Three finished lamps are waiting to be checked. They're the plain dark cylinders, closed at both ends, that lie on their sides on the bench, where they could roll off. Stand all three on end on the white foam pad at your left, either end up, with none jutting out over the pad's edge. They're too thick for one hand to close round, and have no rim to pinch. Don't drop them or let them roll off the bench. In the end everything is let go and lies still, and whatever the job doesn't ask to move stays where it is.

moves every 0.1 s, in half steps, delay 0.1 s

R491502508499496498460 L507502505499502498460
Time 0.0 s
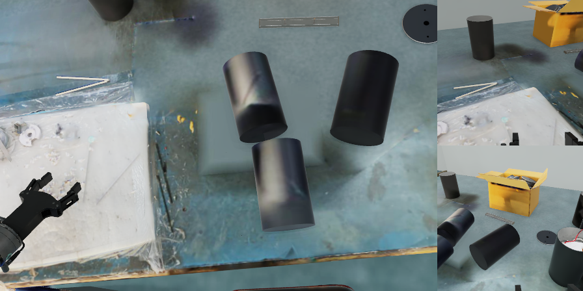C570 R593657281463559571589500546064e604643190 L389687293528559576594499467065e401668205

R483504514498492494460 L515502509497504497460
R466508528495484491460 L528504518496506495460
R455512537494480487467 L536506525493508495467
R449510542494478484479 L543506530493508495478
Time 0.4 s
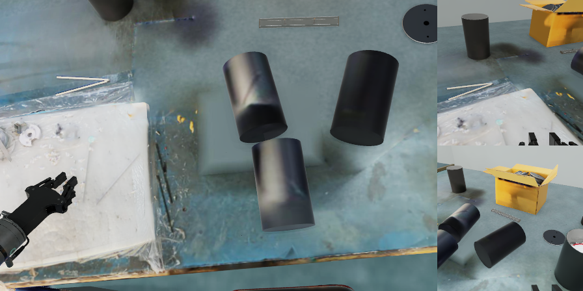C570 R589659285460563567585498553014e607641194 L392688295531560574593496464015e401667207

R447512543494476484494 L543504530493508495493
R447512543494476484500 L543504530495510494500
R447512543496476485500 L544506528495510494500
R447514543497476484500 L541506528493508495500
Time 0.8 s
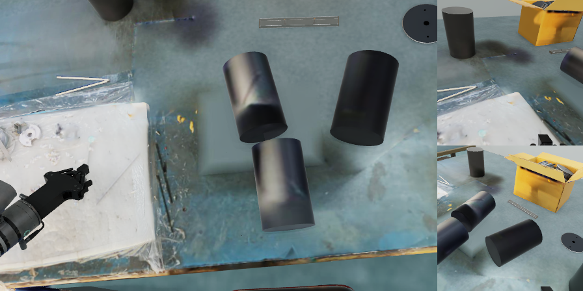C570 R578662293457570557575493566000e612637206 L401689301538561569591490459000e400667213

R449514545497478484500 L544504528493508495500
R449514545500478484500 L544504528493508495500
R449514545500478484500 L544506528493508495500
R447514543499478486500 L544506528495508497500
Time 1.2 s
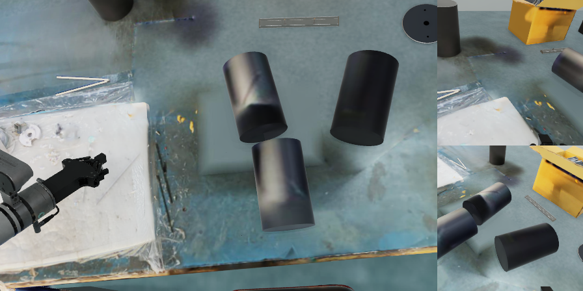C570 R566667302456577547561487579000e614633223 L410691307544564563588484455000e401667220

R447512546500478487500 L544504528496506495500
R449514545501480486500 L545504530495506494500
R447516543501480486500 L545506530493506495500
R447516543503478487500 L547504529493506495500
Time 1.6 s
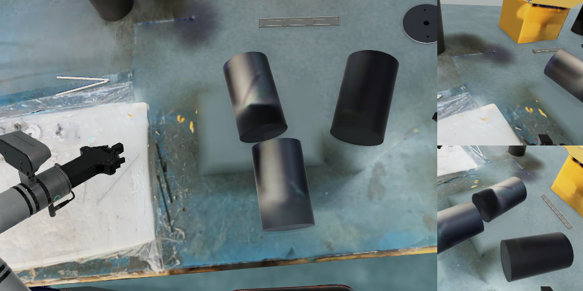C570 R557670310457581540549483586000e613631237 L418692312548564559586480452000e402666225

R446518544503478487500 L546504527493506495500
R443520541503480487500 L546504527495506497500
R442518540504480489500 L546504527495506497500
R442520540504478489500 L546504527493506495500
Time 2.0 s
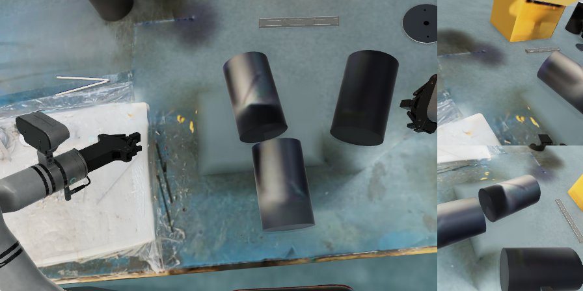C570 R547675318460584535534478592000e606630251 L426693317552566554583475450000e403665232

R442522540504478489500 L546504527493506495500
R442522540504480489500 L547504529495506497500
R442522540504480489500 L548504527495506497500
R441524538505480491500 L548504527495506497500
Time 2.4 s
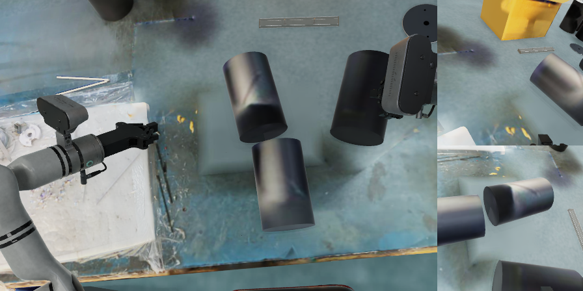C570 R536680326462587531518474595000e597630263 L435694323556567549581471449000e406664239

R441524535507480489500 L547504526495504497500
R443526534507480489500 L547504526495504497500
R441526535505480491500 L549504525495504497500
R441528535505480491500 L549504525495504497500
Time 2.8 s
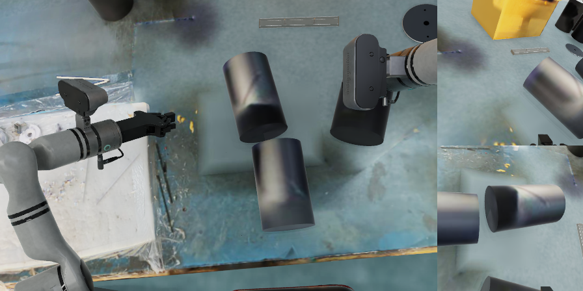C570 R526685333465589530502469595000e587630271 L443695328559567545579467448000e409662245

R440528534508480491500 L549504525495506497500
R440526531508480491500 L546504524493504498500
R446524526506482492500 L543502521496504498500
R461516519503488495500 L533502515
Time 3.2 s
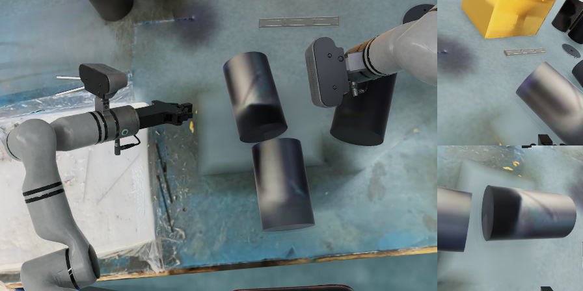C570 R515691340467590530487464592000e575631277 L452696333561568541577463447000e413659251

R470516514503490495500 L526502512497502500500
R473514514505490496500 L523504512
R473514512505492496500 L523500509497502500500
R479512509503494497500 L519502508
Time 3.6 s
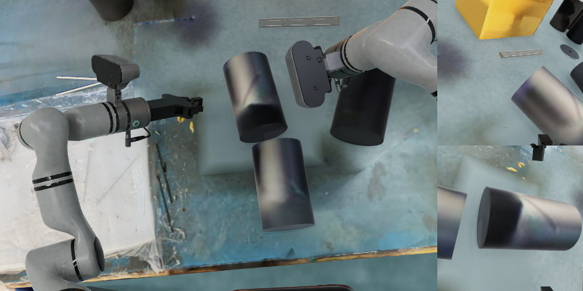C570 R509694344468590530479462590000e568631279 L457696335562568539576462447000e415657254

R482508507503494497500 L516502507
R489506506 L511502504
R489506506500496497500 L510502502497502500500
R491506505 L510502502
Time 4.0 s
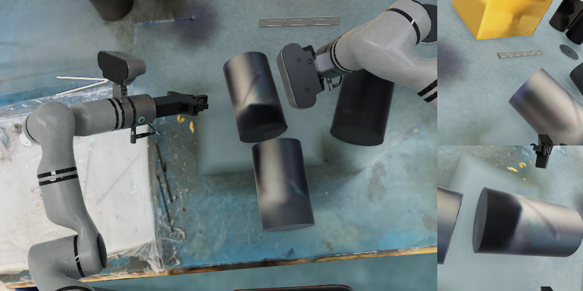C570 R507695345468590531476461589000e565631280 L459697336562569538575461447000e416656255

R487504503502496499500 L509498505
R490506503 L508500504
R491506505502496499500 L508502504
R493504504 L507502502
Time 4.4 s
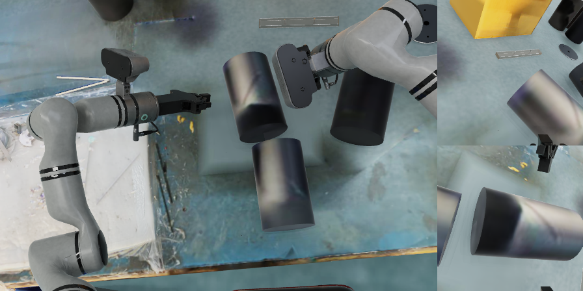C570 R505696346468590531473461588000e563631280 L460697337562569537575461447000e417656257

R496502501 L506502501
hold
hold
hold
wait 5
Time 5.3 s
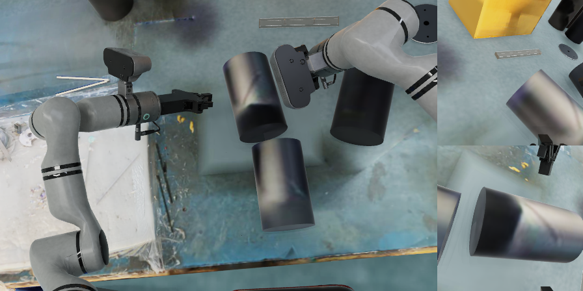C570 R504697346468590531472460588000e562631280 L461697337562569537575461447000e418656257

R496514498 L506514501499500498500
R492528496 L510528502
R486544493 L515542503
R484554493 L518550503500502500500
R480554491 L523550502
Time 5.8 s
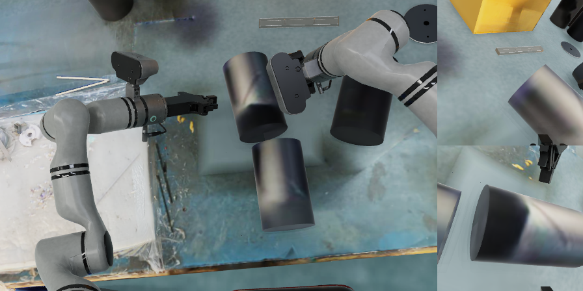C570 R502702346468590531472460587000e560634280 L463703338563569537575460447000e419657257

R480548491 L524544504
R476530493 L525528505
R475518492 L524514504
R467502491498500504500 L525498502500502497500
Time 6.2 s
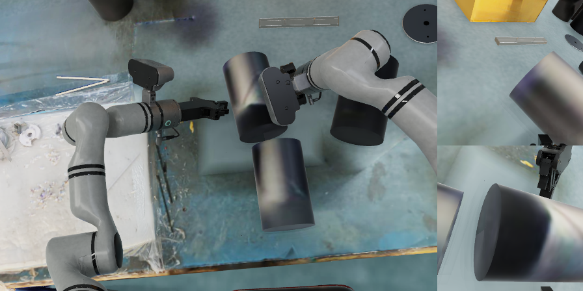C570 R498710345469590531472460587000e557638279 L468711339563569536575460447000e422658257

R461494488499498508500 L527492498501504494500
R459488487500496510500 L527484498501504492500
R450482487499494511500 L530478499501504492500
R452466485499496511500 L530462499502504493500
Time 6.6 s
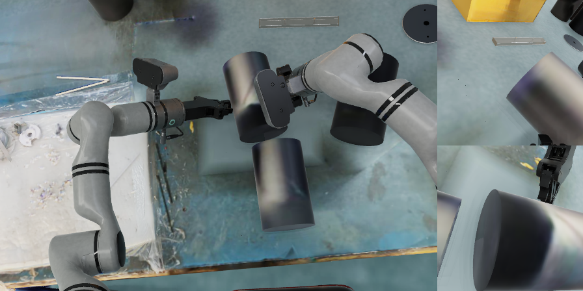C570 R497711345469590531472460587000e556638279 L469711339563569536574459447000e423658257

R452452485499496511500 L528446500502504493500
R453444490500494513500 L527442501504504492500
R451446488500494513500 L527444501504504492500
R453462487499494511500 L528460500504504492500
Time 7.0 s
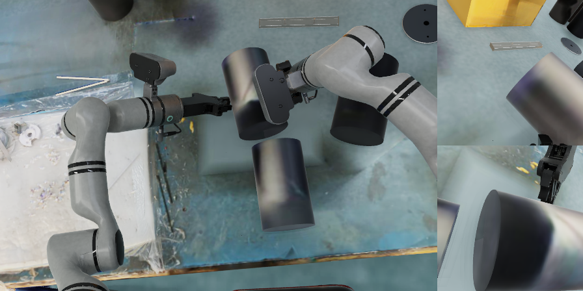C570 R497706344469590531472461588000e556636279 L469706339563569536574459447000e423657258

R453474487499494511500 L527472501504504492500
R452480485499494514500 L527478498504504492500
R452480485499496514500 L527478498502504493500
R452482485497496513500 L527480498501504492500
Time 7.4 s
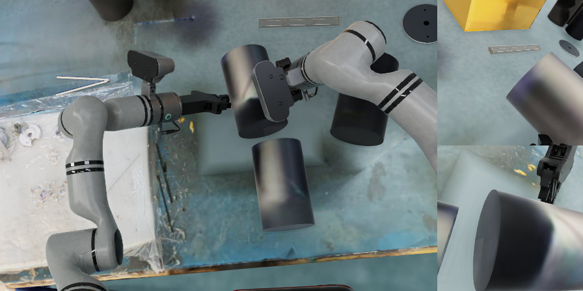C570 R497704345469590531472460588000e556635280 L469704339563569536574460447000e423657258

R452482485499494511500 L527480498501504492500
R452482485500494513500 L527478498504504492500
R452482485500494513500 L527478498504504492500
R452482485499494511500 L528480500504504492500
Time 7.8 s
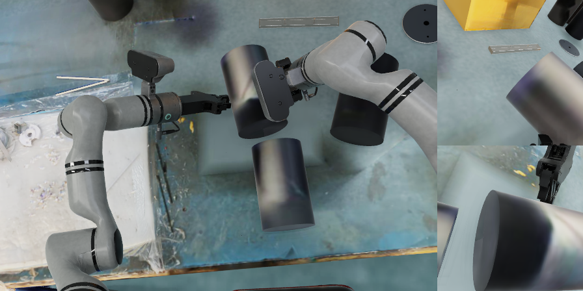C570 R497704344469590531472461588000e556635280 L469704339563569536574460447000e423657258

R453482487499494511500 L530480499501504492500
R453482487499494511500 L529480497501504492500
R450482484500496516500 L526478497504506492500
R446480482501496517500 L523476497505506493500
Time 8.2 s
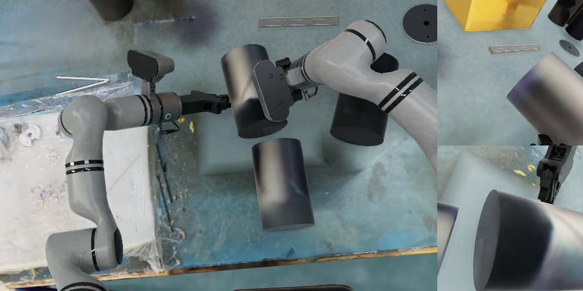C570 R497704344469590531472461588000e557635279 L469704339563569536574460446000e423657258

R437474480503498523500 L516470497508510494500
R428466476507500528500 L507466496512514495500
R417458472514498535500 L495460494517520496500
R409452468519496539500 L485456491520524496500
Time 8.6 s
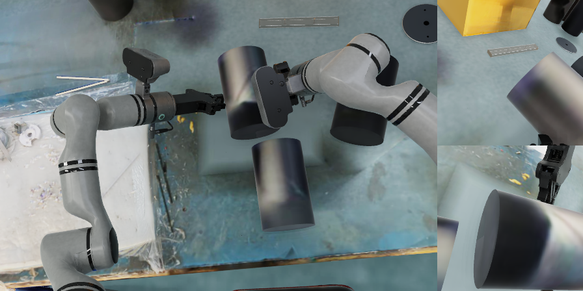C570 R493703342463586535479456587000e561639277 L466702339563569536572466440000e420656258

R404446465523492541500 L477452488523526497500
R400444460526488541500 L472452484526526500500
R396442459529484538500 L466452484528526500500
R396442459531482534500 L463452484528528500500
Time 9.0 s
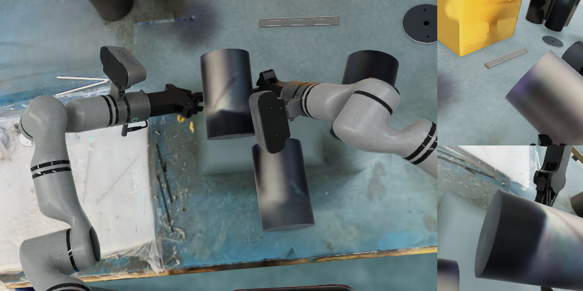C570 R483697339448571547487439578000e568649271 L456697338565566537562481424000e414653257

R399440459531478529500 L463452484528526500500
R402440459532476526500 L465452482530524501500
R401440462532474520500 L463454481533522502500
R404440462534474516500 L463456481532522505500
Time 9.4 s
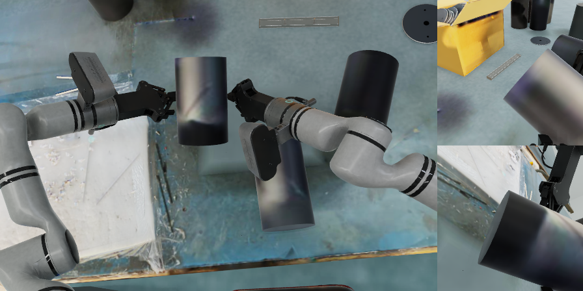C570 R470691335435554554486422561000e568657265 L443690336567562541550503414000e407650255

R405440464534474513500 L463460481532520505500
R408444464533472512500 L462460479532520505500
R410448466532472507500 L464466478534518506500
R413448470532474505500 L465468477532516507500
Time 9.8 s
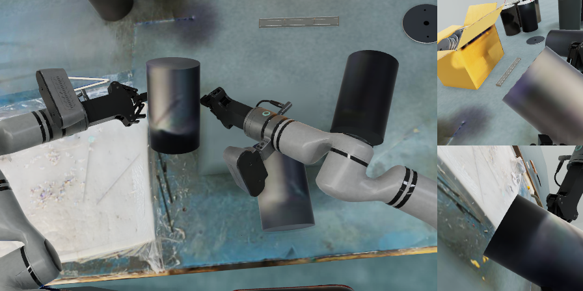C570 R457686331426541553479411540000e565660264 L431684335566557548539529413000e400650250

R413452470534474500500 L465476477532514510500
R413454470534474500500 L465478477533514512500
R416460471533474499500 L468484477533510512500
R416462471532474497500e459472526 L471486480533508512500
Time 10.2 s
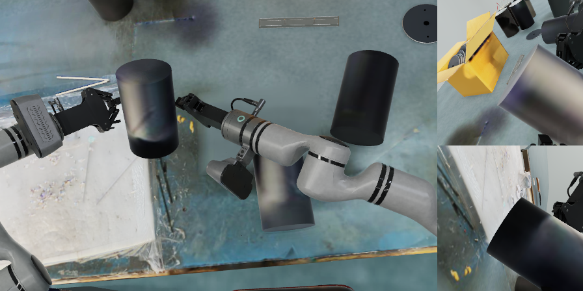C570 R445683330421534550469406515000e559657267 L419681332562553558529553420000e396651243

R418470469531476493500 L472494482533506512500
R421474470531478490500 L475500482531506513500
R419480468530480489500 L478506482531504513500
R419486468530480489500 L479508484531500513500
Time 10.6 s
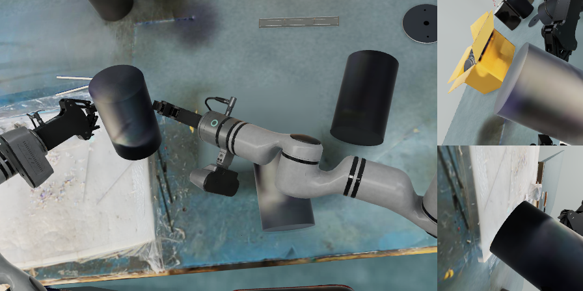C570 R434682329419533547458410492000e551652271 L408681331555546569519574435000e395656235

R420494465528480487500 L480516482531498513500
R420498462527480486500 L483522486531498513500
R420504462527480483500 L484530487529496510500
R424506461524482482500 L490530488526494507500
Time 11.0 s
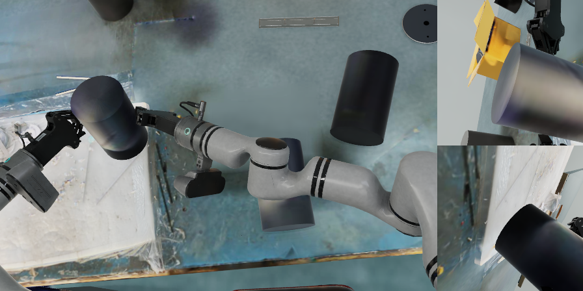C570 R424686328420537547446421471000e540648272 L397685329544536582510589455000e399663228

R441498463514486491500 L508520491516498500500
R454500466509488495500 L515518493510500497500
R462506472507490496500 L517518496510504500500
R460508471507490496500 L516520494509502498500
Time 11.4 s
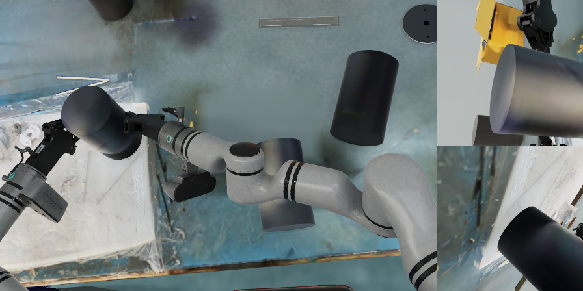C570 R418691327423541548439431461000e531645271 L391690329536529589507594466000e403668224

R466498471504492499500 L522508495506504498500
R476494473500492503500 L520504496502504496500
R482498478498494504500 L520506496500506497500
R486500483 L519508498500506497500
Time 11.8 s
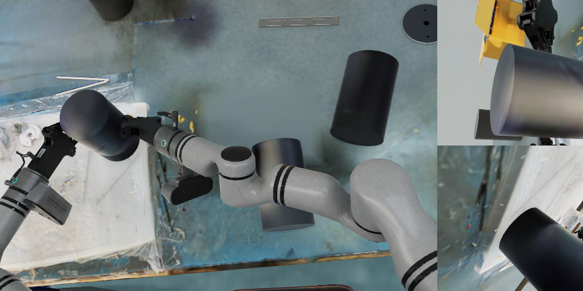C570 R416693327423542548437434459000e527645270 L389692329533526591508595470000e404669223

R490502488500498503500 L517510496
R491504489 L515510496500504500500
R491502486 L515508496
R494502489498498501500 L512508495
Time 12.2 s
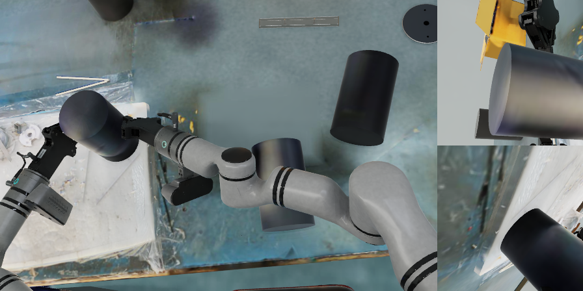C570 R416694327423542549438434458000e527645269 L389692329533525591508595471000e404669224

R496502493 L507506496497502500500
R498502494497500500500 L503504497
R496500495 L503502497
R497496497 L506502498
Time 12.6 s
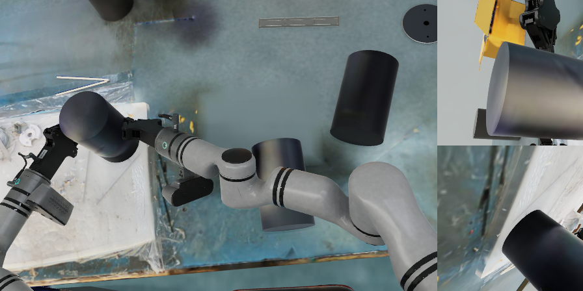C570 R416695326424543548437434459000e527646269 L389693328533526591509595470000e405669224

R497496497 L506500498
R497496497 L506500498
R497496497 L504500499
R496496498 L504500499
R496496498 L504498499
R497496497 L504498499
R497496497 L504500499
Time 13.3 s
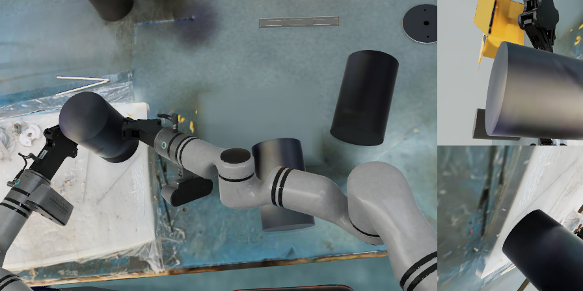C570 R416695326424543548437434459000e527645269 L389693328533526591508595470000e404669224

R497496497 L504500499
R497496497 L504498499
R497496497 L504498499
R497496497 L504500499
R497496497 L504500499
R497496497 L504498499
R496496498 L504498499
R496498498 L504500499
R500498500 L500500500
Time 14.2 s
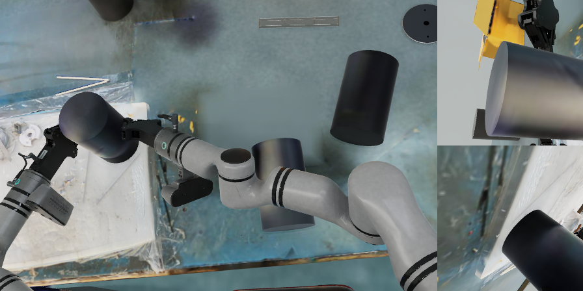C570 R416695326424543548437434459000e527645269 L389693328533526591508595470000e404669224

R503500500 L497498500500500500500
R518500500 L485496497
R534500500497502500500 L471496496497498500500
R555500507489504499500 L472488476491500495500
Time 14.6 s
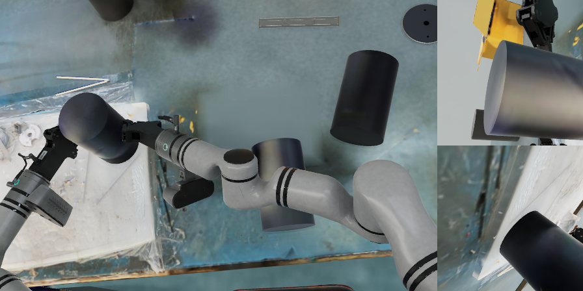C570 R417694324422542547438433459000e530645270 L388694328534526590509595469000e403668223

R564498509482506500500 L486482457484502490500
R571492511474508500500 L500482440475502489500
R574490509470508501500 L509484436473502489500
R576484507468508503500 L518486436473504489500
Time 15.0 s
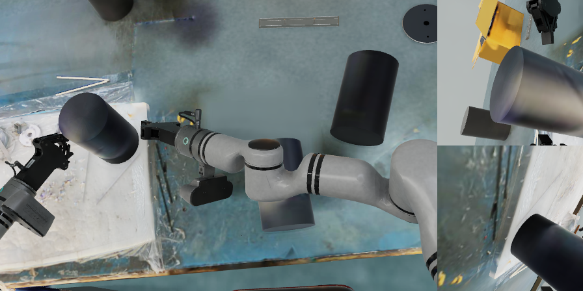C570 R428693323423548541438427471000e541641276 L388690319538535586517588456000e399666220

R579484508468510503500 L523488440471504487500
R579482502467512501500 L529488447471504487500
R580482499467512501500 L533488452471502487500
R578484498470512501500 L538490458471502487500
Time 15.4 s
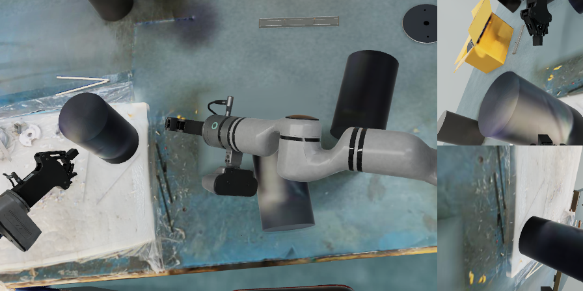C570 R442690321424556533439421492000e554631281 L394688308545547576525575439000e397664215

R577484496470514501500 L542492463473502489500
R579488492469516500500 L546494468473502489500
R579488492467516498500 L550496469474502490500
R576490489469516500500 L555496475474502490500
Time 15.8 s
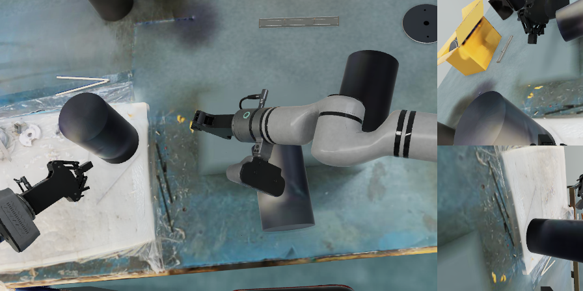C570 R456687318426562526440421515000e566623281 L404687301551557564531557424000e395663214

R575490487469518500500 L560496482474502490500
R577494483467518498500 L561496486474500490500
R575494485467518498500 L562498488474500490500
R576500482469520497500 L568502491475500492500
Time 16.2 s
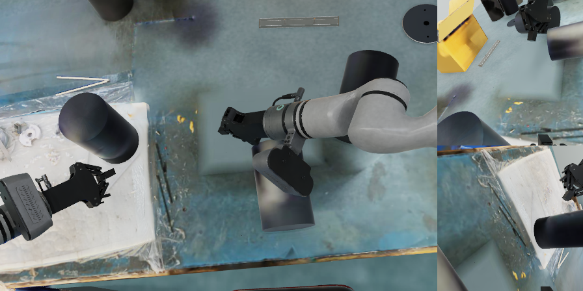C570 R472684313429568519444429542000e578619277 L419687296557565550536535414000e395662218

R574500480469520497500 L569504492477500491500
R572502480471520496500 L572504493477500491500
R570504481471522496500 L571506496475500492500
R567508478471520496500 L573506497478502492500
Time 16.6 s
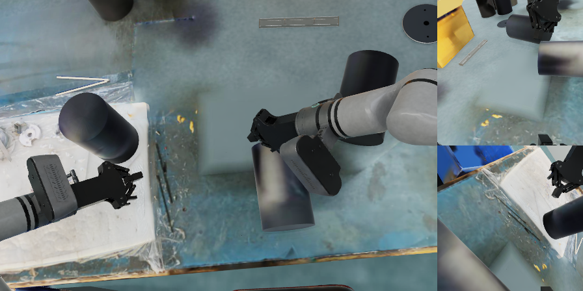C570 R485685308432572513450441564000e587617273 L433688294561569538539515409000e397663224

R565508478471520496500e537500475 L571506498478500492500e506498526
R563512476471522496500 L571508498478498492500e508498525
R561516476471522496500 L570508500479498494500
R561520476472522494500 L571510501479498494500
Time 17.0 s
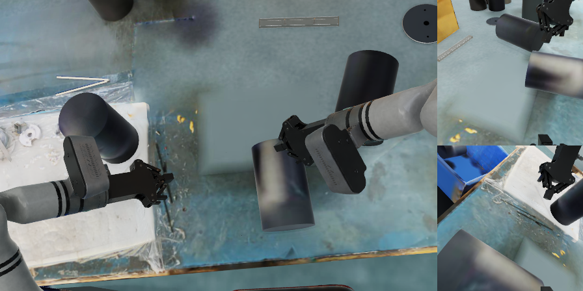C570 R496686304435576508458455579000e593616269 L446690293564571528541499409000e399663229

R557520479472522494500 L572512500479500494500
R556524477472522494500 L571514498479500494500
R550526479474520493500 L564512499482498494500
R537520488482514494500 L545508502489498496500
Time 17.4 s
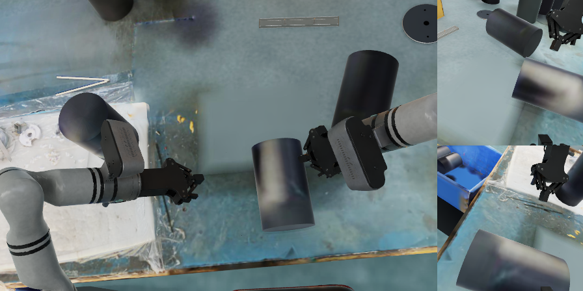C570 R507691298439579501470476592000e597615265 L461694293567572516541482411000e405664236

R528516490486512496500 L535508502490498498500
R528516490485512497500 L531508500489498496500
R528516490487510497500 L531506500492500496500
R521514493490510498500 L524504501493498498500
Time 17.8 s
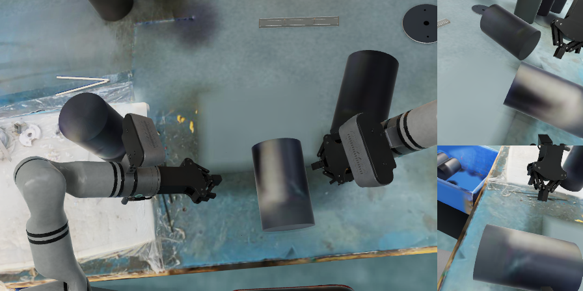C570 R511693296440580499476484596000e599615264 L467695292568572512542475412000e408665239

R518512493490508498500 L521504501493498498500
R512506495493504498500 L514502501
R512506498496504498500 L511502501e497498503
R510508497496504498500 L510502502499500498500e496498501
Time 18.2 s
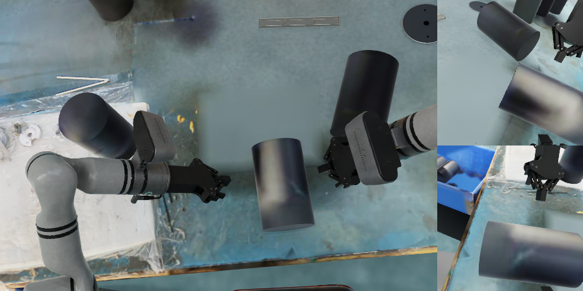C570 R514695295441581497480489597000e599615263 L471696292569572510542471414000e410665240

R510508497496506498500 L507502502497498500500
R510506497493504498500 L507502502497498500500
R510506497493504498500e503510497 L508500501497500500500
R509506498e505512496 L508500501
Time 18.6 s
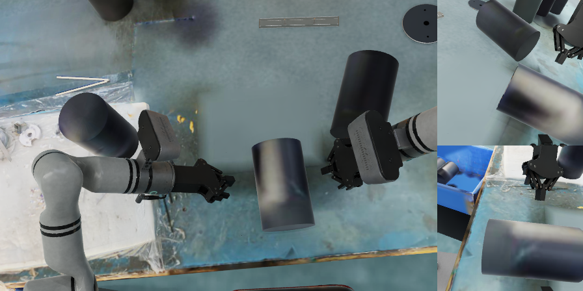C570 R515696295442581496482492598000e600615262 L473697292569572509542470414000e410665241

R505506496 L504500502
R503504497
hold
hold
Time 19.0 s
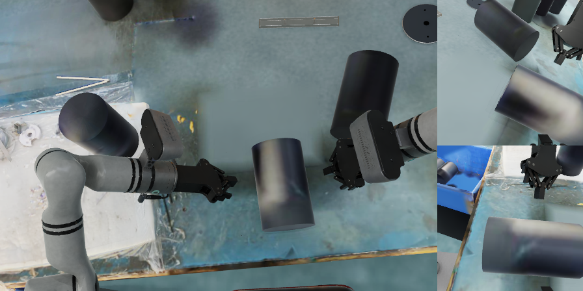C570 R516697294442581496483493598000e600617262 L474697292569572508542469415000e411665241

hold
R496514498 L504514502
R493528498 L510528502
R487544497 L514544499499498498500
R486552499 L516552500
R481552495 L520552499
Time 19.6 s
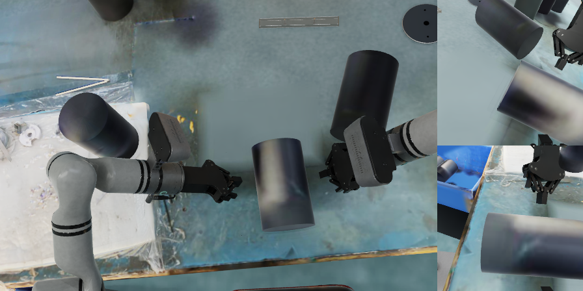C570 R514703294442581496483493598000e599620263 L476703293569571509542469415000e413668239

R479546497 L523546499
R476530496 L524528501
R476516499 L523516499
R473500499500500503500 L524500501502500496500
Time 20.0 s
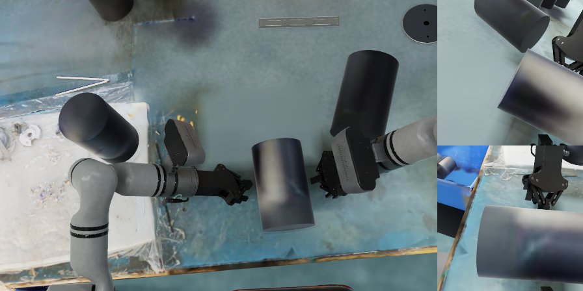C570 R510711293442581495483494598000e596626265 L480711293570571509543469415000e416670237

R473490496499500506500 L524490498502502493500e492496499
R475486498498500507500 L523482499502502493500e486494501
R468480495498500510500e497514500 L524476498501504492500
R468464495499500508500 L524460498502504490500
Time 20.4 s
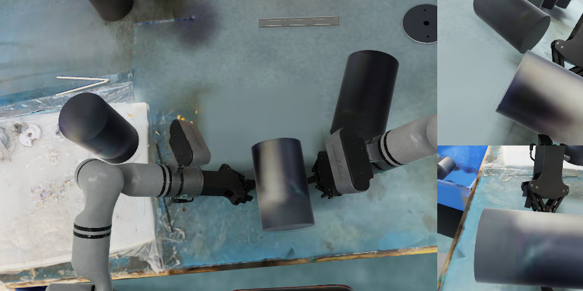C570 R509711293442581495483494598000e595626266 L482711293570571509543469415000e415670237

R471450496499500508500 L523446497502504490500
R473444496502498509500 L526442497504504492500
R473448496499500508500 L526446497504504492500
R473462496499500508500 L525462495504504492500
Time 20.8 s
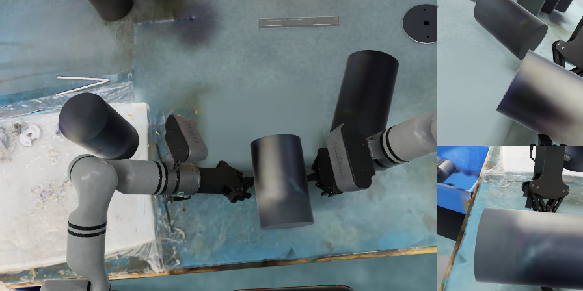C570 R508706293442581496484494598000e596624265 L482706293570571509543469416000e414669239

R472474497499498508500 L525474495504504492500e491494505
R472480494499498508500 L523480494501506492500e493494504
R471478496499500508500 L522480495501504492500
R470478499499500508500 L522480495501504492500
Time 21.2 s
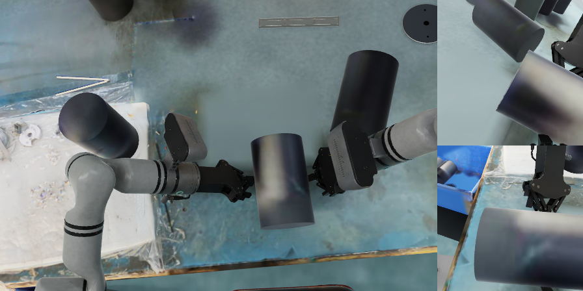C570 R509704293442581495483494598000e596623265 L482704293570571509543469415000e413668239

R470480499500500510500 L522480495502504493500
R470480499500500510500 L523480497502504493500
R470480499499500508500 L523480497502504493500
R470480499499500508500 L522482495502504493500
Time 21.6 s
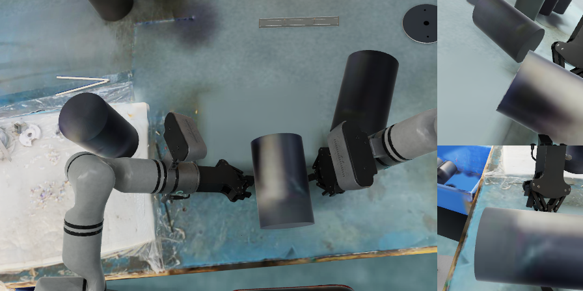C570 R509704293442581495483494598000e596623265 L482704293570571509543469415000e413667240

R465478498500500510500 L519480495502504490500
R461478496500500510500 L515478496504504492500
R446472498503498510500 L501476494505506491500
R433470498506498511500 L491472492507508489500
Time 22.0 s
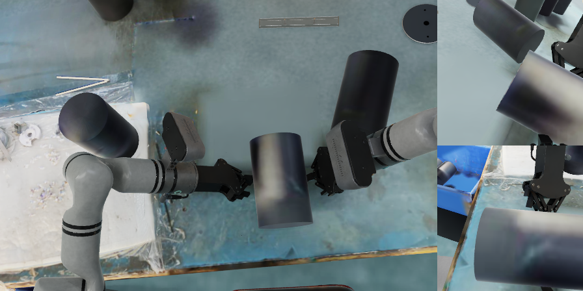C570 R507703293442581496483493598000e595622267 L480703294570571510542471414000e411667239

R418466495510496510500 L474468490510506490500
R408462495513494510500 L464466491512508490500
R401456493516492513500 L457464489515510490500
R398456493517492514500 L454464488515510490500
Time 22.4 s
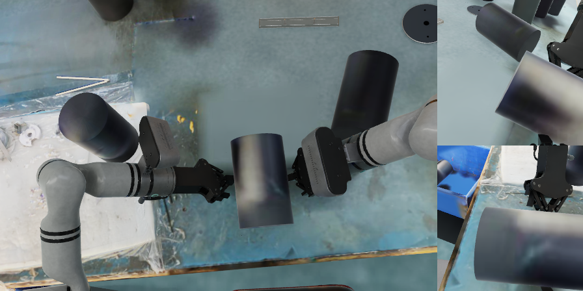C570 R498701293442581500482487598000e591620270 L471700293571569513539476411000e407666236

R397454489520490515500 L452464485516508492500
R396452487520488515500e456500526 L452464485518508493500
R396452484521486516500e455506524 L453464484519510495500
R397452481521486516500 L453464484519510495500
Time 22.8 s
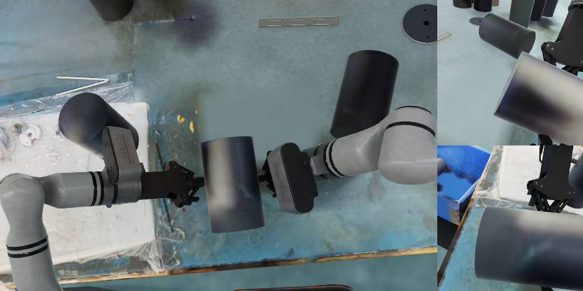C570 R484697293440580507478475594000e583618275 L457696292572567518535487407000e400664230

R396452477521484516500 L450464484520508496500
R396450474523480515500 L450466484522508498500
R398452470524480517500 L449466482523510499500
R400454466524480517500e443524516 L451466481523510499500
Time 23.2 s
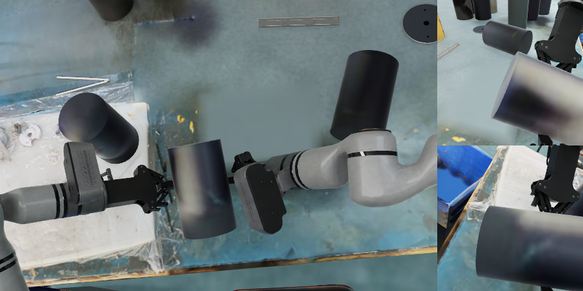C570 R470692292437576514472461588000e574619279 L443691290571566525531502405000e395661224

R401458465524478514500 L452466483524510501500
R402458466526478512500 L450468484525510502500
R402456466529478513500 L450468484528510503500
R404458468529478513500 L450468484528508503500
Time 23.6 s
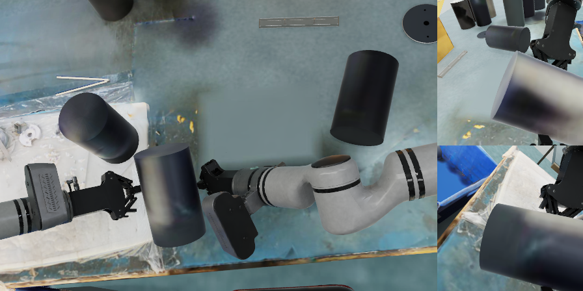C570 R456688289433571521465445576000e563622281 L429687288569565533526520406000e391658218

R404460468530478511500 L450472484528508506500
R403462471530478511500 L449472485529508507500
R403466471532476510500e431524495 L449474485530508509500
R406470474534474506500e431522489 L452476485530508509500
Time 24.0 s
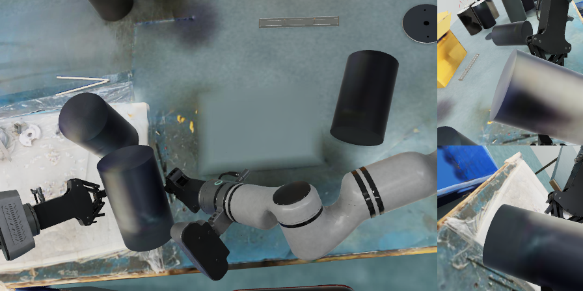C570 R441684288428564527459429558000e550625282 L415683287564563545521541411000e388655211

R407474475534476506500 L453480490532508510500
R407474478534476506500 L452482493532506510500
R410480478535474505500 L455488498533504509500
R411484480535474505500 L454492501535502510500
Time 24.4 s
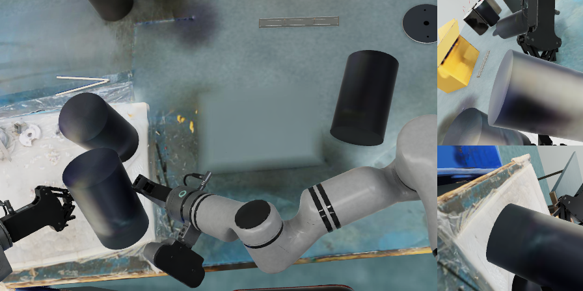C570 R427683288425558533452419533000e538628279 L400681286557558557514562423000e388655206

R413492486535474502500 L456498510535498510500
R415498487536474499500 L459504516533498512500
R420504494532474497500 L464512522532496510500
R422512497529474497500 L466518528530494509500
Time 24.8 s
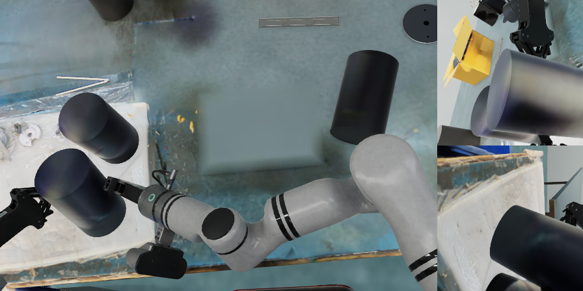C570 R412684292422551537446416502000e525629274 L385683291546548575507582443000e391657204

R429518504527478498500 L474524534528492506500
R439520504523480497500 L484526537524492504500
R457514492514484499500 L503516526516498500500
R467512488507488499500 L509514521510500500500
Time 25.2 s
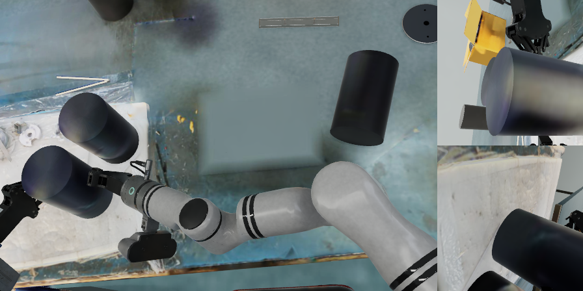C570 R403688298421548538444419485000e518630270 L377688296536539585506590456000e394661205

R470518489507488499500 L510516518508500501500
R474516490506490501500 L511516517509500498500
R480512485503490500500 L516510513506504498500
R484510484502492499500 L515506509504504499500
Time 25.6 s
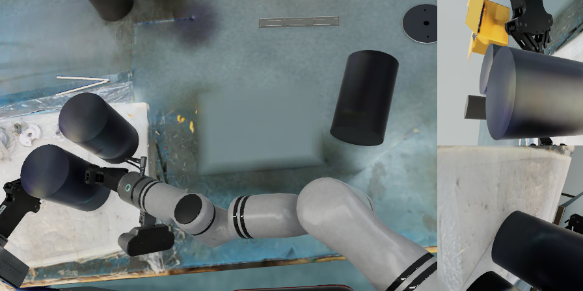C570 R400692300420547538443420479000e514632266 L373692300531535588506592461000e396663206

R489508486 L514502504
R492508484 L511506501502502499500
R494508487 L511506501
R495508491 L508508501
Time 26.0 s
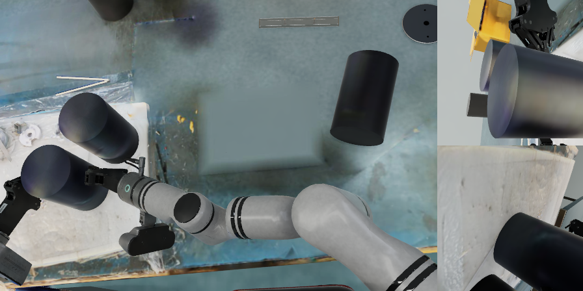C570 R399694300420547537443421477000e513633265 L373692301530533589506593463000e396663207

R496506493498500501500 L509508498
R498504494 L506504498500502500500
R499504496 L502502499500500500500
R499504496 L500502497
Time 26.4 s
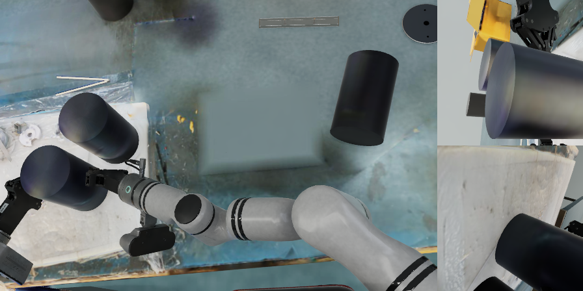C570 R399695300420546537444421477000e513634265 L372693301530533589507593464000e396663208

R500502497
hold
hold
hold
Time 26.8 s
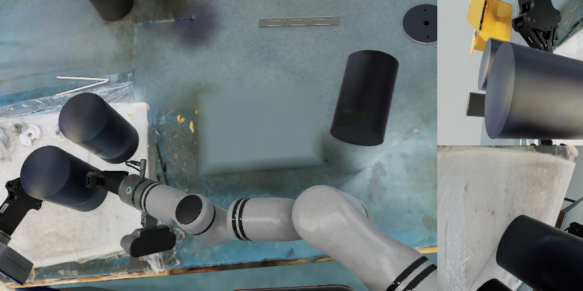C570 R399695299419547536444420477000e513635265 L373693301530533589507593464000e396663208

hold
R503500500 L497500500500500503500
R506500501 L492500499
R507500499 L487500497500498500500
R508500501502502499500 L483498496
R505500496 L489496493
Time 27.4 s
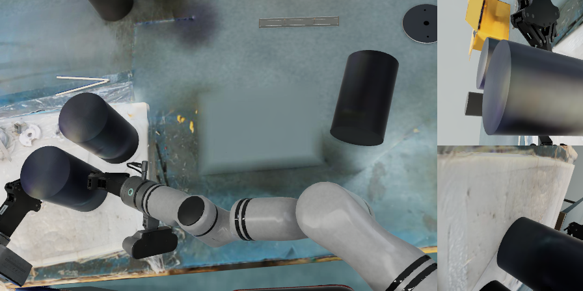C570 R400695298419547536444420477000e514635266 L372694300530533589507593463000e395663207

R499498493 L494494489
R495498494 L502498490
R491498495 L509498495
R489498493 L519500498500502500500
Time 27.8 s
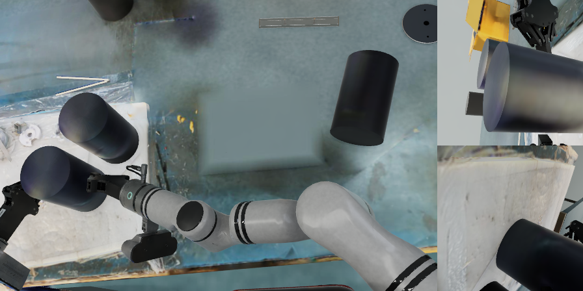C570 R399695297420547537444421477000e514635265 L372693298530533589506593463000e395663206

R491496492500498500500 L522502498499506498500
R491492489 L524498498500508497500
R491488489 L527494498500508497500
R491486495 L525492505500508497500
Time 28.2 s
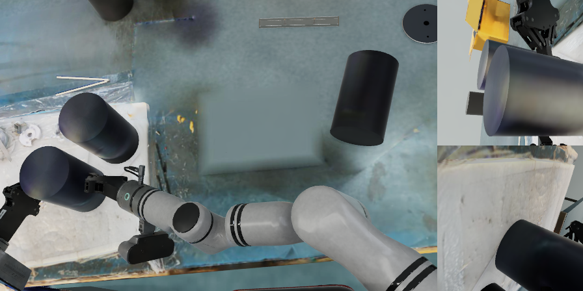C570 R399695297420547537443421478000e513634265 L372693298529533590506593463000e396663206

R490486500 L523490509500508497500
R488490507 L520494518500508497500
R486492511 L518496522500508497500
R488494505 L521498516500508497500
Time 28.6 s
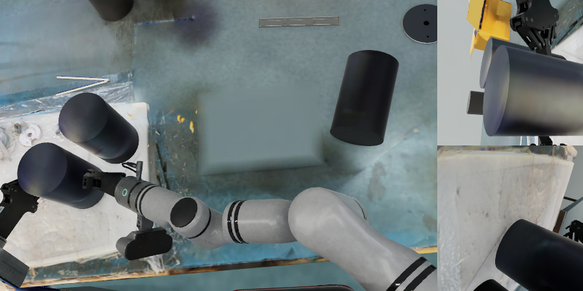C570 R398694299420547537443421478000e512633264 L371692300530534589506593463000e395663207

R489500496 L519502510500506497500
R489506493 L518506509
R491506492 L518506509
R492504491 L515502506502504499500
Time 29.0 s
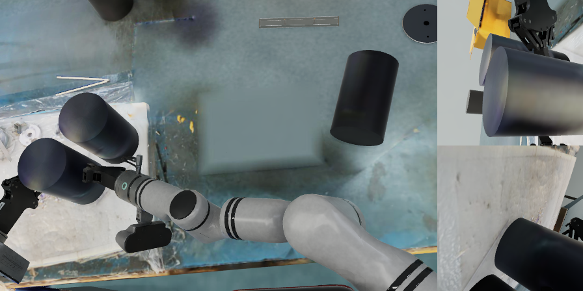C570 R398694302420547538443421478000e511633263 L370693302530533589507593463000e394662209

R495502491 L511502504
R495502491 L507502502500502500500
R496500493 L504502502
R499502496500500500500 L504502502500500500500
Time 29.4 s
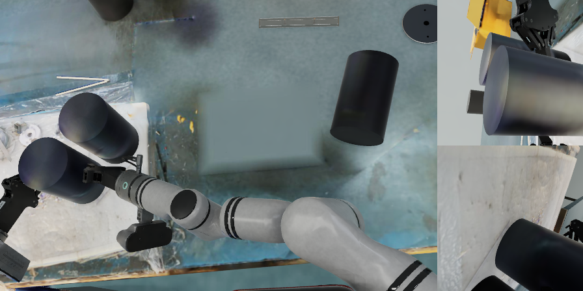C570 R397695302420547537443421477000e510633263 L370693302530533590507593464000e394662209

L504500502
L504500502
R497500497 L504500499
R497500497 L504500499
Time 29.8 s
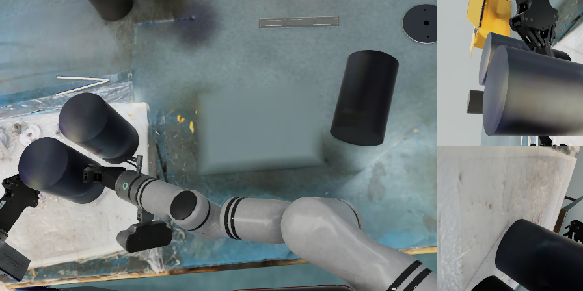C570 R397695302420547537443421477000e510633263 L370693303529533590506593464000e394662209

R497500497 L504500502
L504500502
L506500501
L506500501
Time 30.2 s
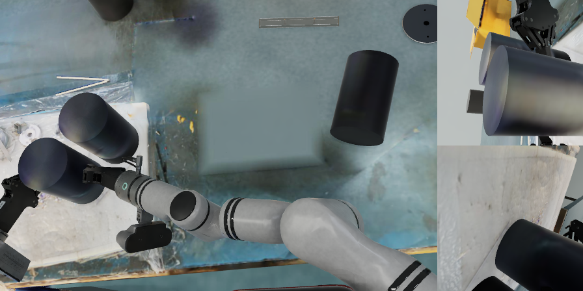C570 R397695301420547537443421478000e510633263 L370693302529533590506593464000e394662209

L504500502
R500500497 L501500502
R503502497 L498500501
R516502500 L487496503498500501500
R529498507500502500500 L474494503
R544494518496508498500 L478478495493496498500
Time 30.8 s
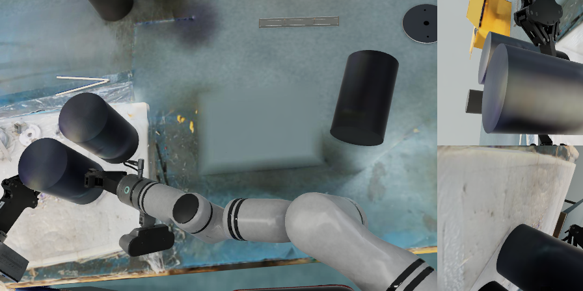C570 R399696299419547536444421477000e512633264 L369694302530534589507593463000e393661209

R550492523490512498500 L487464487488494495500
R556490527487514497500 L499454477483492496500
R558490530486516496500 L509454470479490494500
R564488530486518496500 L517450470479492494500
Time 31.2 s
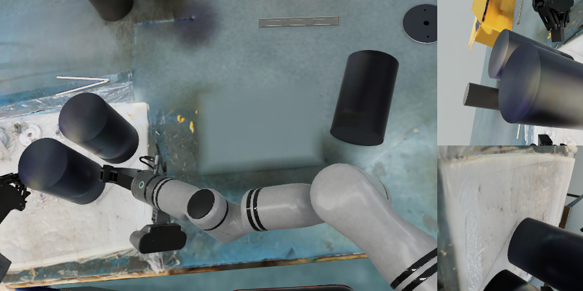C570 R408694301422551537441420487000e520630271 L368686299528541587514588454000e392659206

R567486531486518496500 L521452472477492491500
R569486531486518496500 L525448477477490491500
R572486531485518497500e553482526 L529450479478490492500
R574486530485518497500e557486525 L534454482478490492500
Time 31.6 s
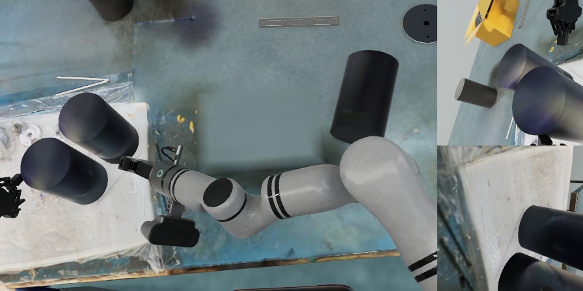C570 R420692304428557539438421502000e527623276 L374676294526552581526577442000e390656200

R575486529485520497500 L537456485478490489500
R574484527487518497500 L539458491478490489500
R573484526486516499500 L542460494478490489500
R576484526487516500500 L546462499481492490500
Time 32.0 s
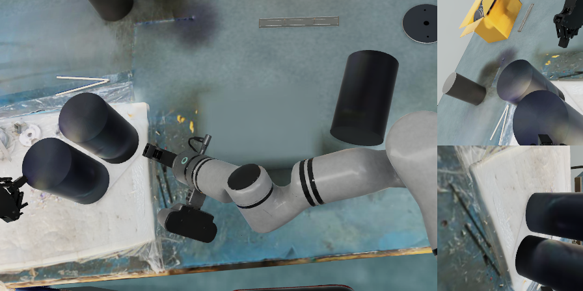C570 R434690308433563540438423518000e538620280 L382668291525563573539563432000e386650199

R576482526489518499500 L550464501484492490500
R576484523489516499500 L553468505483490488500
R574484524489516499500e563492505 L556470508483490488500
R577486525490516500500e565496501 L557472513484490490500
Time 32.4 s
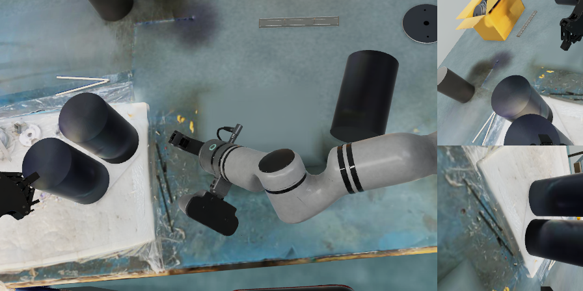C570 R448686311437567541440426530000e549615282 L392662291527570566551548428000e381642203

R577490522490516500500 L560476513484490487500
R579490520490516500500 L561478514484490487500
R576486520490516500500 L562480516485490489500
R576488520491516502500 L565482519487492487500
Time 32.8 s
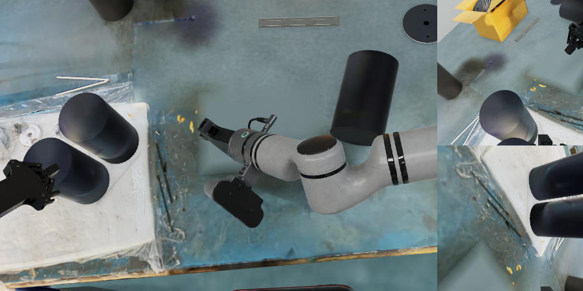C570 R462684313441569541445428542000e561613282 L404658292528576559562532428000e378635210

R576488520493514501500e565496485 L567486522487490487500
R576490517493514501500 L569488524487488487500
R576492517491514502500 L570488525489490486500
R574494517494514502500 L568490527489490486500
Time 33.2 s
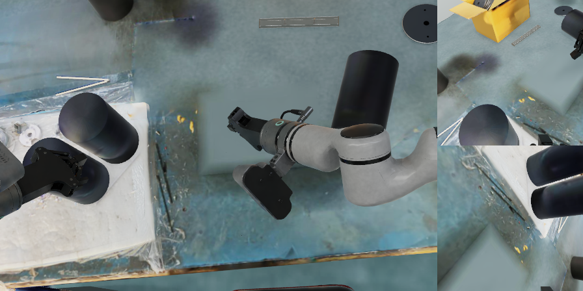C570 R475682316443571542450430550000e573611279 L417657296531579552572516432000e377629220

R572492518495514504500 L571494527489490486500
R571494514494512502500 L571496530489488486500
R572494516494512502500 L571498530491488486500
R568496514497514503500e553500467 L569498531491488486500
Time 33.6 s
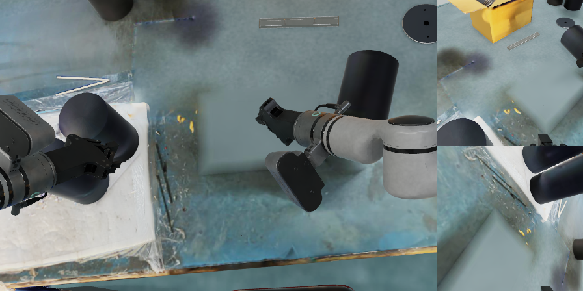C570 R489680318445571543456431557000e584608274 L430657301535581547579501439000e379625230

R568498514497514503500e550504467 L571502530491490486500
R567502512497512503500 L569504531491490486500
R565500513495512504500 L571506530492488484500
R563500510497510503500 L572508531492488484500
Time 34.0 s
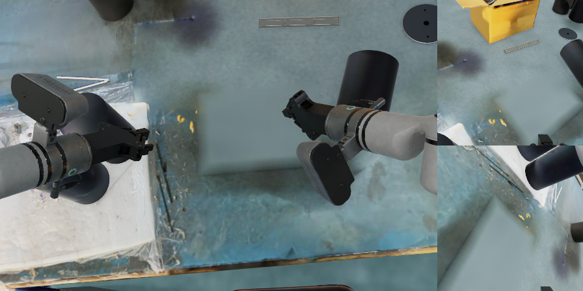C570 R500680320446571546463431562000e593608267 L443659306538581544585489448000e383624241

R564502512498510504500 L572510531490488485500
R561504512498510504500 L571510532491488486500
R561506512498512504500 L569510531493488485500
R560506510498512504500 L569514531493488485500
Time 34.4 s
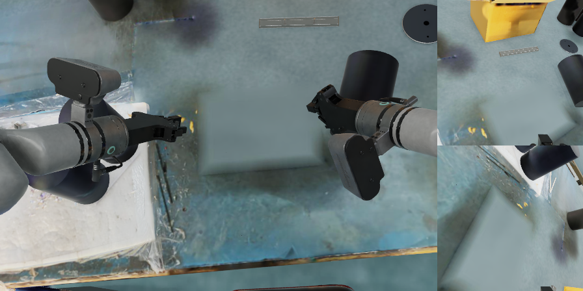C570 R513680322446569549470431566000e601605259 L457663313542581542588475460000e390627251

R562508509497510503500 L569516531493488485500
R559510509498510504500e528504464 L571516530493488485500
R560510513498512504500e526508466 L568518529490488485500
R559514509498512504500 L568520529490488485500
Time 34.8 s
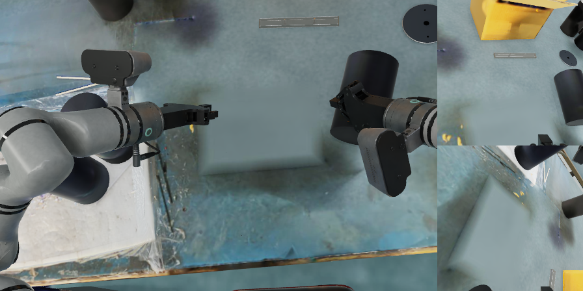C570 R521681323447568551475430567000e605605254 L468666318545579541589466470000e397630257

R556512511501512504500 L568520529493486485500
R556514511501510504500 L568522529493488485500
R556516508498510504500 L567524531493488485500
R556516511499512506500 L567526531491486486500
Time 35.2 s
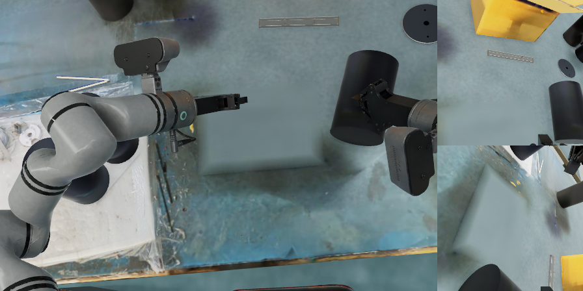C570 R532683325447565554482429568000e609606247 L481672325548577541587454483000e406635263

R554518510499512506500 L570528528491486486500
R553520508499510506500 L566526526493488485500e553532514
R548520507499510508500 L564528528493488485500e553532511
R548528502496512508500 L565530529493484485500
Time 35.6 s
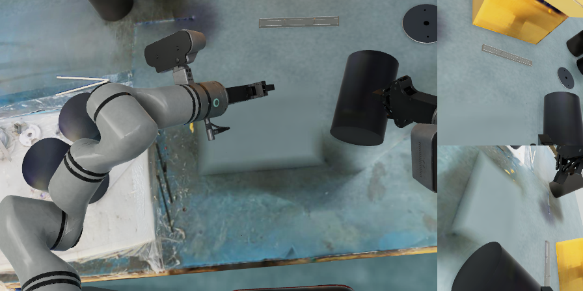C570 R540685328448562558487427567000e612610242 L491678331550576541585447494000e415639266

R545530502498512507500 L566528526494486487500
R542528504501510507500 L563530526493488488500
R542528504501508507500 L561530527491486486500
R541532503499510508500 L562532524493486485500
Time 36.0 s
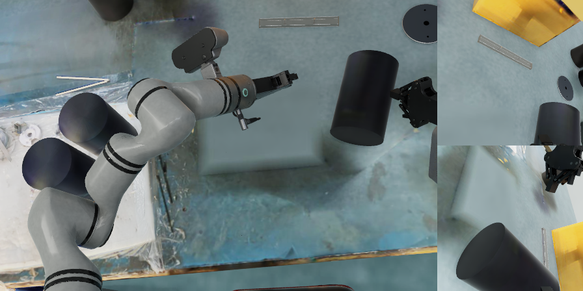C570 R549689329449559563495425566000e615620235 L502685337552574543580440507000e425643267

R535530502499510508500 L556528521494488487500
R523522499499506506500 L540520514495492491500
R518518500498504504500 L534514513496494493500
R518516500500504503500 L530512514498494494500
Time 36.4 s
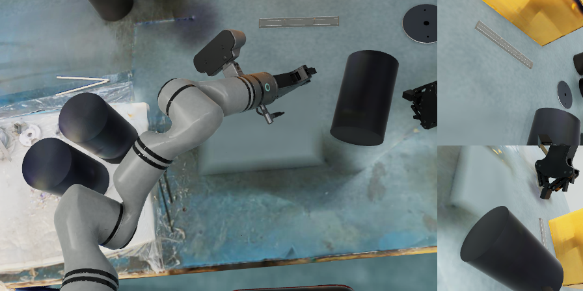C570 R555693330450556565501425566000e615629230 L511691341554572544574435516000e432646267

R518516500 L530510511499494493500
R514514499500502503500 L526508510499496493500
R511510501e495526488 L519508508498496494500
R507510499500502503500 L515500506
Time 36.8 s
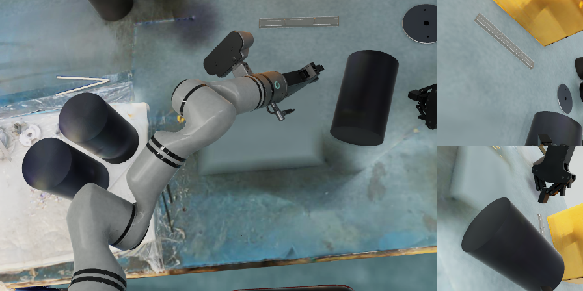C570 R558695331450555567503424565000e614633228 L515694343554571545571433520000e436646267

R506510498 L515498503
R507510496 L514500504500498497500
R507508499498502501500 L515502506499496496500
R507508499 L514502507
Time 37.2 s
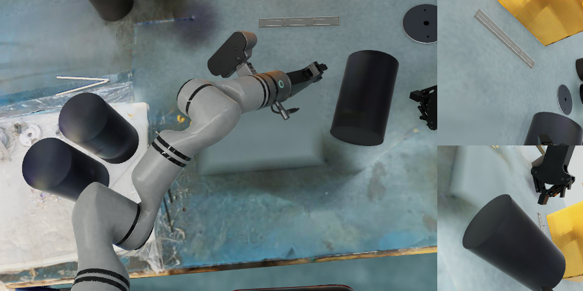C570 R559696331450554567505424565000e613636227 L516695344554571545570432522000e438646267

R508506501500502503500 L514502507
R507506499 L511498504500498497500
R503506497 L510496500e495492504
R502504496 L508494501e494492505
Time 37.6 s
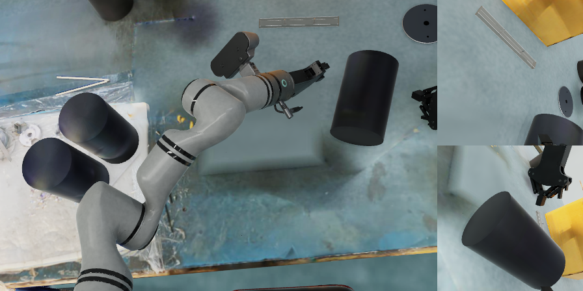C570 R560697331450554568506424565000e613638226 L518697344554571545569432524000e439646268

R503502497 L504492505
L502490506
L503494503
L503494503
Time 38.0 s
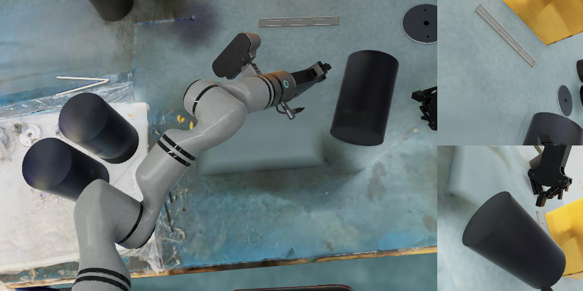C570 R560697331450554568507424565000e613638226 L518696344555571545569431524000e439645268

L503494503
L503494503
L503494503
L503494503
L501496502
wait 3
R496514501 L506512498
R493528504 L510528497
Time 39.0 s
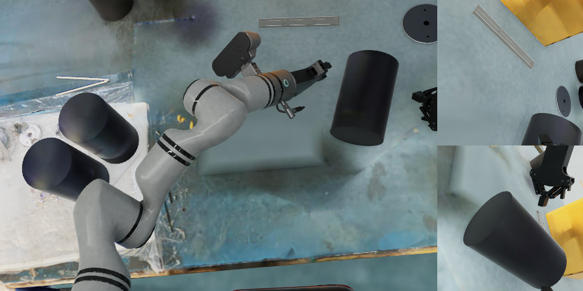C570 R560697331450554568506424565000e613639226 L519696345555570546568431524000e439646268

R484546503498502501500 L516550492500502500500
R478552505497502503500 L520558489
R474550506 L524556488
R474544509 L525550490
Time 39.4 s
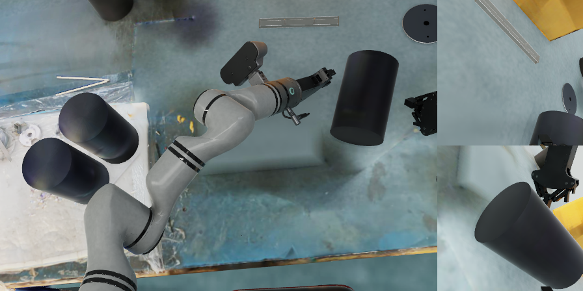C570 R558706332451555568507425566000e610644227 L521704344555569546568430523000e442648266

R469528507 L527532488
R468516505 L530516486e515492503
R466500502501496504500 L534502485500504497500e508490506
R462494498499494506500 L533492486499506496500
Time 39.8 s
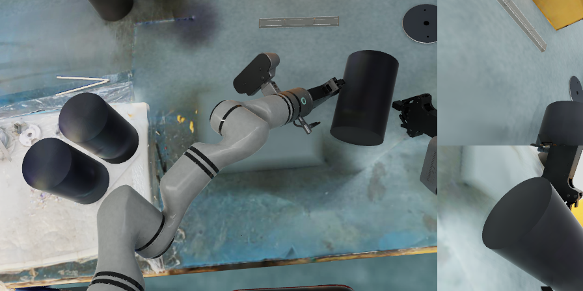C570 R554712333451555568508425566000e608648230 L526710342556570545568431523000e445649265

R462488495499494506500 L533484486499504493500
R459484495499492506500 L539478481498504491500
R462466495502492506500 L539464481498506491500
R462450495502494506500e509482505 L537450482500506490500
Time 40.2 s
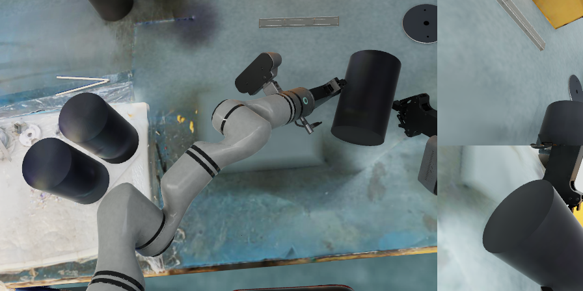C570 R553711333451555567508426566000e608647230 L527709342556570545568431523000e445648266

R463446496502494506500 L537446482500506490500
R465452495503492503500 L538450479499506493500e492478512
R465466495501494504500 L536466478499506493500e496482511
R465478498502494506500 L536476481499506493500
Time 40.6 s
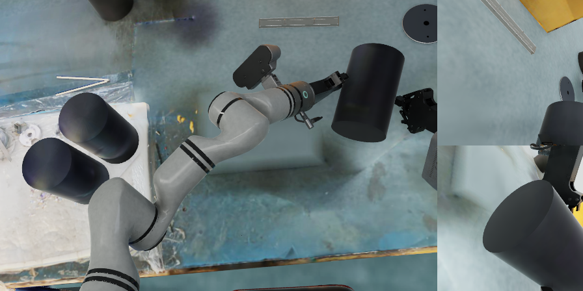C570 R553705333451555568508426566000e610643230 L527703342556570545568430523000e444645268

R463484496502494506500 L538484479498504491500
R463486496501494507500 L538484479498504491500
R465486495501494507500 L538484479498506491500
R465486495501494507500 L538484479498506491500
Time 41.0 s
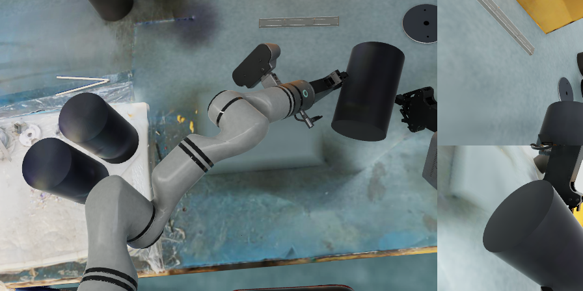C570 R553704333451555568508425566000e611642230 L527702343556569545568430523000e443644268

R465486495501494507500 L538484479498506491500
R465486495499494506500 L538484479498506491500
R465486495501496507500 L538484479498504491500
R461484496502494506500 L533482478500506490500
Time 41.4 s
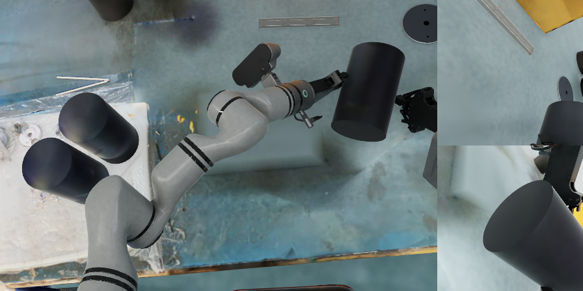C570 R553704333450555567508426566000e610642230 L527702342556569545568430523000e443645268

R455482493504494507500 L529480476500508490500
R442478486506490511500 L516478472499508486500
R431474482506488513500 L505476465498508481500
R416470473507486518500 L488472460498510478500
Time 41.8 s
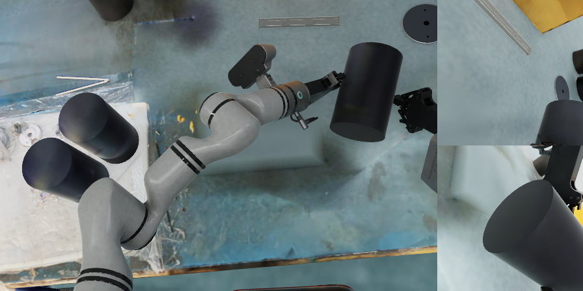C570 R551704333449553568508424564000e610644229 L525701341559567545567428520000e438646267

R406464468511484517500 L477470459498512478500
R400462466511482517500 L470470457501512479500
R400462466513478513500 L466470455502512480500
R401460465515478511500 L465472454505514481500
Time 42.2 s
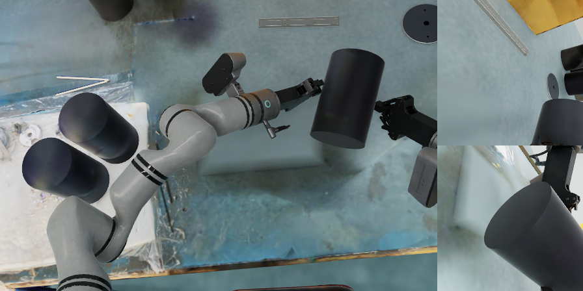C570 R541700329442545568507420559000e608649225 L515697337568560543561422514000e424652262

R400460463513476510500 L463474452506514482500
R403460464515474506500 L462474451507514484500
R404460465517474504500e476534499 L464474450510514487500
R404460465518474503500e473534502 L461476449511514488500
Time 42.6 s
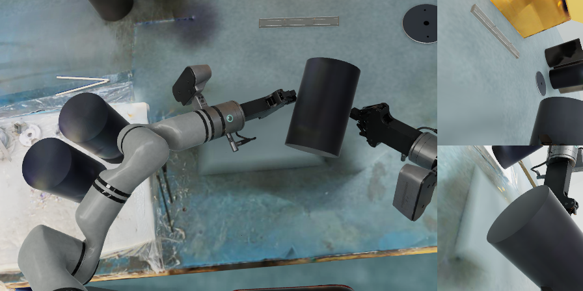C570 R528696324433538564500414551000e604654224 L503692332575551543555417502000e412656253

R405462464520474502500 L461478446511516488500
R408462464521474501500 L463478445512514490500
R410462466520474499500 L461478446515512490500
R408464464520472499500 L461480446516512492500
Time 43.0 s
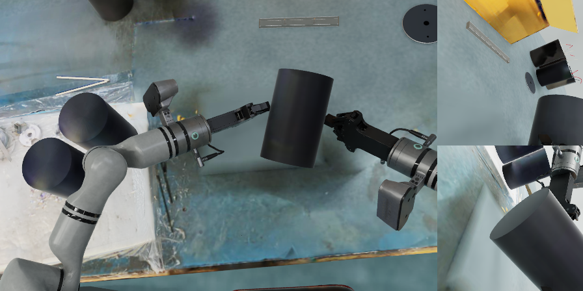C570 R516692320426533559490408539000e600659224 L490688326580542544552415487000e403659242

R408464464523472497500 L460482448516512492500
R411466464523474497500 L461482446519512495500
R411464464523472497500 L461482446520510496500
R412464466525472495500 L461482446522508498500
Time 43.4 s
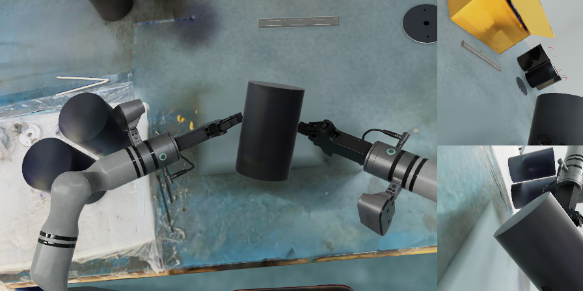C570 R503688315419529551479405522000e597661228 L477685320582534547550418471000e399662230

R413466463525472495500 L461484446522508498500
R414468462525474495500 L461484446522506498500
R414470462525474495500 L462484448523504499500
R413470463526474494500 L461484449524504501500
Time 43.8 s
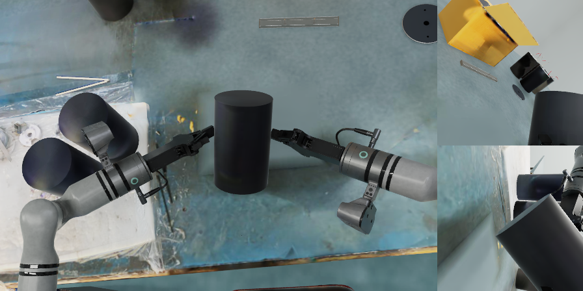C570 R490685311414527543470405502000e594663234 L464682313581527553552427457000e397664218

R414472465526474494500 L462486451524504501500
R415474463529474494500e461516535 L464486450524502501500
R415476463526474494500e457516533 L464490450523500502500
R414478462525474495500 L462490451524498504500
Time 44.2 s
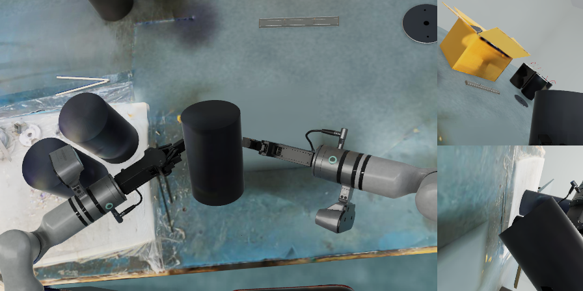C570 R477683307410527535464409478000e589664241 L451680307578520560558439445000e399666206

R415476463527476496500 L462490451524498504500
R416480461526476494500 L464494450524496504500
R414482462526476494500 L463496452524494504500e534512459
R413484460527476496500 L463498452522494505500
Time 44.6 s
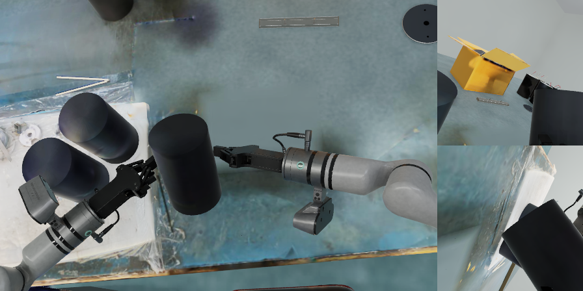C570 R464682303408528528462418457000e581665249 L439679300572514568566455440000e403667196

R413486457526476497500 L463500455522492508500
R412486456523476497500 L463502455519490508500
R412486456523476497500 L463504455519490508500
R412490453524478498500 L464506457519490508500
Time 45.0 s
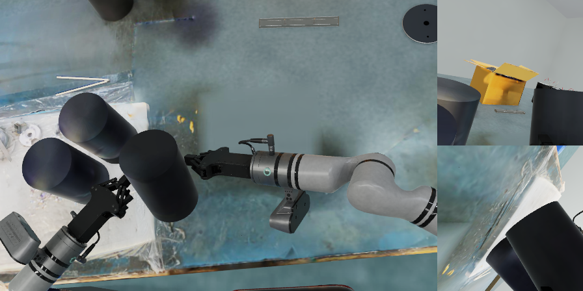C570 R450683300407529521464431438000e572664256 L426680292562509578576470442000e408668189

R414492452523478499500 L466508458518488506500
R414496452520480499500 L467510460515488506500
R414496449517480499500 L467512463515486506500
R414500449517482499500 L468516464515486506500
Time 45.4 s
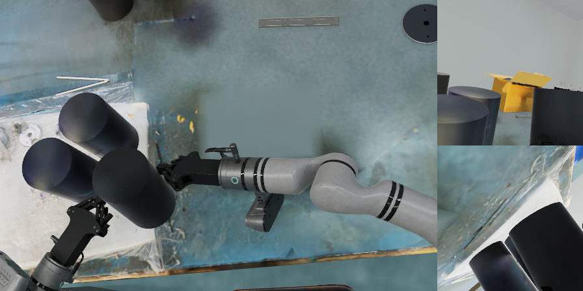C570 R436685296406531516469444423000e562663261 L413682285551503586585484450000e413668184

R416502448516482500500e438480525 L469518466512486505500
R417506446514484501500e441478523 L472518469510486502500
R426504447508486501500 L480516472508488501500
R442500452504488502500 L496512480507494499500
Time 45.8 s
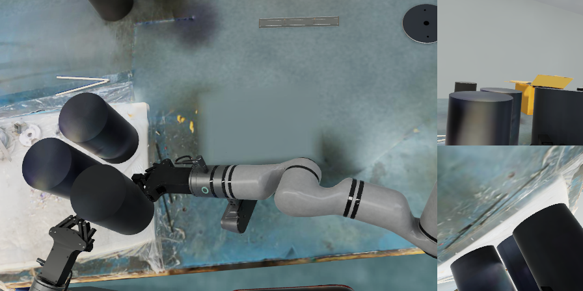C570 R422689292406532513473456414000e551660265 L401687278535499594593492465000e416669182

R456502456503490503500 L503514487504498499500
R461506459500492503500e471490506 L505516491504500499500
R464504462500494503500e474488506 L506514492504500499500
R472498466500494503500 L513506497
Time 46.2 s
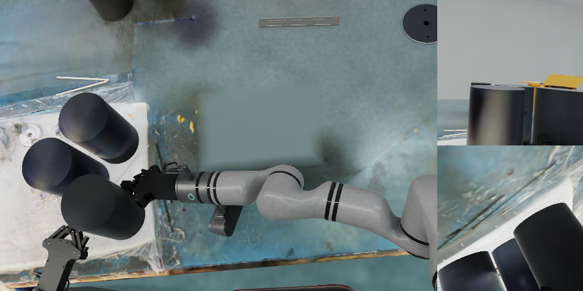C570 R417691290406532512475458413000e546659266 L396690276529497596595494471000e417669183

R483500473500494503500 L516506500503504497500
R488502476497496503500 L514504501503504500500
R491502479496496501500e494492505 L514506501502502499500
R492504481e495488509 L511506501
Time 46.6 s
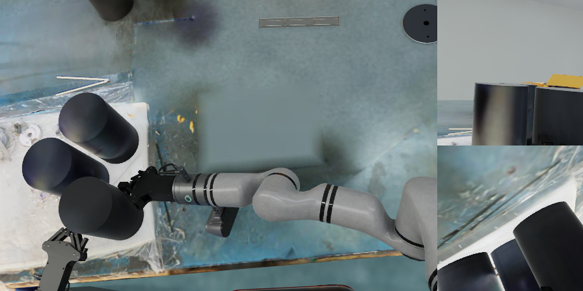C570 R416692290406531512475458413000e544659265 L395691275527496596596494472000e417669184

R494506484 L511508501
R497508487499498498500 L508508501500502500500
R497506490 L504506502
R498502491 L503504500
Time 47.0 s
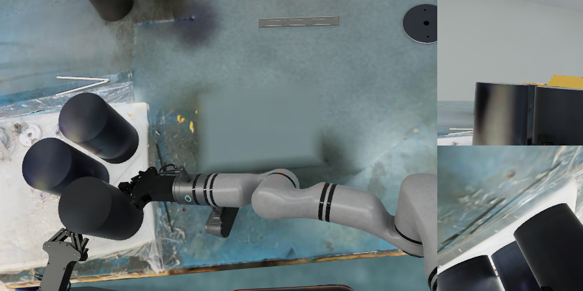C570 R416694290406531512475458413000e544658266 L395692275527495596596493473000e417670184

R498500491 L506504501
R496500493e498494504 L506502501
R496500493e499494506 L506502501
R496498493 L506502501
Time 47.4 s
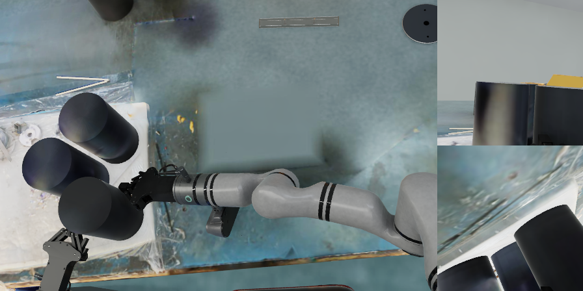C570 R416694290406531511476458413000e544657266 L395692275527496596596493473000e417670184

R496498493 L506502501
R498498491 L506502501
R498498491 L504502502
R495498491 L503502500
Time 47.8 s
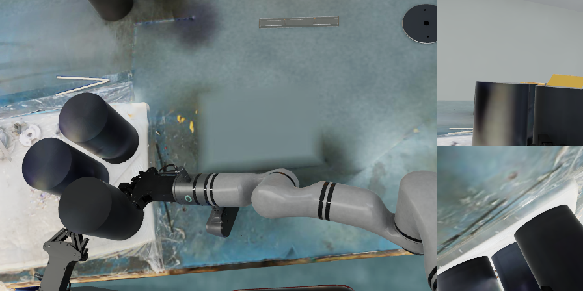C570 R416694290406532511475458413000e544657267 L395692275527496596596494472000e417670184

R495498491
R495498491
R497498490
R497498490
R495498491
R495498491
R497498490
R497498490
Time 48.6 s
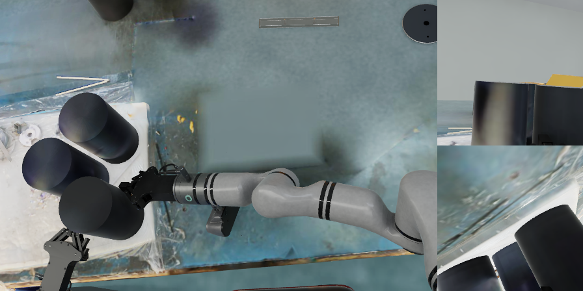C570 R416694291406532511475458413000e544657267 L395692275528496596596493472000e416670184

R497498490
R495498488
R495498488
R497498490
R497498490
R495498488
R495498488
R497498490
R497498490
R498498491 L497500500500498500500
R501498494 L493500498
R514496504500500500500 L480498488
R524494514 L468494480
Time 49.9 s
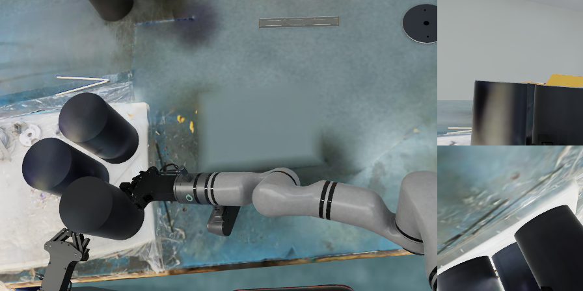C570 R417694290406532511476458413000e545657267 L395693275528496596596493472000e416669184

R537478526 L457474470
R543464530 L457460463
R545454530503500500540 L456452456498494501540
R545450530502500499540 L459450453498494501540
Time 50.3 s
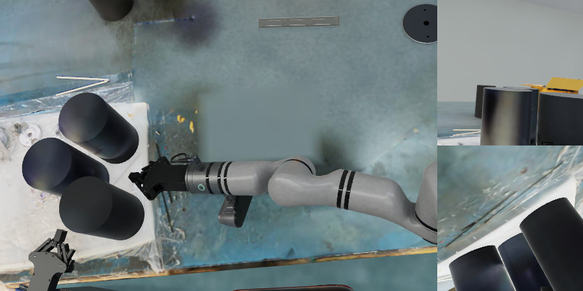C570 R424688295406531511475458413004e551654270 L389688269528496596596493471004e412667183

R535460523502500499540 L467458463501496502540
R524472517503500500536 L474470472501498502536
R511486504500498500523 L483484486500498500523
R503494500500500500512 L486492493500496500512
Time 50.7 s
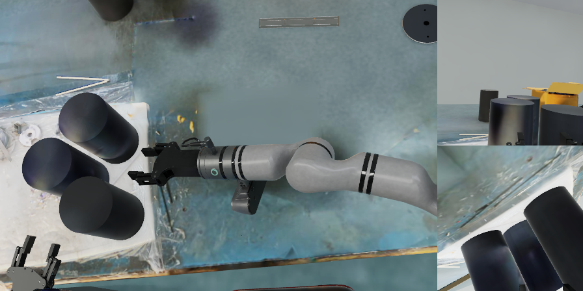C570 R430681299406531511476458412062e557648274 L385681262528496596596493472062e410663179

L490496498
L490496498
L490496498
L490496498
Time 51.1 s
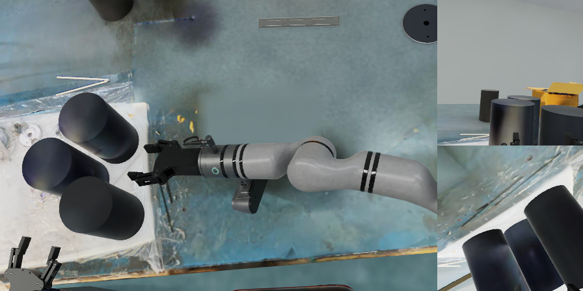C570 R430681299406531512475458413064e558648274 L385681262528496596596493472063e410663179

L492496499
L492496499
L492496496
L492496496
L490496498
L492496499
L492496499
L493496498
L493496498
L490496498
L490496498
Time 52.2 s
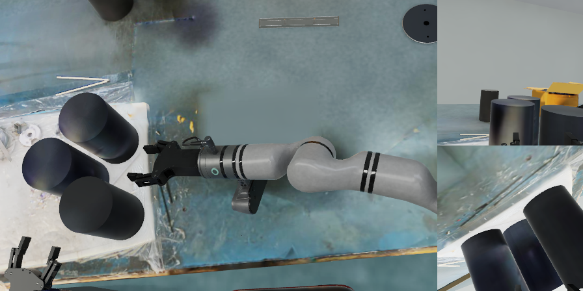C570 R430681299406531512475458413064e558648274 L385681262528496596596493472063e410663178

L490496498
L492496499
L492496499
L492496499
L492496499
L492496499
L495498497
L496498498
hold
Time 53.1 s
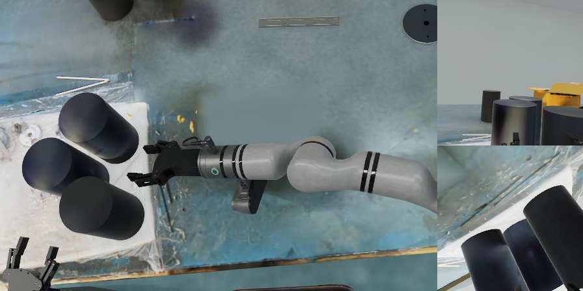C570 R430681299406531512475458413064e558648274 L384680262527496596596493473063e410663178

hold
hold
hold
hold
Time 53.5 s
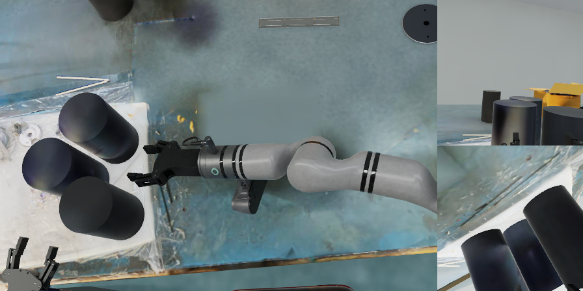C570 R430681299406531512475458413064e558648274 L384680262527496596596493473063e410663178

hold
hold
hold
hold
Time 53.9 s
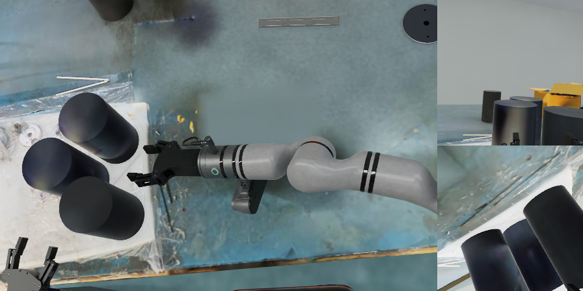C570 R430681299406531512475458413064e558648274 L384680262527496596596493473063e410663178

hold
hold
hold
hold
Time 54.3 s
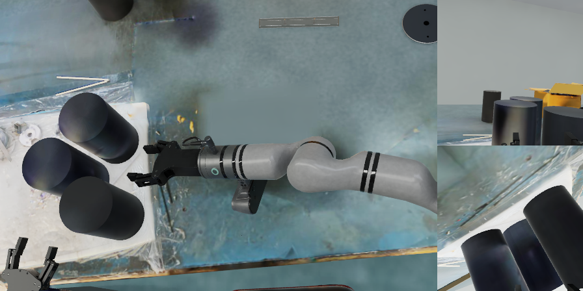C570 R430681299406531512475458413064e558648274 L384680262526496596596493473063e410663178

done
